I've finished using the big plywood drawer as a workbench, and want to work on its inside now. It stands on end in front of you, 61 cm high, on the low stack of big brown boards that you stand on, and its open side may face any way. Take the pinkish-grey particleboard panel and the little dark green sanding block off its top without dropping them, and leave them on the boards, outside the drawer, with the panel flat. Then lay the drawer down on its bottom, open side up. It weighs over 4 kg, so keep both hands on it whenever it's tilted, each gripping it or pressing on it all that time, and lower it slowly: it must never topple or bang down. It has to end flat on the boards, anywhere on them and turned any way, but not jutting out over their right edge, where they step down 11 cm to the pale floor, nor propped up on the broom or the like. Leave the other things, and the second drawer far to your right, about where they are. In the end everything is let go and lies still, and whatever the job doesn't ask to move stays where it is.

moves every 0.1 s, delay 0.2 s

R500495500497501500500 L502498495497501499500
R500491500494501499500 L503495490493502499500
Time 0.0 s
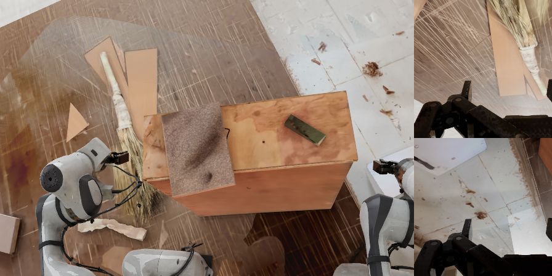C568 R585796328502589546400497509087e558747182 L368795346504588547401500510088e398743201

R500481500489501498500 L506487483488504498500
R500476501486501498500 L508483479484504497500
R498470501485498499500 L511481476482504495500
R496468501486495499500 L511480475482504494500
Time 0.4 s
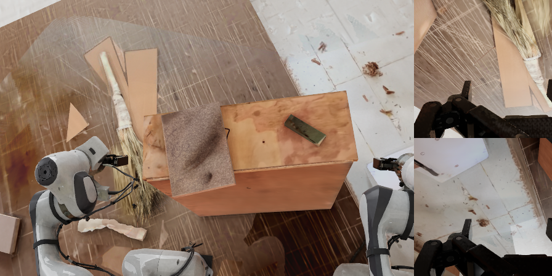C568 R585788327504595531400501510087e559740189 L370791338510595529401506514088e397741204

R494467499487491500500 L511479475483504492500
R493466499489489500500 L510479475483503491500
R493467500491487501500 L511480477484503490500
R492469501493485502500 L511481478485503489500
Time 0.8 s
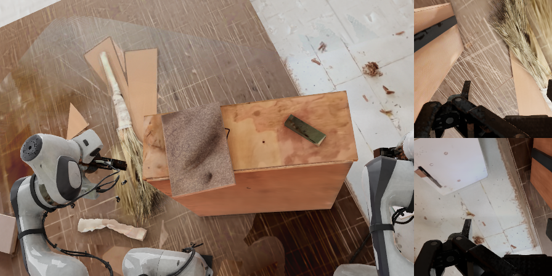C568 R582775327501599514400501495087e562731200 L375783327521598503403521516088e396735212

R491470500495485504500 L510481478487503487500
R491470500496485505500 L509482478487502486500
R491470500496486507500 L510482479489501485500
R489470501495486508500 L512482481490501484500
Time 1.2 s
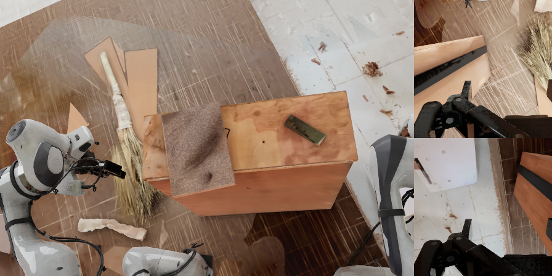C568 R578763327493599507404495473087e567727209 L379776317539591483410541513088e394731220

R489469502496489511500 L511482480492500483500
R489468502496493514500 L511482480492498482500
R489470501498495516500 L513482481494497482500
R488471501500496516500 L514481481496496482500
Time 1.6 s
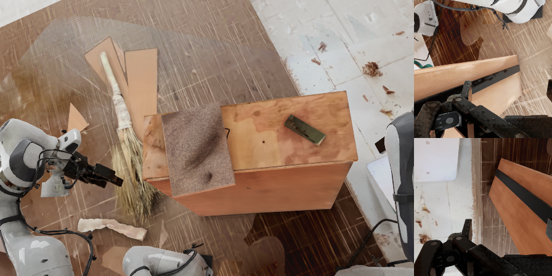C568 R574752327478598501410480462087e570724216 L384769309558577474421561506088e392730223

R485474500503496515495 L515481481498494482500
R484475498505496514495 L516481481499493482500
R483477498508495513493 L517483482500493483494
R482479498510495513500 L518483483501493483494
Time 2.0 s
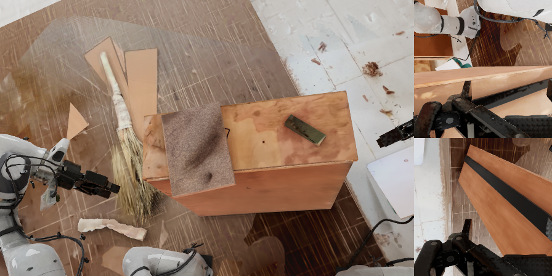C568 R568740328457590503419462455082e573723219 L390761301578558476440580498088e392732220

R481481498511495511500 L519482484501491483494
R480484498511494510500 L519483483501490483500
R479484499512493508500 L519483485502490484500
R479485499513493508500 L520484487501489485500
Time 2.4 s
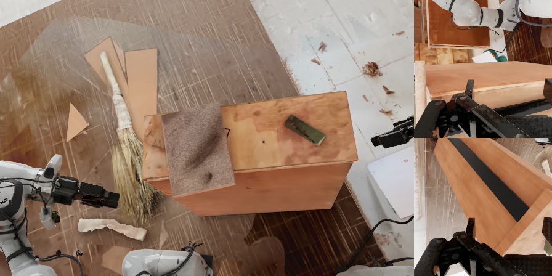C568 R559731327441580513431459440080e575726213 L397753293593534489465593493081e398738208

R478486498514494507500 L522484489501487486500
R476487498514495506500 L524484489502486487500
R473489499515496505495 L526484491502484489495
R472490500516497504495 L527484493502483491495
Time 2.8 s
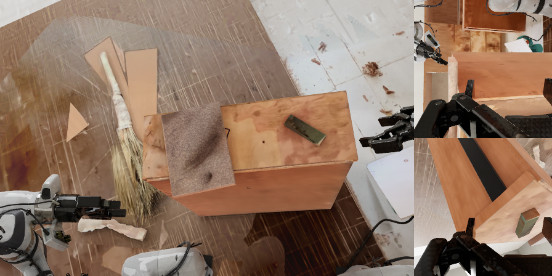C568 R550724326432570523441467426080e577729205 L405746288599515508486598490081e413746197

R471492500516499503495 L528484496503482494494
R471492500516500502500 L529484498503482495500
R470495501516501501500 L529485502504481497500
R471499503515503500500 L529485504505481497500
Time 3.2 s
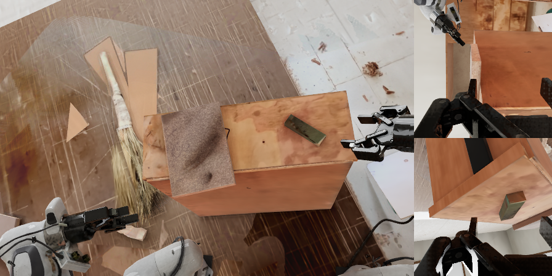C568 R539720326430562535443481420074e576734197 L415740286595506530496600492075e434759191

R473505504513504500500 L531487509505483498500
R477508504510503499500 L531490511504486498500
R487507504506501500500 L520495510502492499500
R492508504 L514497509501496499500e525508520
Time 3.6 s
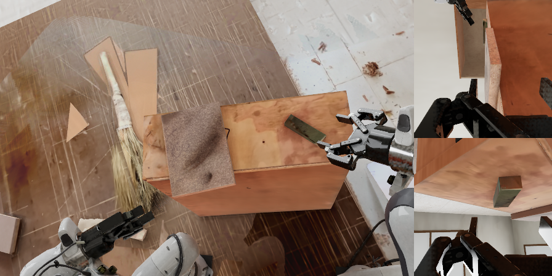C568 R527721328432554549440498420074e575740189 L428734289584501554500600499075e459775194

R493510504502500500500 L513498509e518499519
R492511505 L515499512
R492508503 L512500509501498500500
R496505502 L508500504e513503514
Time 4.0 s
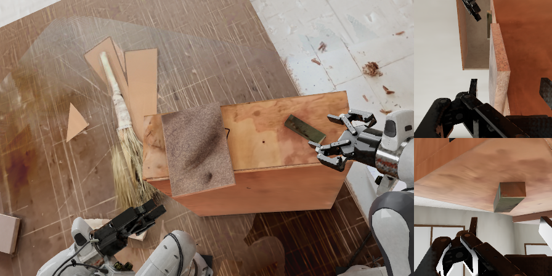C568 R524725330432554551440500420074e574741188 L433733293583500556500600500075e469781200

R497505502 L506500504e512498515
R497505502 L506500506
R496505502 L506500507
R496505502 L507500504e509499513
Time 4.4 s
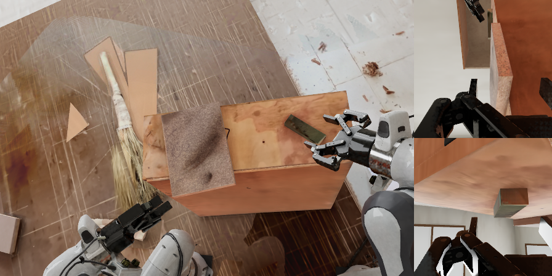C568 R523727330432554550440499420074e574741187 L436733295582500557500600500075e473782205

R496505502 L507500504e510499514
R497504502 L506500505
R499502501 L502500503
Le501498503
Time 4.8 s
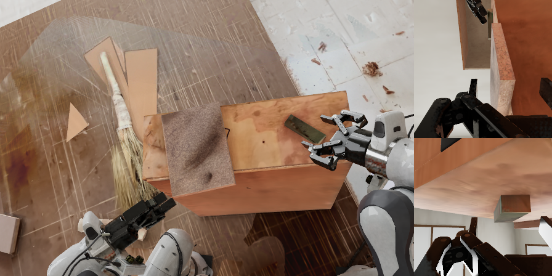C568 R522729331432554551440500420074e574741187 L438733296582500557500600500075e476782209

Le500498501
hold
hold
hold
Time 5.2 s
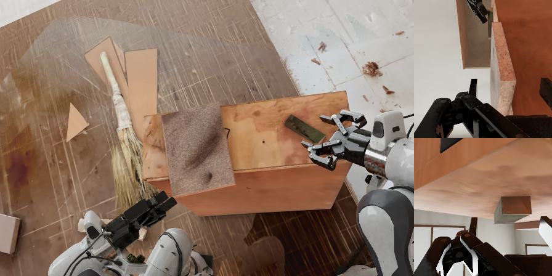C568 R522729331432553551440500420074e574741187 L438733296582500557500600500075e477781211

hold
R497501501501501500489 L507500503500500501493
R496501502500500500489 L514500505500499501493
R496502501500500500492 L512500505500499500495
R498501502 L509500505500499499493e513508519
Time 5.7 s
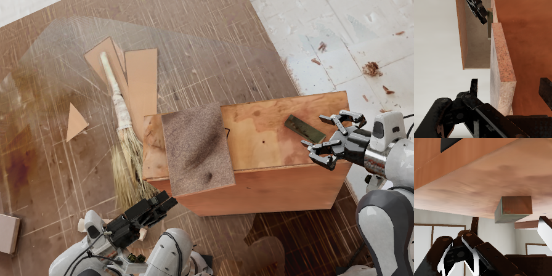C568 R521730332432553551440500420063e574741187 L441733297582501557499600500068e479783213

R497501502 L508500505500500499493e511502520
R496501502 L509499506500500500493
R497500502 L507500505
R497502504500500500460 L507500503500500500460
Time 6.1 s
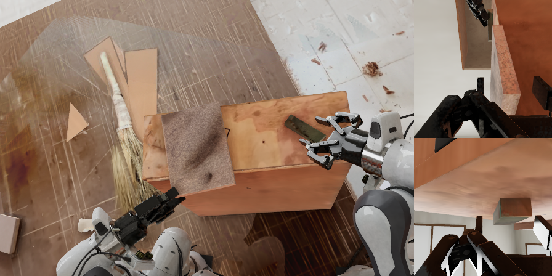C568 R520730332432553551440500420063e574741187 L444733299582500557500600500060e482786217

R495503505500500500460 L506500504500500500460e506505511
R494504505500500500460 L507500505500500500460e509505517
R495503504500500500460 L506501505500499500460
R498501503500500500460 L503500503500499500460
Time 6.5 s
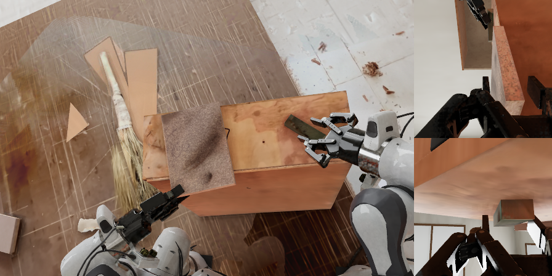C568 R518731333432553551440500420035e574741188 L447733301582500557500600500036e484788220

R499501502500500500470 L503500499500500500469
R499501502500500499471 L501500499500501499478
R499501501500500499471 L500500500500501500480
L500500500500500500480
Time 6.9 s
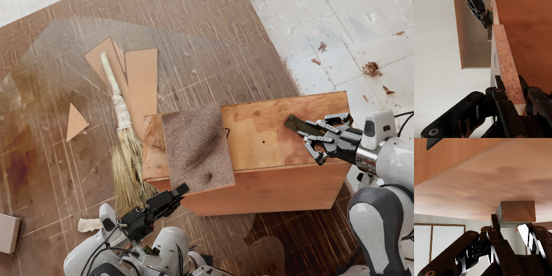C568 R518731333432553551440500420029e574740188 L447733301582500557500600500020e486789223

L500500500500500500480
hold
hold
hold
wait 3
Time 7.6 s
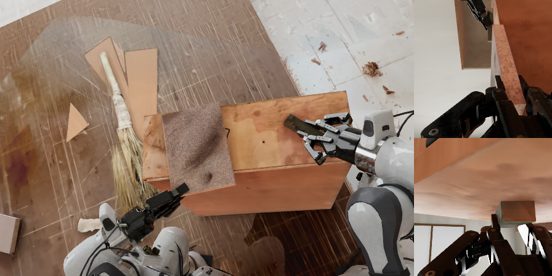C568 R518731334432553551440501420029e573740189 L447733301582500557500600500020e485788223

hold
R503490499 L497489498
R505480497 L495479497
R508464496500501500490 L484468499500495499490
R510457495500501499490 L475465502500491498490
R510470508502506494490 L472474505500488498490
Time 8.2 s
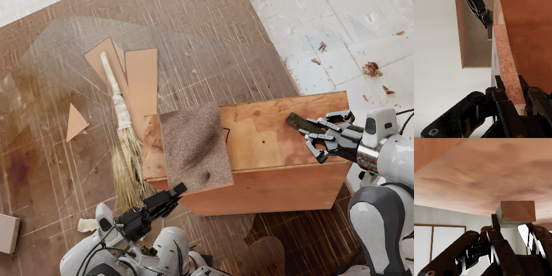C568 R520725333433554552439501421029e572739190 L445727301581500559501600499020e485784223

R509486520503511490490 L476482505499490498490
R505498527503514488490 L476487507499490498490
R505498525503514488490 L475486506500490498490e502488520
R508497525503514488490 L473488507500489498490e502488519
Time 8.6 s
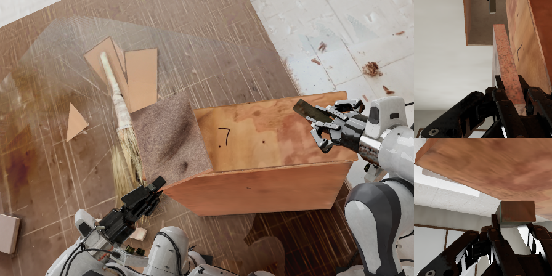C568 R524718341452561563428514431029e565735194 L433719304568499573505600497020e484777229

R507498525502515488490 L473491508500490498490
R506499525501516489490 L474492509500491499490
R507498525500516490490 L475491508500492499490
R509499525499516490490 L473494509499491499490
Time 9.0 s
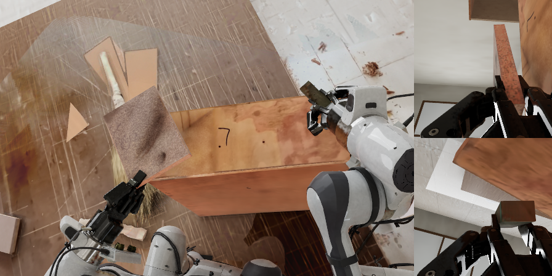C568 R527720351475566570420526447029e555733199 L423716307558498581508600497020e485774234

R509500525498516490490 L473498510499492499490
R509501525496516491490 L474499511500493500490
R509501524495516492490 L474498511501493500490
R510502523493515493490 L474500511500494500490
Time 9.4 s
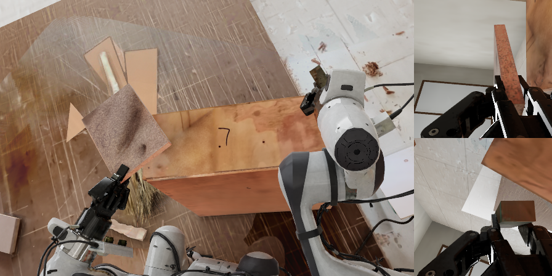C568 R532722361502571570414537465029e546730209 L412716311548498588510599496020e484769238

R511504523492515494490 L475503511500495500490e493487501
R512506521489514495490 L474505511500496500490e492485499
R513507520488513496490 L474505511500496500490
R513509518486512498490 L477507511
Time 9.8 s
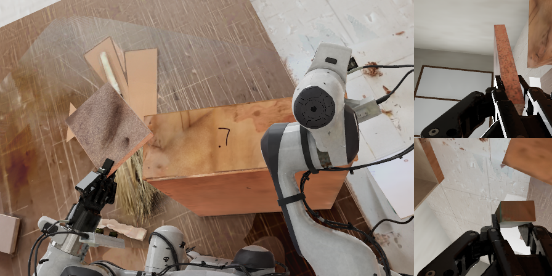C568 R539727372525580554411542480029e543725229 L400719316539499592512599496020e481764241

R513511516485510499490 L476509512500498501490
R512513512484507500490 L476509511500498501490
R513514510484506501490 L477509511500498501490
R510517506483504503490 L479510510499499501490e487483498
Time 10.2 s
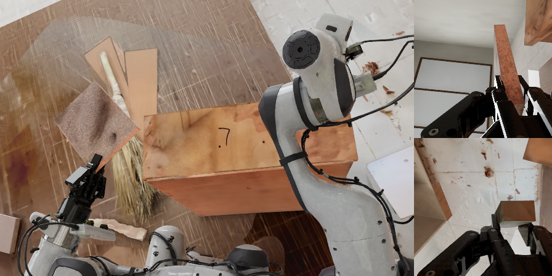C568 R547734378532590530409538483029e553723252 L390724321536500593512599495020e477757241

R509518504483502505490 L478512509e485482496
R508520500483500506490 L479512508499500502490
R506520497483498505490 L479511508
R504520494483497506490 L479512508499500502490
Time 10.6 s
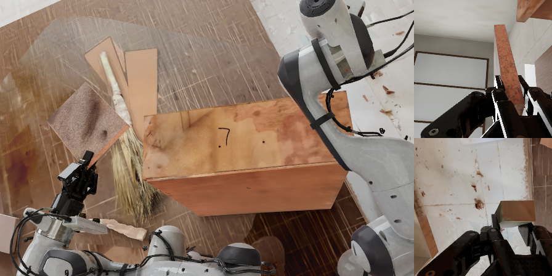C568 R552744380526596507407527477029e566726272 L382729325535502594511599493020e473751242

R505521494484496508490 L479514508499501502490
R505523493485495510490 L480515507499501502490
R503522490485494510490 L479514506499501502490
R501523489485494510490 L480515505498502503490e476481497
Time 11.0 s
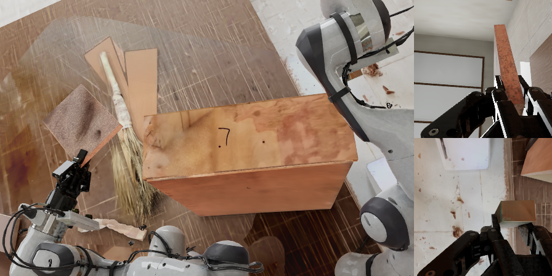C568 R555754377516598484406510467029e572734287 L373737328535505593510599491020e466744242

R501524491486494511490 L481516505498502503490e474481496
R502524490488493512490 L481515504499503502490
R502522488489492513490 L481515503499502502490
R499512491494496507490 L488507501
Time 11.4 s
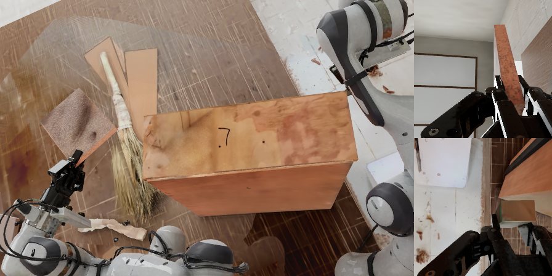C568 R557766372501593463411484458029e577738292 L364746331537511592506599486020e456736243

R498511494494496506490 L490505501500502501490
R497510493494495507490 L491507501500502502490
R500514493493495508490 L489510502499502502490
R501509497496497506490 L493503501
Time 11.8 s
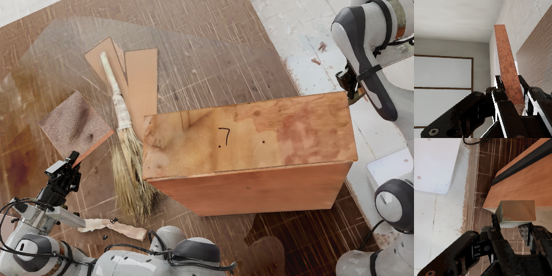C568 R558772369494588453416470455029e581740294 L360751331538513591504599484020e450732244

R498504496498498504490 L496500501
R496503495498497504490 L495502500
R500506495497497505490 L494504500500501501490
R500505496498498505490 L494502500
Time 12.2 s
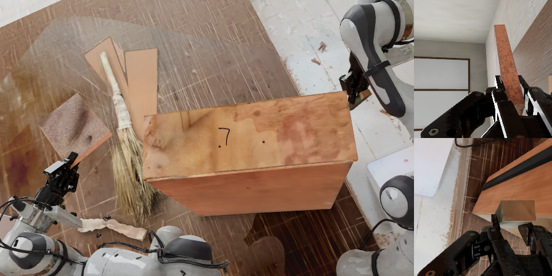C568 R559776368490585449420462453029e584742294 L357754332539515591504598483020e447730244

R498504497498498504490 L495500500
R498504496498497504490 L495502501501502501490
R498505497498497504490 L495503501
R498502498 L497499501
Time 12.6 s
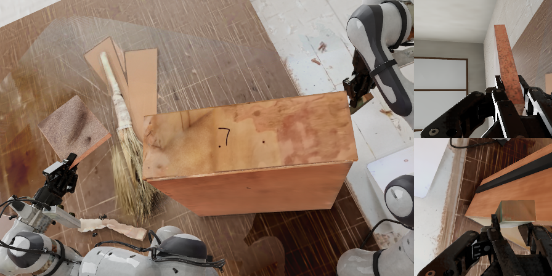C568 R559778366487583445424456452029e587742294 L355756332539516590503598482020e444729245

R498499499 L500496500
R496497499 L501495499
R497498500 L501495499
R497499500 L500496499
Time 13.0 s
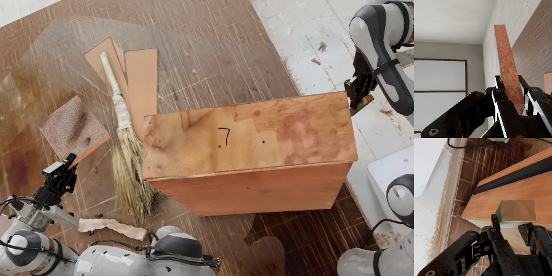C568 R560779366486582445425455452029e587743294 L355756332540516590502598482020e442728245

R497499500
R498499500
hold
hold
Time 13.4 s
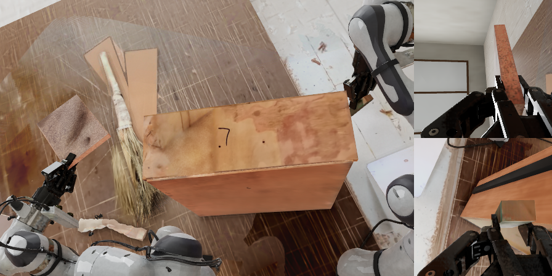C568 R559779366486582445425455451029e587743294 L355756332540515590502598482020e442728245

hold
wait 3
R501503497499497501490 L497507502497499501490
R502507493497495503490 L493513503494498502490
R504514488495491506490 L489520505492497504490
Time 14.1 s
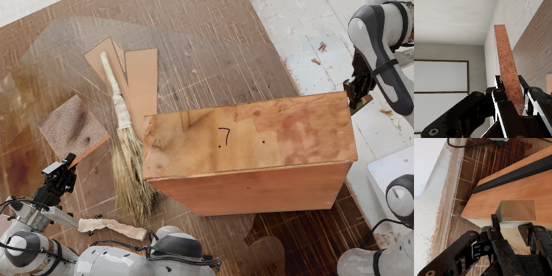C568 R559779365486582444427453450029e588743294 L354757332539518590501598480020e442728246

R505519485493489509490 L487521504492498504490
R507521483492487510490 L486524504492498503490
R506521482493487510490 L485525504492498503490
R507520482494487511490 L484525503494498503490
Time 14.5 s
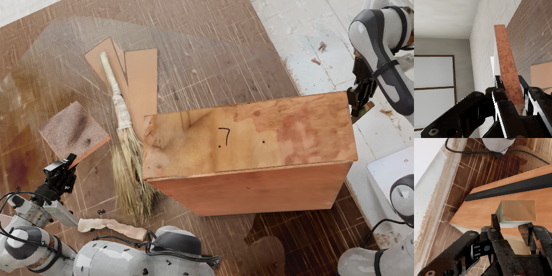C568 R561786360486575435441441445029e590743294 L350765334536528589498596471020e440727248

R508520481494487512490 L484524502495499503490
R507520481494489513490 L483524501496500502490
R507519480495489513490 L483525502495500502490
R507518479497489514490 L483524502497500501490e478494499
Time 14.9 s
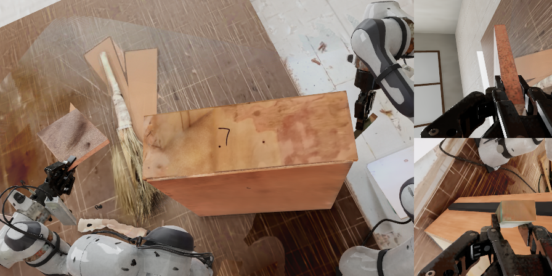C568 R564795351487565425467426442029e597745292 L342776335533536587495593463020e434725250

R507517478498489514490 L483523501498500501490e476495499
R505518477498490515490 L482523500
R504518477499491516490 L482523500498501501490
R503518476500491516490 L482522499
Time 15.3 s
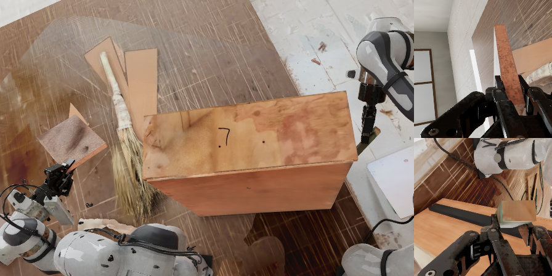C568 R566801343486560421490420441029e602745288 L336785336532538586495592461020e425723251

R503518475501490515490 L482523499499502500490
R501520473503490515490 L481524499
R500522472504490515490 L480526499499503500490
R501522470505491514490 L479525499
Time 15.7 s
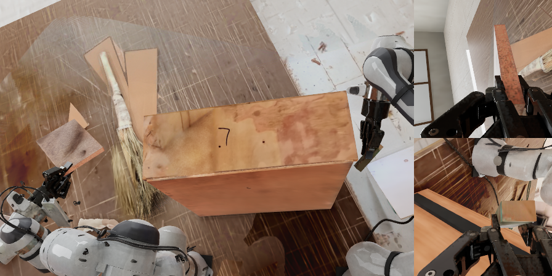C568 R567810332483557420521422441029e610744279 L327796336534539585494592460020e412722254

R501522470506492513490 L480525499499503500490
R500516480505494509490 L486517499
R501515479505496509490 L487518498500503500490
R502517476507496512490 L485519497500503501490
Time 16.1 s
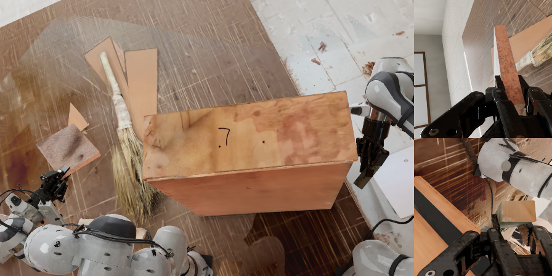C568 R567817321481559422540432439029e617744268 L320805336537539584493591460020e398723257

R503515477506498510490 L487518497
R504515476507499511490 L486519498499503500490
R502515476508498513490 L486519498499504500490
R501513480506499508490 L488516498499503500490
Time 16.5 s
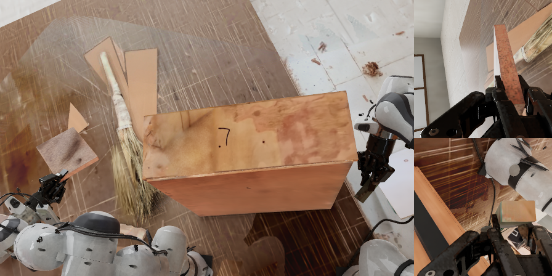C568 R568823313474562425551443435029e623746258 L315812335538540583492591460020e389725259

R503514478506500510490 L486519497500504500490
R500515478508498513490 L486518495500505501490
R499513480506500509490 L488515496500504500490
R501515479506501509490 L487518496500504500490
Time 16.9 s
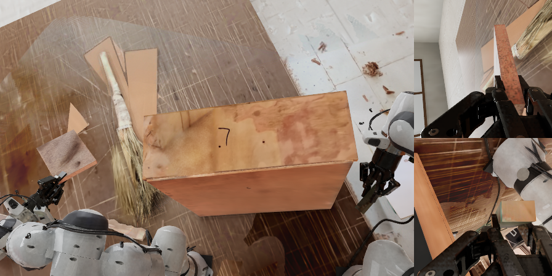C568 R568829304465563430561458432029e630751246 L308820334542540581490591460020e380729260

R499516479508498512490 L487517496500505501490
R496516481506499509490 L488515496500505500490
R497518480505500509490 L486519495501505500490
R494520481506498510490 L486518494501506501490
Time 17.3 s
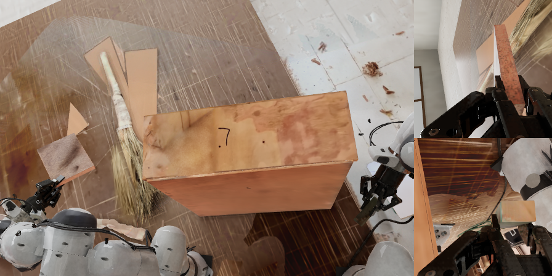C568 R568836294454562436566475429029e635760231 L302829333547539579488592462020e368735262

R490523480506498510490 L484519494501506500490
R489524480505499509490 L485522494502506499490e472524508
R489525482504498507490 L485522495502506500490e474525508
R484528483503496507490 L485522495502506501490
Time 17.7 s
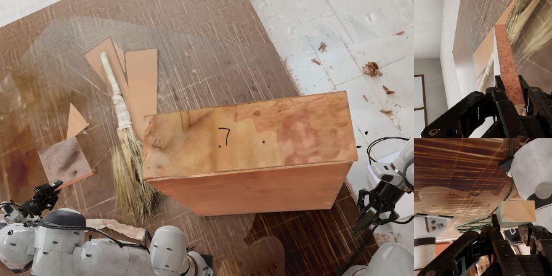C568 R564844287448559439570489429029e637766223 L296836331551537577485592465020e358743263

R489517491503497504490 L491513498501504501490
R489517494502498503490 L492514495502504500490
R486521492501497503490 L491517496503505500490
R479529487500495504490 L487526496504506499490
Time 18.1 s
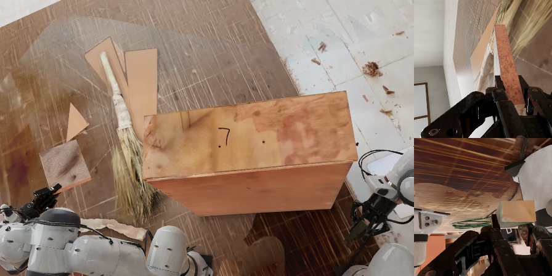C568 R558853281446557438574497433029e639771223 L290844329556535575482593469020e348754265

R487519494501496502490 L492519497502504500490
R489517497500497501490 L495514498501503500490
R487522494500496501490 L496515498501503501490
R480531490499495502490 L494526498502504500490
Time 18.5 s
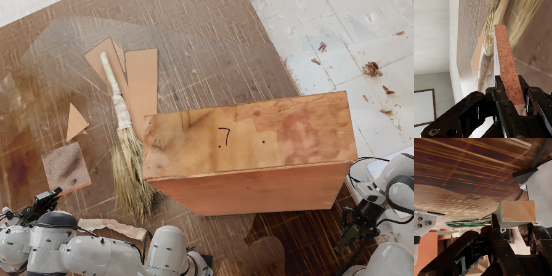C568 R552862277447554434577499437029e642774230 L286852328559533574481594473020e341764265

R485531496500496501490e508516529 L496528498502503499490
R494527501e506515520 L498519499
R499522501 L500512499
R498514499 L501509500
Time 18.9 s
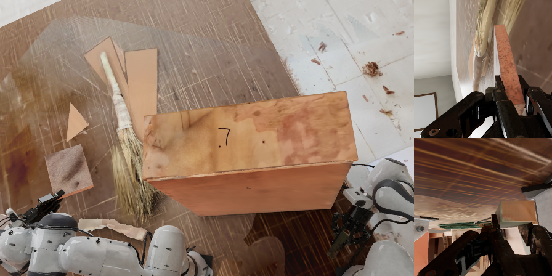C568 R547873275450553431580499440029e644776238 L284862328561531573481595476020e338771265

R498512501 L501510500
R499511502 L501509500
R500512502 L501509500
R499509502 L501507500
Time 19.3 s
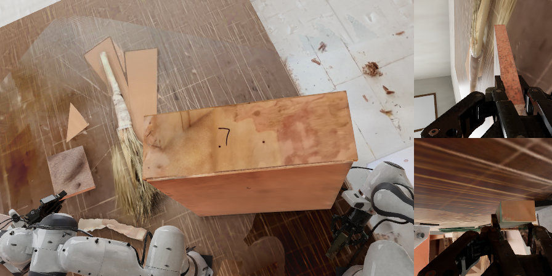C568 R547878275449553432580499440029e645780240 L284866328561531573481595476020e336773265

R499508502 L502506500
R499507502 L502506500
R500508502 L502507500
R499507502 L501509500
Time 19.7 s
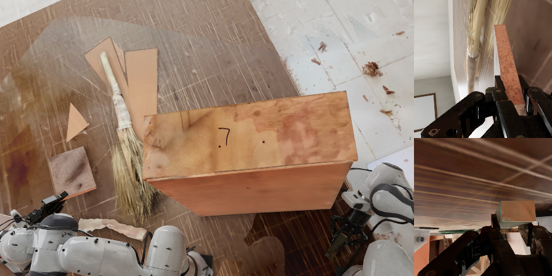C568 R547882275449553432580499440029e645781242 L284868328561530573481595477020e336775265

R499504502 L501507500
R499501502 L501505500
R500500502 L501503500
R500500502 L501503500
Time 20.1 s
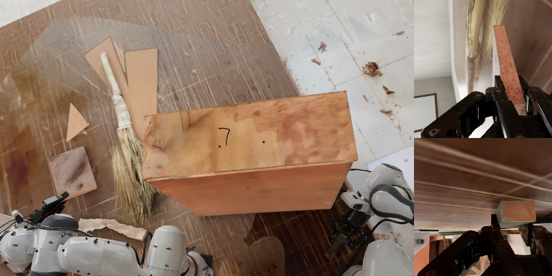C568 R547883275449553432580500440029e645782243 L284870328561530573481595477020e335776265

L501503500
L501503500
L501502500
hold
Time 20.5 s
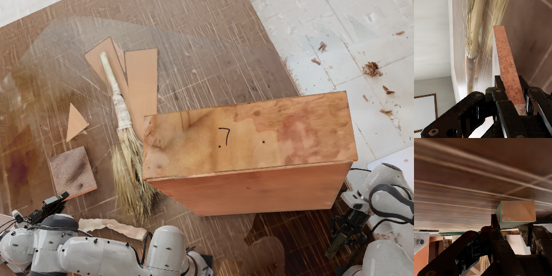C568 R546883275449553432580500440029e645782243 L284870328561531573481595476020e335776265

hold
hold
R500500500500499500521 L500500500500501500540
R500500500500499500521 L500500500500501500540
R500500500500500500521 L500499500501500500540
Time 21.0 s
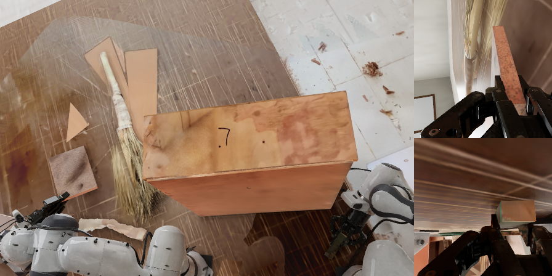C568 R546883275449553432580500440032e645783243 L284870328562531572480595476024e335776265

R500500500500500500513 L500498500501500500540
R502491503 L500498499501500500540
R503483505 L500498499500500500540
R506474507 L500502500497500503534
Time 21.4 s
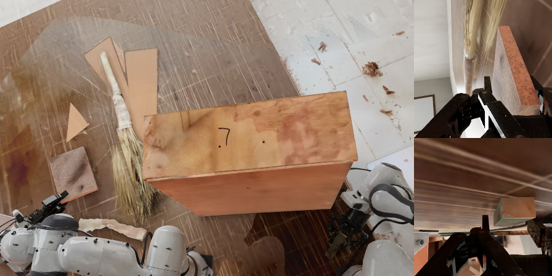C568 R547881276450553432580500441049e645781242 L284870328562531572480595476058e336776266

R508472506 L501506500495500505525
R508477506501499502500 L501510500490500509517
R509483506503498504500 L501512499487500510508
R509487506503497504500 L497510495485500512500
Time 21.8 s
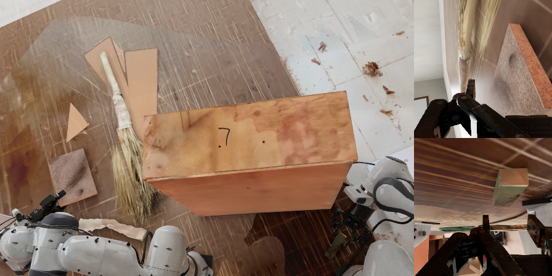C568 R549872279449553432581501441049e645779239 L284872328559540570474592470088e338772268

R509486507503497504500 L494508491485500512500
R509486508503497505500 L488506484488500510500
R511486510504496506500 L486504480492500507500
R513486511504496506500 L483496477497500503500
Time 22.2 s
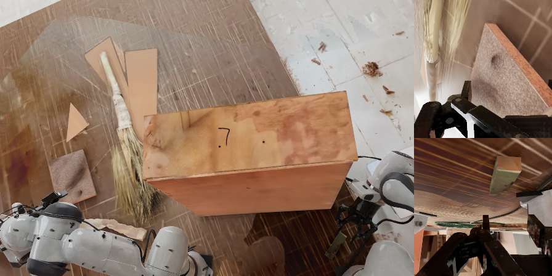C568 R554867282449554433583511446049e644778235 L280876323550564558458577451088e342764271

R513486511504496506500 L483489478500500500500
R512486512504495506500e500498501 L486481483503501497500
R512485514504494506500e500498504 L488480486503501496500
R511484516504494506500 L494476491505502496500
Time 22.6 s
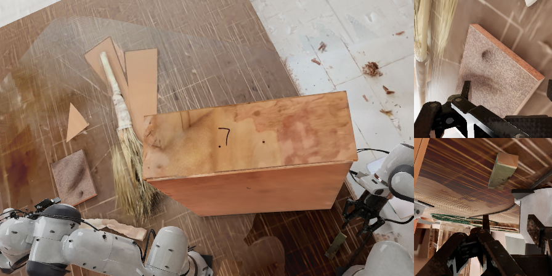C568 R558862286448554433585520451049e644779235 L274871315550564559458577452088e342763269

R511485516504494506500 L499473493506503496500
R510485517504495506500 L513478499509508496500
R509484517503495506500 L523485503511512496500
R508485517502495505500 L526492507511513496500
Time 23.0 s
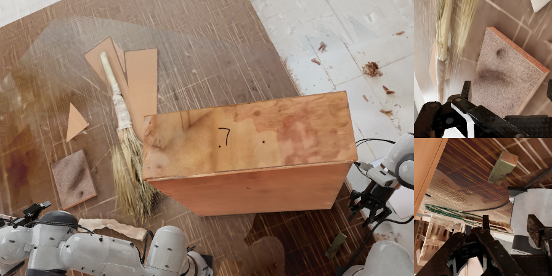C568 R563856293449554433586531460049e645780237 L275860312557555561461584462088e340766266

R506488516502495504500 L520494505509511498500
R504490513502496503500 L516494503507509498500
R503494506 L509497501503505499500
R502495505500499502500 L507499503503504499500
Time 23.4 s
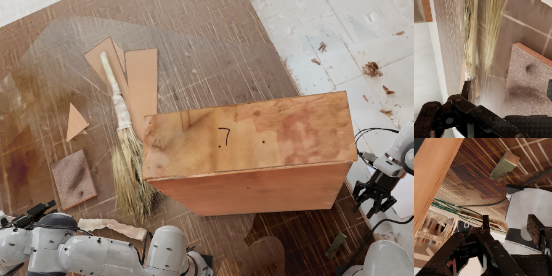C568 R566851300451554431587537467049e645781242 L285856315570543557460590481088e339768265

R501495505501498502500 L508499502503504500500
R501494507 L510498503503505499500
R501495506500498501500 L507499502502504499500
R501496505e502509505 L507499502503504499500
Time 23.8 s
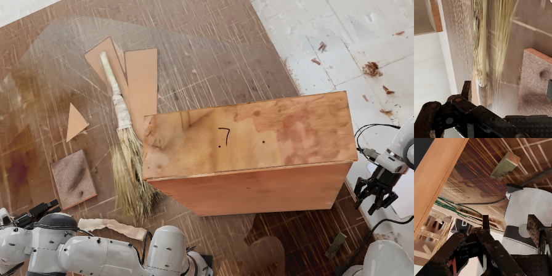C568 R567849302451554431587539469049e645782244 L289854316574540555460591487088e339768265

R501496504500499501500e502511504 L506500502503504500500
R500497505501499501500 L506500502502503499500
R501497504 L505500502501503499500
R501498503 L502501501
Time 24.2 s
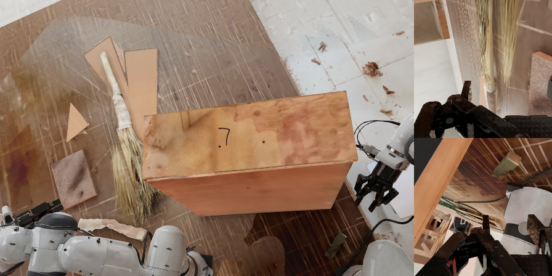C568 R567847304451553431586540470049e646784245 L291853317576537553461592492088e338769265

L500502500
hold
hold
hold
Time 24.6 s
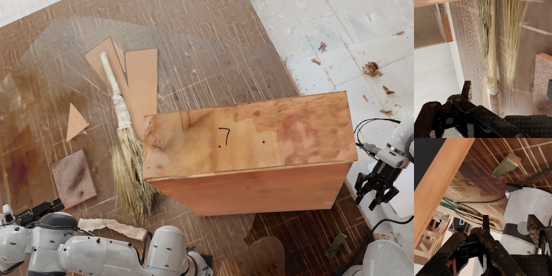C568 R568847305451553431586541471049e646784248 L293853317578536551461592495088e338770266

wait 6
R502494509501497502500 L512496504505506499500
R504488518502495503500 L524491508509513497500
R504483524502495503505 L530489512510517496500
R502483523501495502505 L527490511510516497500
R503485520501496502505e499511521 L527488509509516496500
R503485521501496502500e498513522 L526488508509516496500
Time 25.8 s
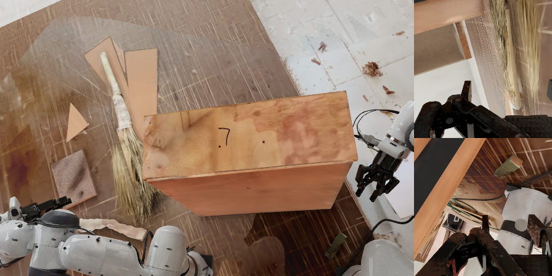C568 R569841314454554429587545479054e645785255 L305849321590525536468593517088e338773270

R502485522501497502500 L526489510510516497500
R501487523501497501500 L526490510510516497500
R500485523501496501500 L526489508509516496500
R500485522501496501500 L524489509509516496500
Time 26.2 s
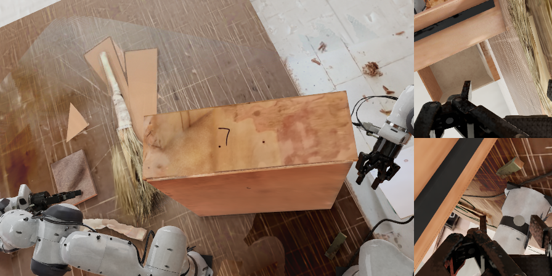C568 R569835323456554428586548484055e643786265 L316844325597516516479591537088e338775275

R500486522501497501506e492505525 L524489509510516497500
R500485522501497500506e491506524 L525489509510516497500
R499486522500497500505 L525488509510516497500
R498487523500497500500 L524488509510515496500
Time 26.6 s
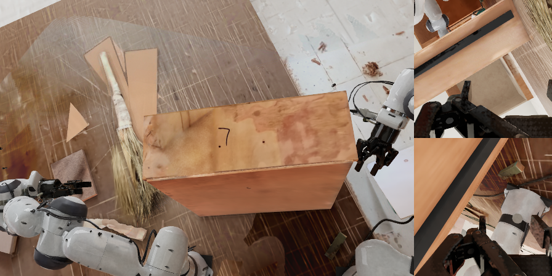C568 R569829331459555427586549488061e639785274 L326840328599510497493585551088e339776280

R497487523500497499500 L523489508510515496495
R499486522501497499500 L524489508510516496495
R498486522e485502524 L524489509510516496495
R497486522500498499500e484505524 L524489510510516497500
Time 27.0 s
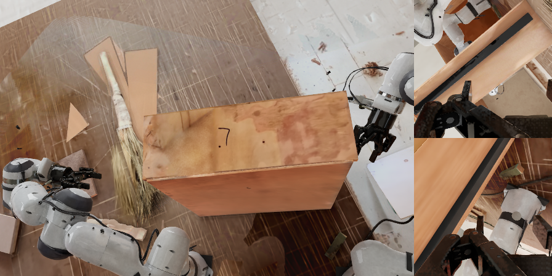C568 R567823341463556426587549493061e633785285 L338835333596505473514575564083e343776288

R498488522500498499506 L522489508511515496500
R497489523501497499506 L522488507511515496500
R497487522501497498500 L523488507511515496500
R498487521501498498500 L524489508511515496500
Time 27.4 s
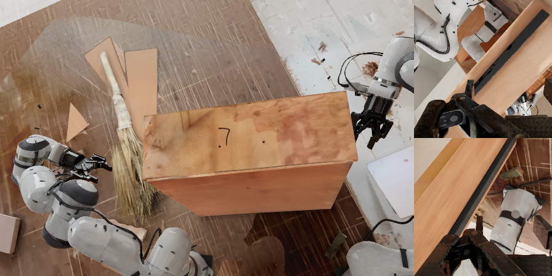C568 R565818351466557426588548496068e626783294 L347830337588506453534563570082e347774294

R496488520501498499500e478503523 L523488508511515496500
R495489520500498499500e477506522 L522489508510515495500
R492489518500498500500 L522489507510515495500
R489488519501498500500 L523489507511515495500
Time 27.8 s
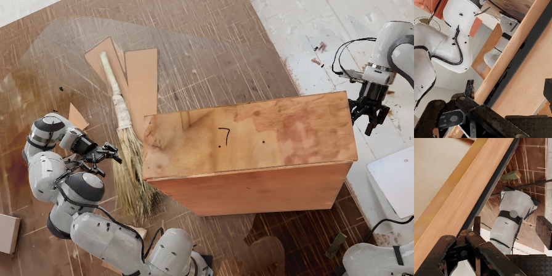C568 R562812359469559425588547500067e616781303 L357825341576508436553548570082e352771300

R489486517502498499506 L522489508511515496500
R490485516502498498506 L521488508511515495500
R487487513502499497500e472498515 L522489508511514494495
R485488512502499496500e473498514 L522490507511514494495
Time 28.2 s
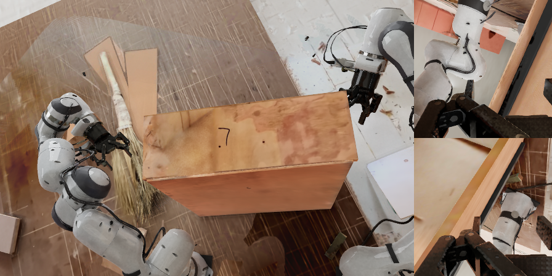C568 R556806366472562427589546504074e605780310 L367821345561514422571532562082e358767304

R485487510502500495500 L521489507511514495495
R487487509502500494500 L521489507511515495500e518487507
R489487504502500492500 L523489508510515494500e518488508
R491490501502500491500 L523489508510515493500
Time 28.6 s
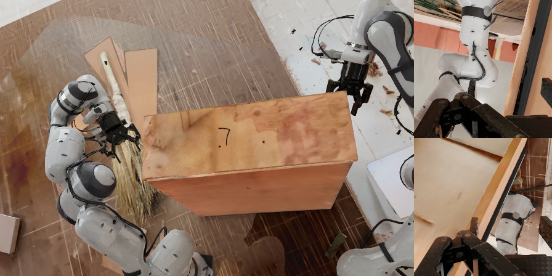C568 R549799369477567429592538507074e595776314 L376816348546522414586515549077e364764307

R492492499501500491500 L522488509510514493500
R492492499501501491500 L521488508510514493500
R493492496500501491500 L525487510510514492500
R495493493499500490500 L528486511511514492500
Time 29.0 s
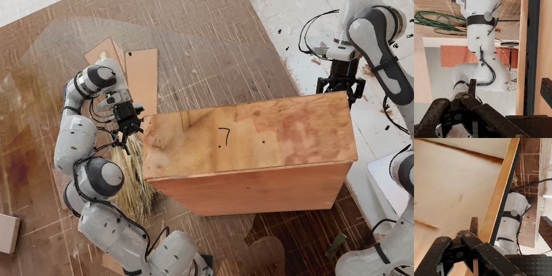C568 R546795369485570430596528507074e588772315 L385812351532530410594501534076e370761310

R500498495499500494500 L516491507506508496500e498504501
R499498496499501496500 L514490507506506499500e495504500
R500497495499501494500 L518488509508507496500
R499496493498500494500 L524487511509508498500
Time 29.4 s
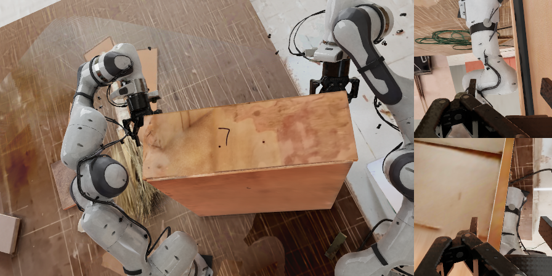C568 R543793367492571430598519507074e583769315 L394807355521538410598490519076e374758311

R497496493498500494500 L527483511511510501500
R499496492497501494500 L524483511512509500500e507495501
R501497492497501495500 L517487507510507500500e498501500
R499496492497501495500 L519486503509505501500
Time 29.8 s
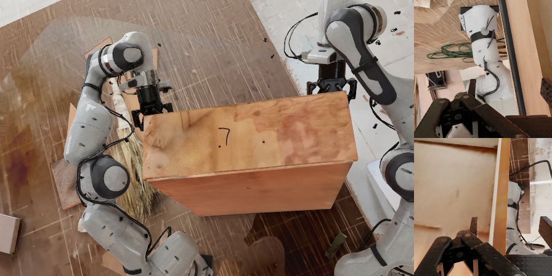C568 R542790363498569428599510507074e581767315 L405800360509553416599486502076e377757311

R499497492497501495500 L524485500510504501500
R499497492497501495500 L528481500512504502500
R500498495498501497500 L520482491509500505500e498483483
R501499496 L510489486504496505500e490490483
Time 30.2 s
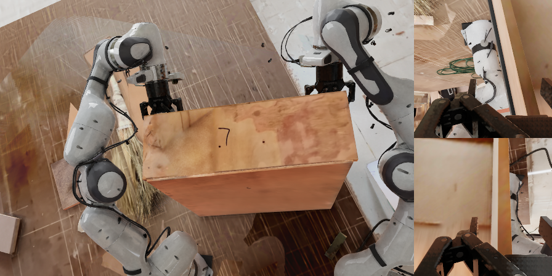C568 R541788360502567426600504506074e580767314 L414794361504563423599487495076e377754309

R502500497498500498500 L506494485502495503500
R502501497 L508494488502496503500
L510492490503498504500
R501501500 L507495492502498503500
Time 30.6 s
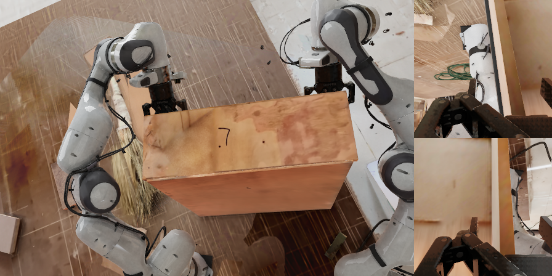C568 R541788359503566425600502507074e580767314 L418789356504568427600495500076e376748303

R502500499499501499500 L502498493500497502500
R501500498 L502499493499497501500
R500499497499501498500 L503497492500498502500
R500499497 L503496492501498503500
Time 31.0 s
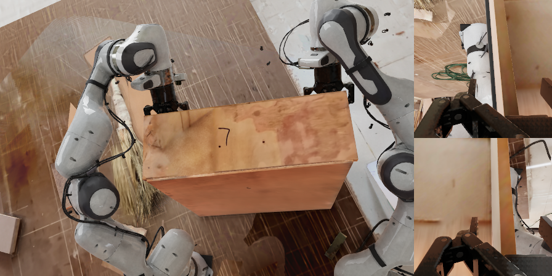C568 R541787358503565424600502506074e579767314 L419788354504568427600497503076e377745299

R501499497499500498500 L503496491501498503500
R501501498 L502499495
L502501497
hold
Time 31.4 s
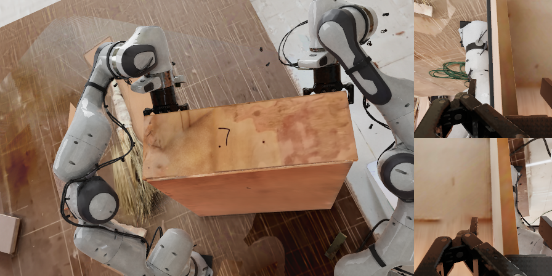C568 R541787358504565424600500506074e579766314 L419787351504569428600500505076e377743297

hold
hold
hold
hold
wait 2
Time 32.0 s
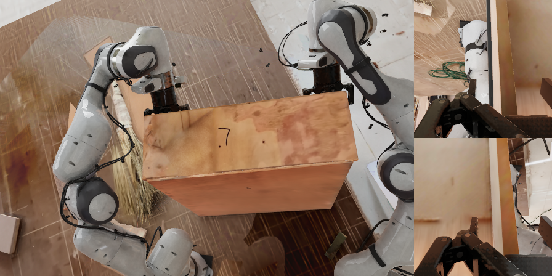C568 R541787358505565424600500506074e580767314 L420787351504569428600500505076e377743296

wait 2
R501501495498500500494 L500501495498500500492
R501503490496500500494 L501503490496500499492
R502505486494500500487 L501505486495500499485
R501505487495500500492 L501505488496500500492
R500503489496500500493 L501503490497500500493
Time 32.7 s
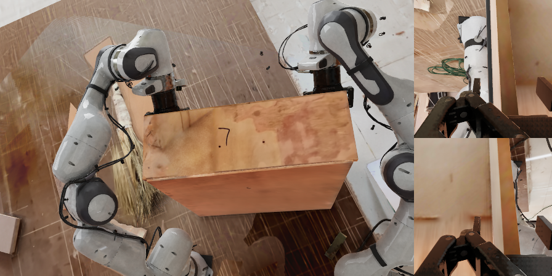C568 R541788354505560420600500506062e583768314 L420789347504565424600500505063e376743295

R499502492498500500492 L502502492498500500492
R500503493498500500492 L501502493498500500492
R501503493497500500494 L500503493498500500494
R501503494 L501503494498500500500
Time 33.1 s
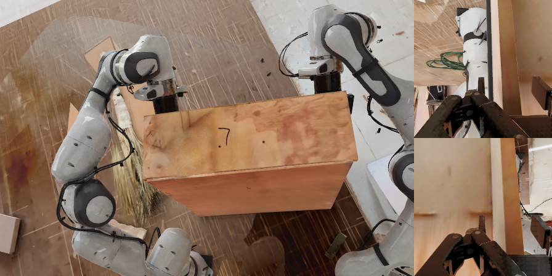C568 R541789350505557418600500506051e587769314 L420789344504562422600500505052e375743294

R500502495498500499492 L501502494498500500492
R500502494498500499492 L501501495498500500492
R500501496499500500460 L500501497499500500460
R500501499499500500460 L499500499499500500460
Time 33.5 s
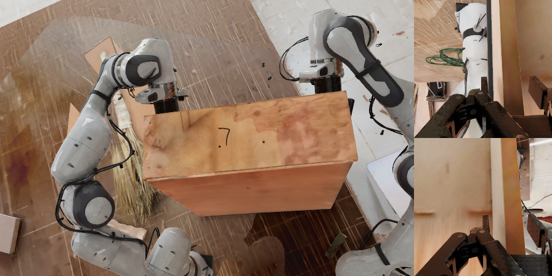C568 R541790348505554416600500506041e590770313 L421791341504560420600500505044e374742294

R501500500500500500460 L499500500500500500460
R500500500500500500470 L500499500500500500465
R499500501500500500480 L500499500500500500474
R499500501500500500480 L502500500500500500481
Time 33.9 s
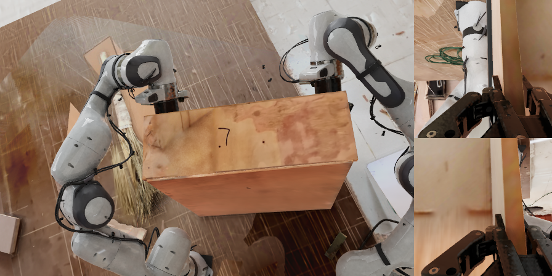C568 R542790347505554416600500506019e591770313 L420791341504560420600500506019e374742293

R499500501500500500480 L502500500500500500481
L502500500500500500481
L502500500
L502500500
L502500500
L502500500
L502500500
L502500500
L502500500
L502500500
L502500500
L502500500
L502500500
L502500500
L502500500
L502500500
L502500500
L502500500
L502500500
L502500500
L502500500
L502500500
L502500500
R501500501 L502499502
R502499501501501501490 L501498503501501500490
R503498502502501501490 L503497505
R504497501503501500490 L504497506503501500490
R505496501503501500490 L505496506
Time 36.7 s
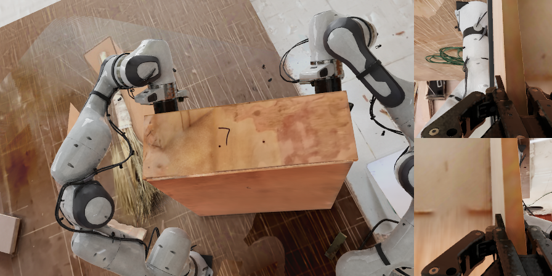C568 R542790348504554416600500505020e591770313 L420791342504561421600500505019e374743294

R506495500503501500490 L505495506503501500490
R507494500503502500490 L506493509504502500490
R508493500503502500490 L507492511504502501490
R509491501504503500490 L508491514505502501490
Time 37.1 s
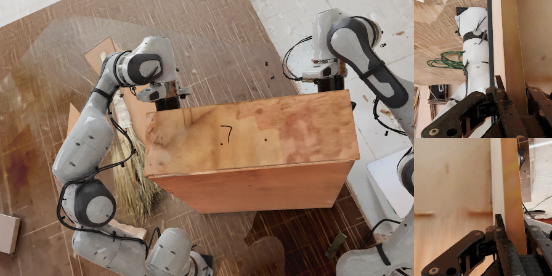C568 R544790349503557418600500503020e593769312 L422790344503563423600499503020e376743295

R509491502505503501490 L509490517505503501490
R509491503506503501490 L509490519505503501490
R509491503506503500490 L509490520505503501490
R508492504505503500490 L508491519504503500490
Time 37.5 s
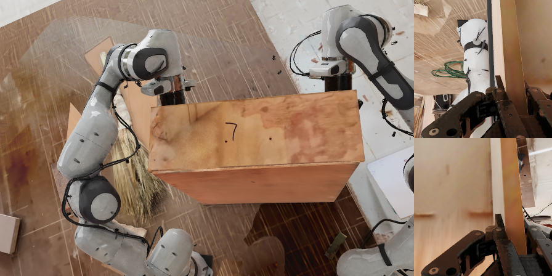C568 R548788350499562422600500498019e596767309 L427788352499570428600500498020e380744300

R507492505504503500490 L507491520504503500490
R507493506504503500490 L507491521504503500490
R507493507504503500490 L507492522504503501490
R506493507503503500490 L506492521503503500490
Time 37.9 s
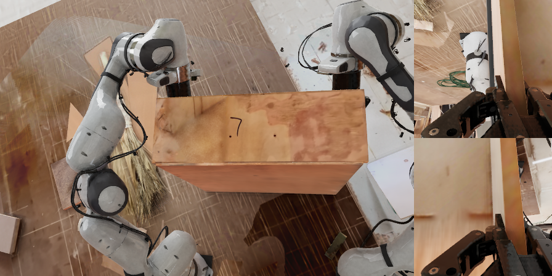C568 R551787353496566425600499494020e598765308 L430787360496574432600499494020e385746305

R505494507502502500490 L505493519503502501490
R502494505 L503493512
R501494504501501500490 L502493510501501501490
R501495504 L501494509
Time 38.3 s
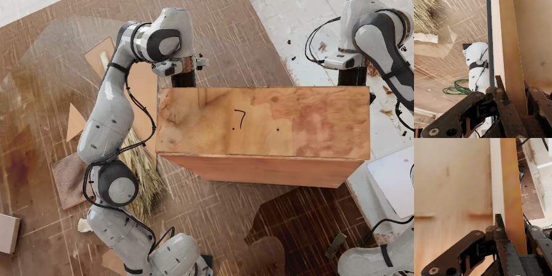C568 R554786356494568427600499491020e598765307 L433787367494576436600500491020e390749311

R501495504502501500490 L502494509501501500490
R501495504 L502494507
R501495502 L501494505
R501495502501501501490 L501494505500501501490
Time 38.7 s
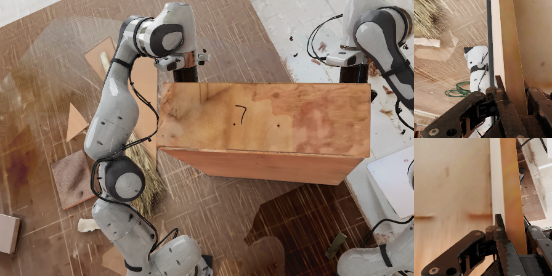C568 R555786357493569428599499490020e597765308 L433787371494577437599499489020e394752315

R501495502 L501494505
R501495503 L501494506
R500495503 L500494504
R499495501 L499494501
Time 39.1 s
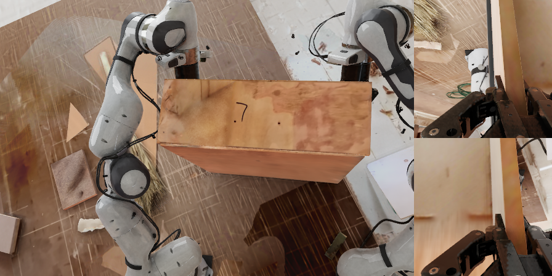C568 R555786359492570429599500488020e596765308 L434787374493577437599499488020e397753317

R499495499 L499494498
R499495498 L499494497
R499495498 L499494497
R499495498 L499494497
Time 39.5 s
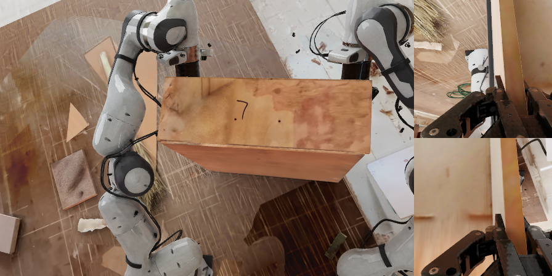C568 R555786359492570429599500489019e595764309 L435786375493577437599500488020e399754318

R499495498 L499495497
R499497499 L499496497
L499498498
hold
hold
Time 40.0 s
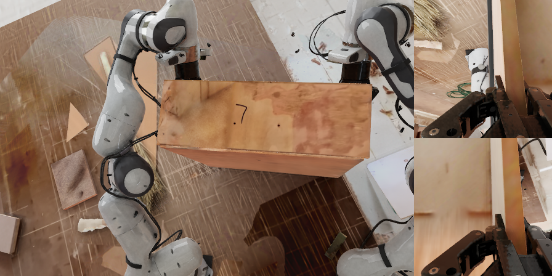C568 R555785359492570429599500489019e596764308 L434785374492577437599500488019e398753317

R499499495501501500490 L499499494502500500490
R499498490502501499490 L499498489503500499490
R497498479506501499490 L498497478506500499490
R497498472508501499490 L497497471508500499490
R497500466510500499490 L497498466509500499490
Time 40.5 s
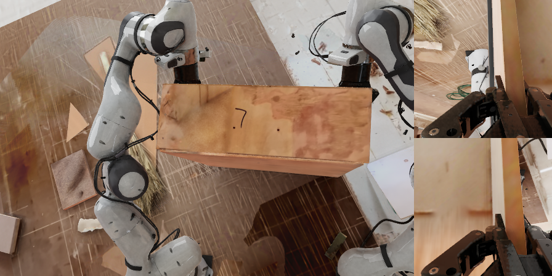C568 R555784355492572431599500488020e601763304 L434785371493580440599500488019e393749311

R497501465509500499490 L497499465509500499490e468476450
R496502466509500499490 L496501466509500498490e468485453
R496503467509500499490e528491463 L496502466509500498490
R496504467510500500490e527494463 L496503466509500498490
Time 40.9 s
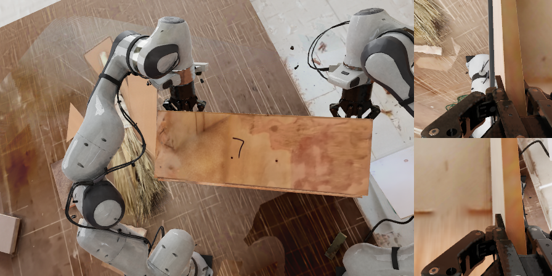C568 R553783340494581442599499488020e617758288 L432783355493588452599501488020e379739290

R497504467510500500490 L497502466510500498490
R497505467510501500490 L497503468510499498490
R496505468509501500490 L497504469510499498490
R497505469509500500490 L497503470510500498490
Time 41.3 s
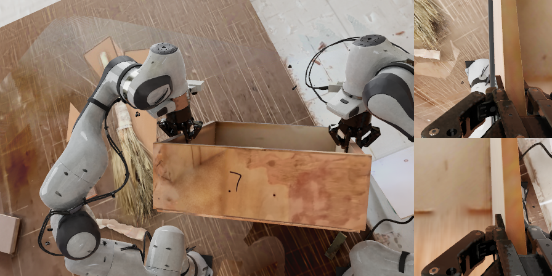C568 R551784326495588454599499488020e626758275 L430785341495593463599501488019e366740275

R498504470510500500490 L498502471510500498490
R498499478508500500490 L499498480508500498490
R499495486505500500490 L500495489506500497490
R500490500503500500490 L501490503505500497490
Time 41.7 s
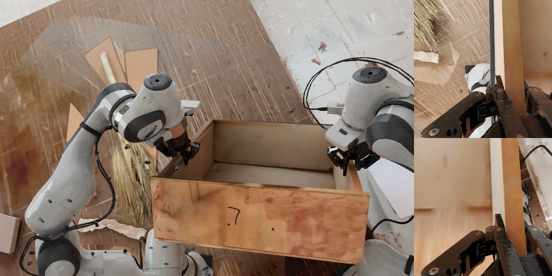C568 R550787315496593464599500488019e632760267 L429787329494596472599502488019e357744266

R499488507504500500490 L500487509504500497490
R498489519506499500490 L499488520505500497490
R497490528507499500490 L498489528506500497490
R495494535506498500490 L496492534506499497490
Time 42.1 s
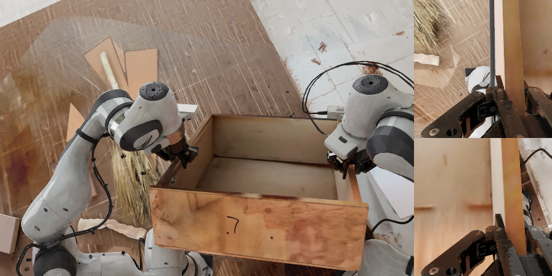C568 R549784317496595468599500488020e631759266 L428784331495597476599502489019e355745264

R494495536506498500490 L495494534506499497490e501501512
R493495535505498500490 L493494532505499497490e500502511
R492495534505498500490 L493494532505499497490
R492495534505498500490 L492494531505499497490
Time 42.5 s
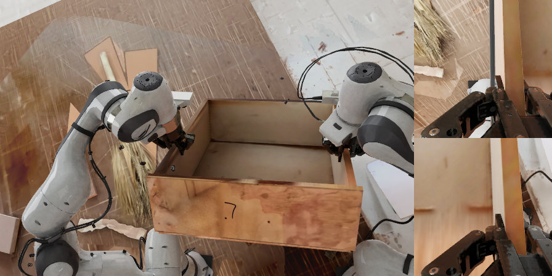C568 R546784333497597476599500490020e626756272 L425784344496598482600502491019e357744267

R490495535505498500490e482487512 L490493531505499498490
R489495534504497500490e480487513 L489493530505499498490
R489494534504497499490 L489493529504499498490
R489494534504497499490 L489494528504499498490
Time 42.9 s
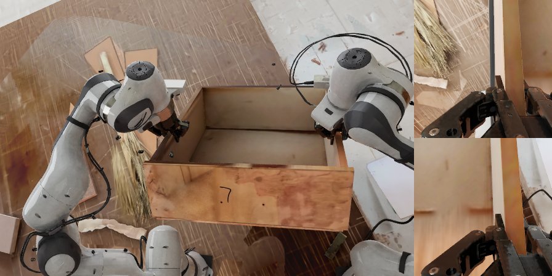C568 R541784346498598481600500492020e620753279 L420784354497599486600502494019e358744270

R488495534503497500490 L488494528504499498490
R487495534503497500490 L487493527504499498490
R486494533503497500490 L486493526504499498490
R486494532503497500490 L485494526503499498490
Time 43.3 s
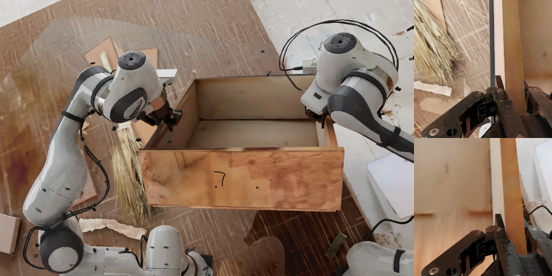C568 R537784358499599484600500495020e612750285 L415784362498599488600502497019e359744272

R486495532502497500490 L485494526503499498490
R486495533502497500490 L485494526503499498490
R485494533502497499490e467494516 L484493525503498498490e499505512
R484494532502497499490e465495515 L483493523503498498490e499506513
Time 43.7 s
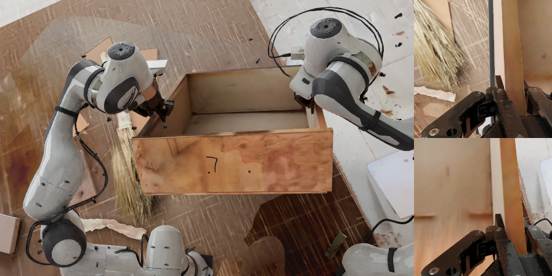C568 R530785370499599486600501499020e602749293 L408784371498599488600502500019e360744275

R484495531502497499490 L483494523502498498490
R484496530501497500490 L483495522502499499490
R484496530501496500490 L484494522502498499490
R484495530501496500490 L483494521503498499490
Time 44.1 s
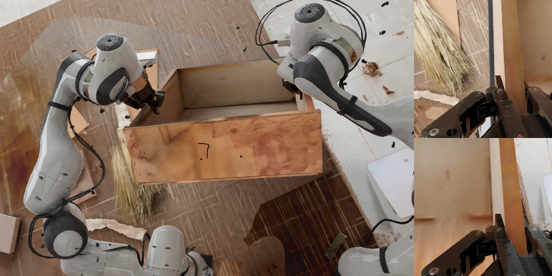C568 R521785384500599487600501503020e587750301 L400784379499599488600501505019e360745280

R482495529502497499490 L482494521503498499490e499507512
R483497526502497499490 L483496520503499499490e497509513
R487497523502497499490 L486497518502499498490
R492497519 L491497515
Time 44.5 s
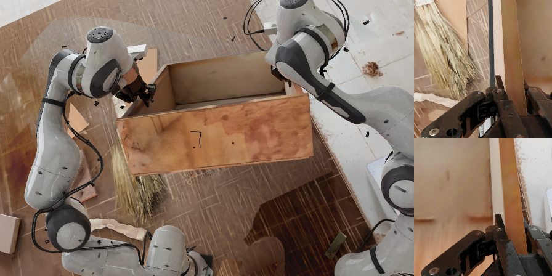C568 R513785395500599489600501507020e573753307 L392785385499599489600502508019e361747284

R498496510 L496494510
R498497508 L496495508
R498499508502498500490 L497497507502500499490
R496500510 L495499509e495509506
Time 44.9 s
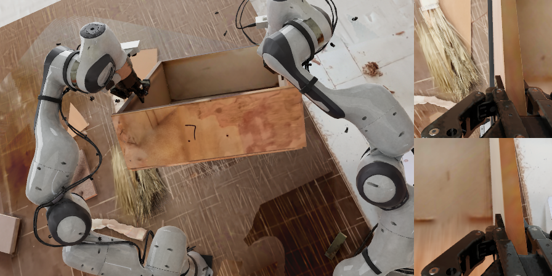C568 R510786399500599489600501508020e563757310 L389785387500599489600501510019e360749287

R497500509 L495498509e494510507
R498498507 L497498509
R501496504 L500496506
R502498503 L500497505
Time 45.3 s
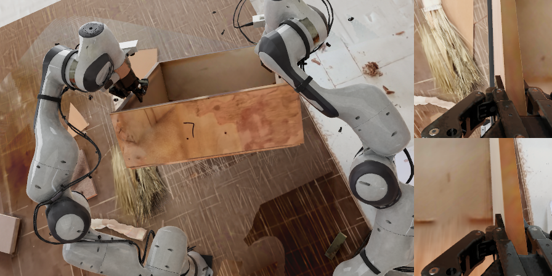C568 R508788402500599490600501509019e560758311 L387787389500599488599501510019e359751288

R502501502 L500499505
R502503502 L500502505
R502501502 L500500505503500499490e494507501
R503497501 L501497505503500499490e495506502
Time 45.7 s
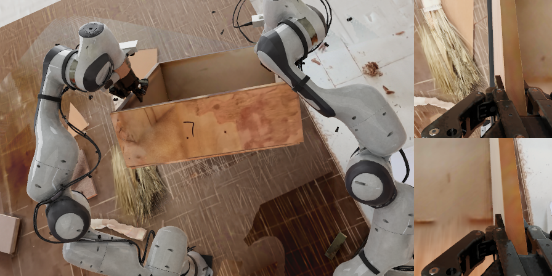C568 R508789402500599490600501509019e559759311 L387789389500599488599501510019e358752288

R503494501 L501494505503500499490
R503494501 L501494505
R503494501 L501494505
R502495500 L500494505
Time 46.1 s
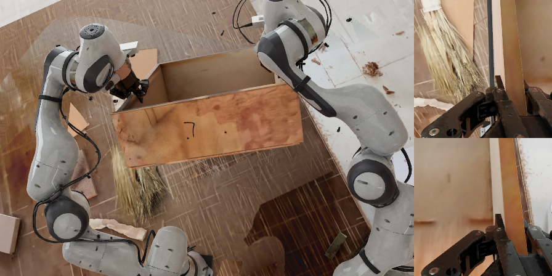C568 R508790402500599490600501509019e559759311 L387789389500599489599501511019e357753289

R502497500 L500496504
L500498502
hold
hold
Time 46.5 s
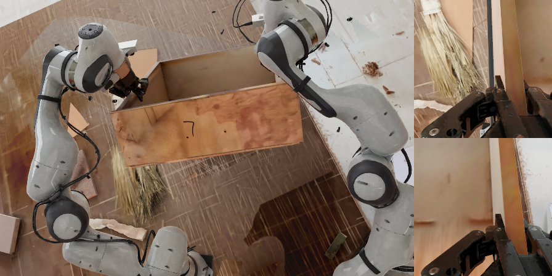C568 R508788402500600491600501509020e559759311 L387788390501600490599500511019e357753289

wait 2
R501503500 L500502500
R501506500 L500505500
R501508500 L500507500
R501509501 L500508500
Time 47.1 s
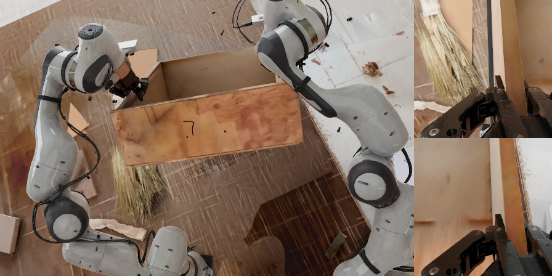C568 R508789402500600491599500510020e561759311 L387789390501600491599500510019e357754288

R501508499501500500490 L499507498
R501507497 L500506496
R501508494 L500506493e492508498
R502508493501500500490 L501506491e492508497
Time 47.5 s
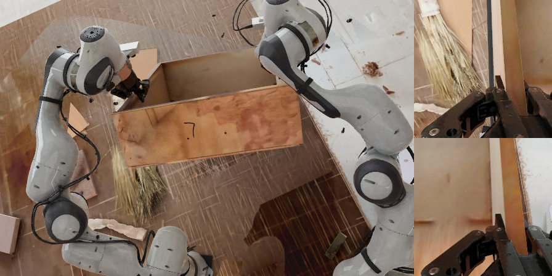C568 R509791401501600492599500510020e566758311 L387791390501600491599500510019e355755287

R502510490503500500490 L501507487
R503511486504501501490 L502508483
R504514480504501501490 L503510477
R504515476504501501490 L503512473
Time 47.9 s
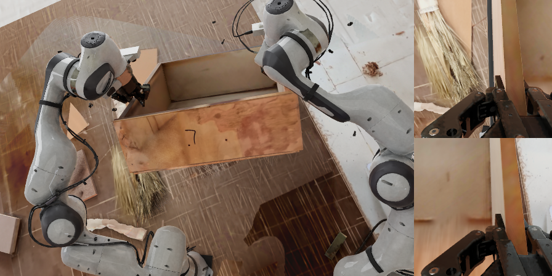C568 R509793397501600496599500511020e576755308 L388793386501600491599500510019e351757284

R504517474505500501490 L503515471498500500490
R504517475505500501490 L503515472
R505517476505501501490 L504514473
R504516477505501501490 L503515473
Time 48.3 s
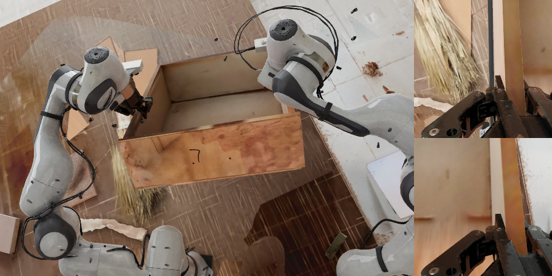C568 R510799387500600503599500511020e591752302 L389799375501599490599500510019e346759276

R504517477505501501490 L503517473
R504518476505501501490 L503517473
R505519477505501502490 L504516475
R505519477505500502490e524499481 L504516475499501500490e494506479
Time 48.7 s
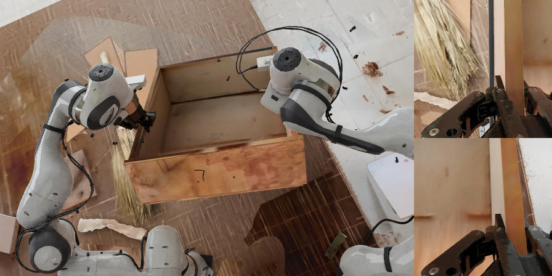C568 R511806377500599512599499510020e603751293 L390806364501599490599500510019e342763266

R504519478505500502490e521498481 L503518476e494507479
R504519479505500501490 L503519476
R503518481505501502490 L503520477
R503519480505501502490 L503520477
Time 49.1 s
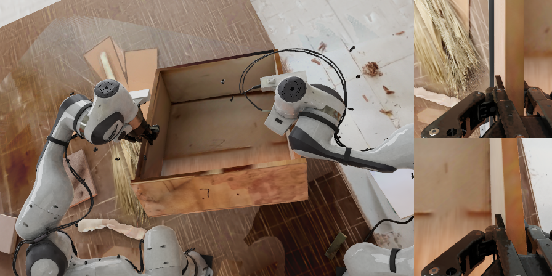C568 R512813369499598519599499511020e611751287 L391813356500599489600501510019e339766259

R504520480505501502490 L503520478499500499490
R504520481505500502490 L503520478
R503521482505500502490 L503521479
R503521482505501502490 L502522480
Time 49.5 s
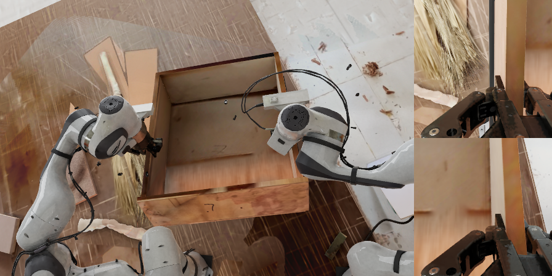C568 R513822361498596526599499511020e617751282 L392821348501599488599500510019e337771252

R503521483505501502490 L502523481
R503521483505501502490 L502523481
R503522484505500503490e509500486 L502524482499500500490e499509483
R503523484505500503490e507499487 L502525482e500508484
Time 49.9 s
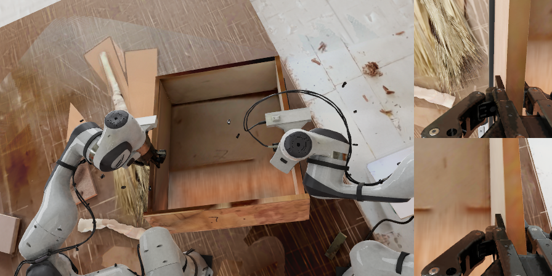C568 R514832353498594535599498511020e621752277 L393832339501599488599500510019e335776244

R503522487505500502490 L502523484
R502519489505501502490 L501522486
R502516491503501502490 L501518489
R502515492503501502490 L501516490
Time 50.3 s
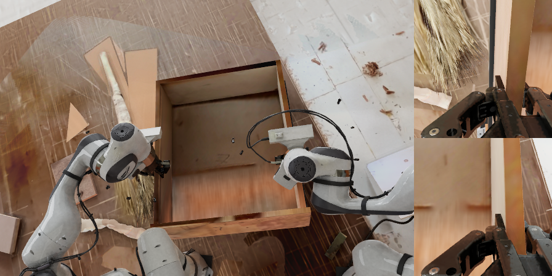C568 R514841348497591542599499511020e622751274 L393841334501599488599500511019e335779239

R502511494 L501512492499501500490
R502510495502501502490 L501511493e502499494
R502507496 L501508494e502498494
R502507497501501502490 L501507495
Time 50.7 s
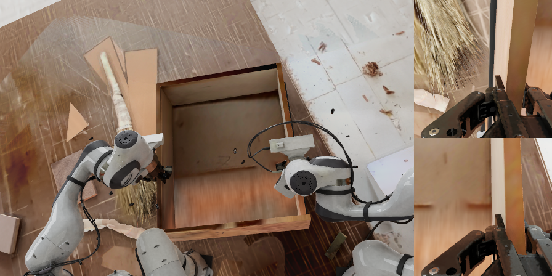C568 R514846346496589545599499511020e622751273 L393846331501599487599500511019e335781236

R501505497 L501506496
R501505498501501501490 L500506496
R501505498 L500506496
R501505498501501501490 L501505496
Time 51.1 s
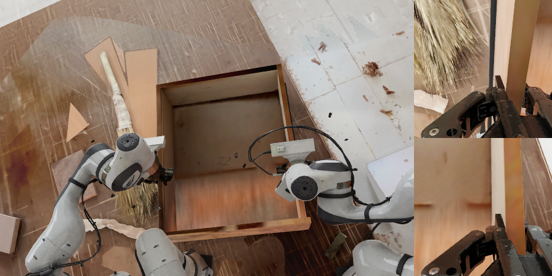C568 R514848345496589546599499511019e621750274 L394848330501599487599501511019e336780234

R502505498 L501505495
R502505498501500502490 L501505495
R502503498 L501503496
R502503498e500498497 L501503496
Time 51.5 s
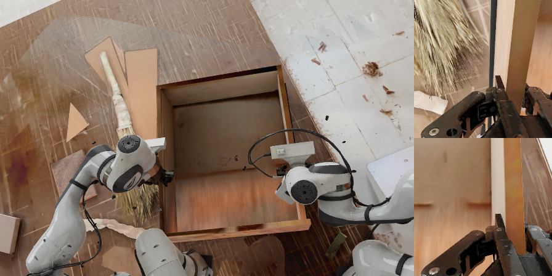C568 R514850344496587548599499511020e621750273 L394850330501599487599501511019e336781234

R502502498e500498498 L501503496
R502502498 L501503496
R502502498 L501503496
R502502498 L501503496
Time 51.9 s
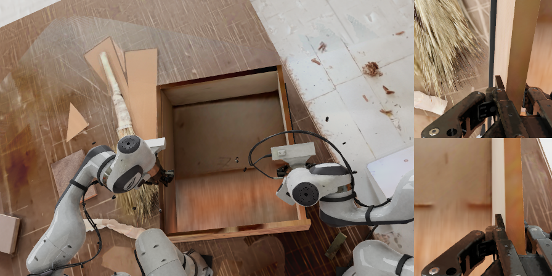C568 R514850344495587549599499511019e621749273 L394850330501599488599500511019e336781233

R502502498 L501503496
R502502498 L501503496
R502502498 L501503496
R502502499 L501503496
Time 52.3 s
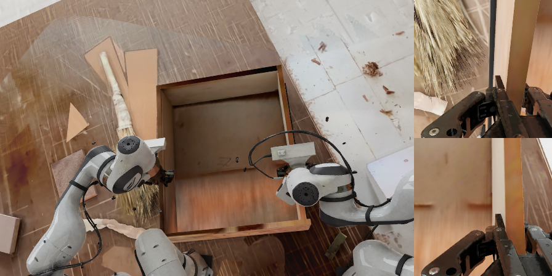C568 R514850344495587549599500511020e621749273 L394850330501599488599500510019e336782233

R502502499 L501503496
R502502499 L501503497
R502502499 L501503497
R502502499 L501503497
R502502499 L501502497
R502503499499501500540 L501503497499500500540
R502503499499501500540 L501503497499500500540
R502503499499501500540 L500502497499500500540
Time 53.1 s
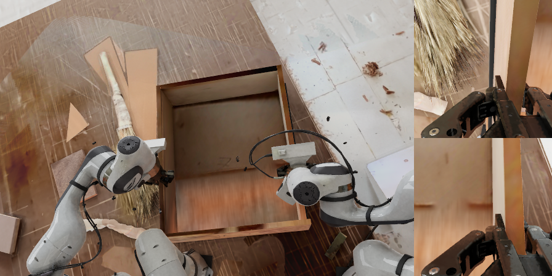C568 R515850344495588548599500510024e621750273 L393850329500599487600501510024e336782233

R497500498500499500531 L503500503501500499532
R496491494500499501521 L502490503500500499524
R498482491500500500512 L502480504500500499515
R501470491 L499466509500500500507
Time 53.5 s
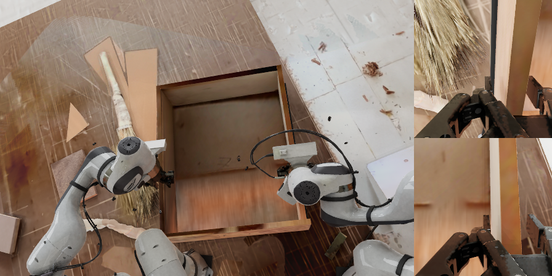C568 R515848343495588548599500510058e622750270 L394848329501599487600500510057e336781234

R502463493 L498460511
R500461502 L499460515e503477519
R499463510 L499462518e504475521
R497472511 L499471515
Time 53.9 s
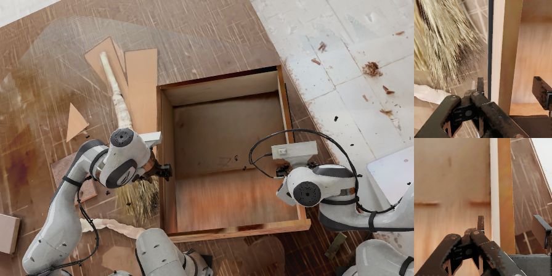C568 R515834343495588548600500510060e625750266 L393833334501599487600500510060e336776238

R497479507 L499478511
R498491502 L500491504
R500497501 L499497502
Re499497498 L500500500
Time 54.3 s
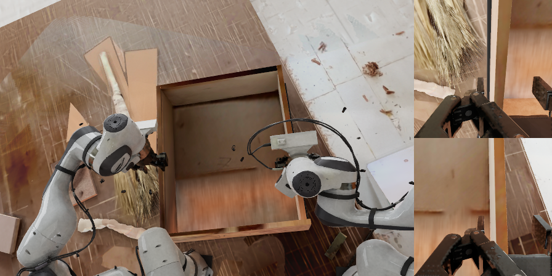C568 R515827346495588548600500510060e626751265 L393825338501599487600500510060e337772242

Re499497498
hold
hold
hold
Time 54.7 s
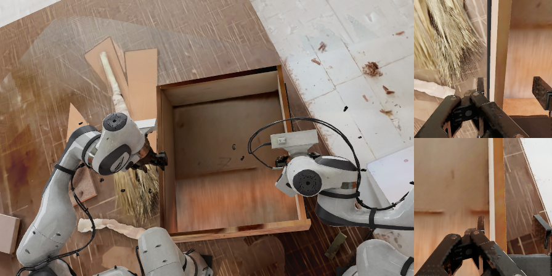C568 R515827345495588548600500510059e626750265 L393826338501599487600500510060e337771243

hold
hold
hold
hold
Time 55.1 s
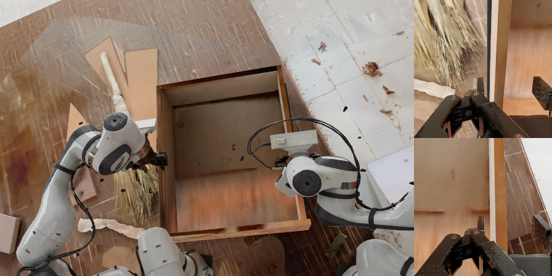C568 R515827345495588547599500510059e625750265 L393825338501599487600500510060e337771243

hold
hold
hold
hold
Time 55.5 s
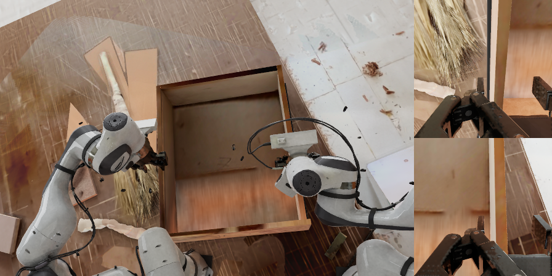C568 R515827345495588548599500510059e625750265 L393825338501599487600500510060e337771243

hold
hold
hold
hold
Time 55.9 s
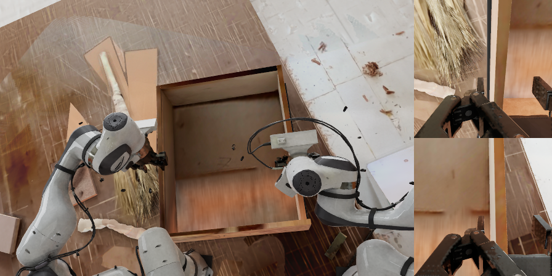C568 R515827345495588548600500510059e625750265 L393825338501599487600500510060e337771243

hold
hold
hold
hold
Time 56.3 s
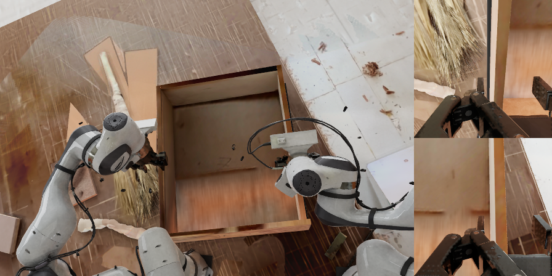C568 R515827345495588548600500510059e625750265 L393825338501599487600500510060e337771243

done
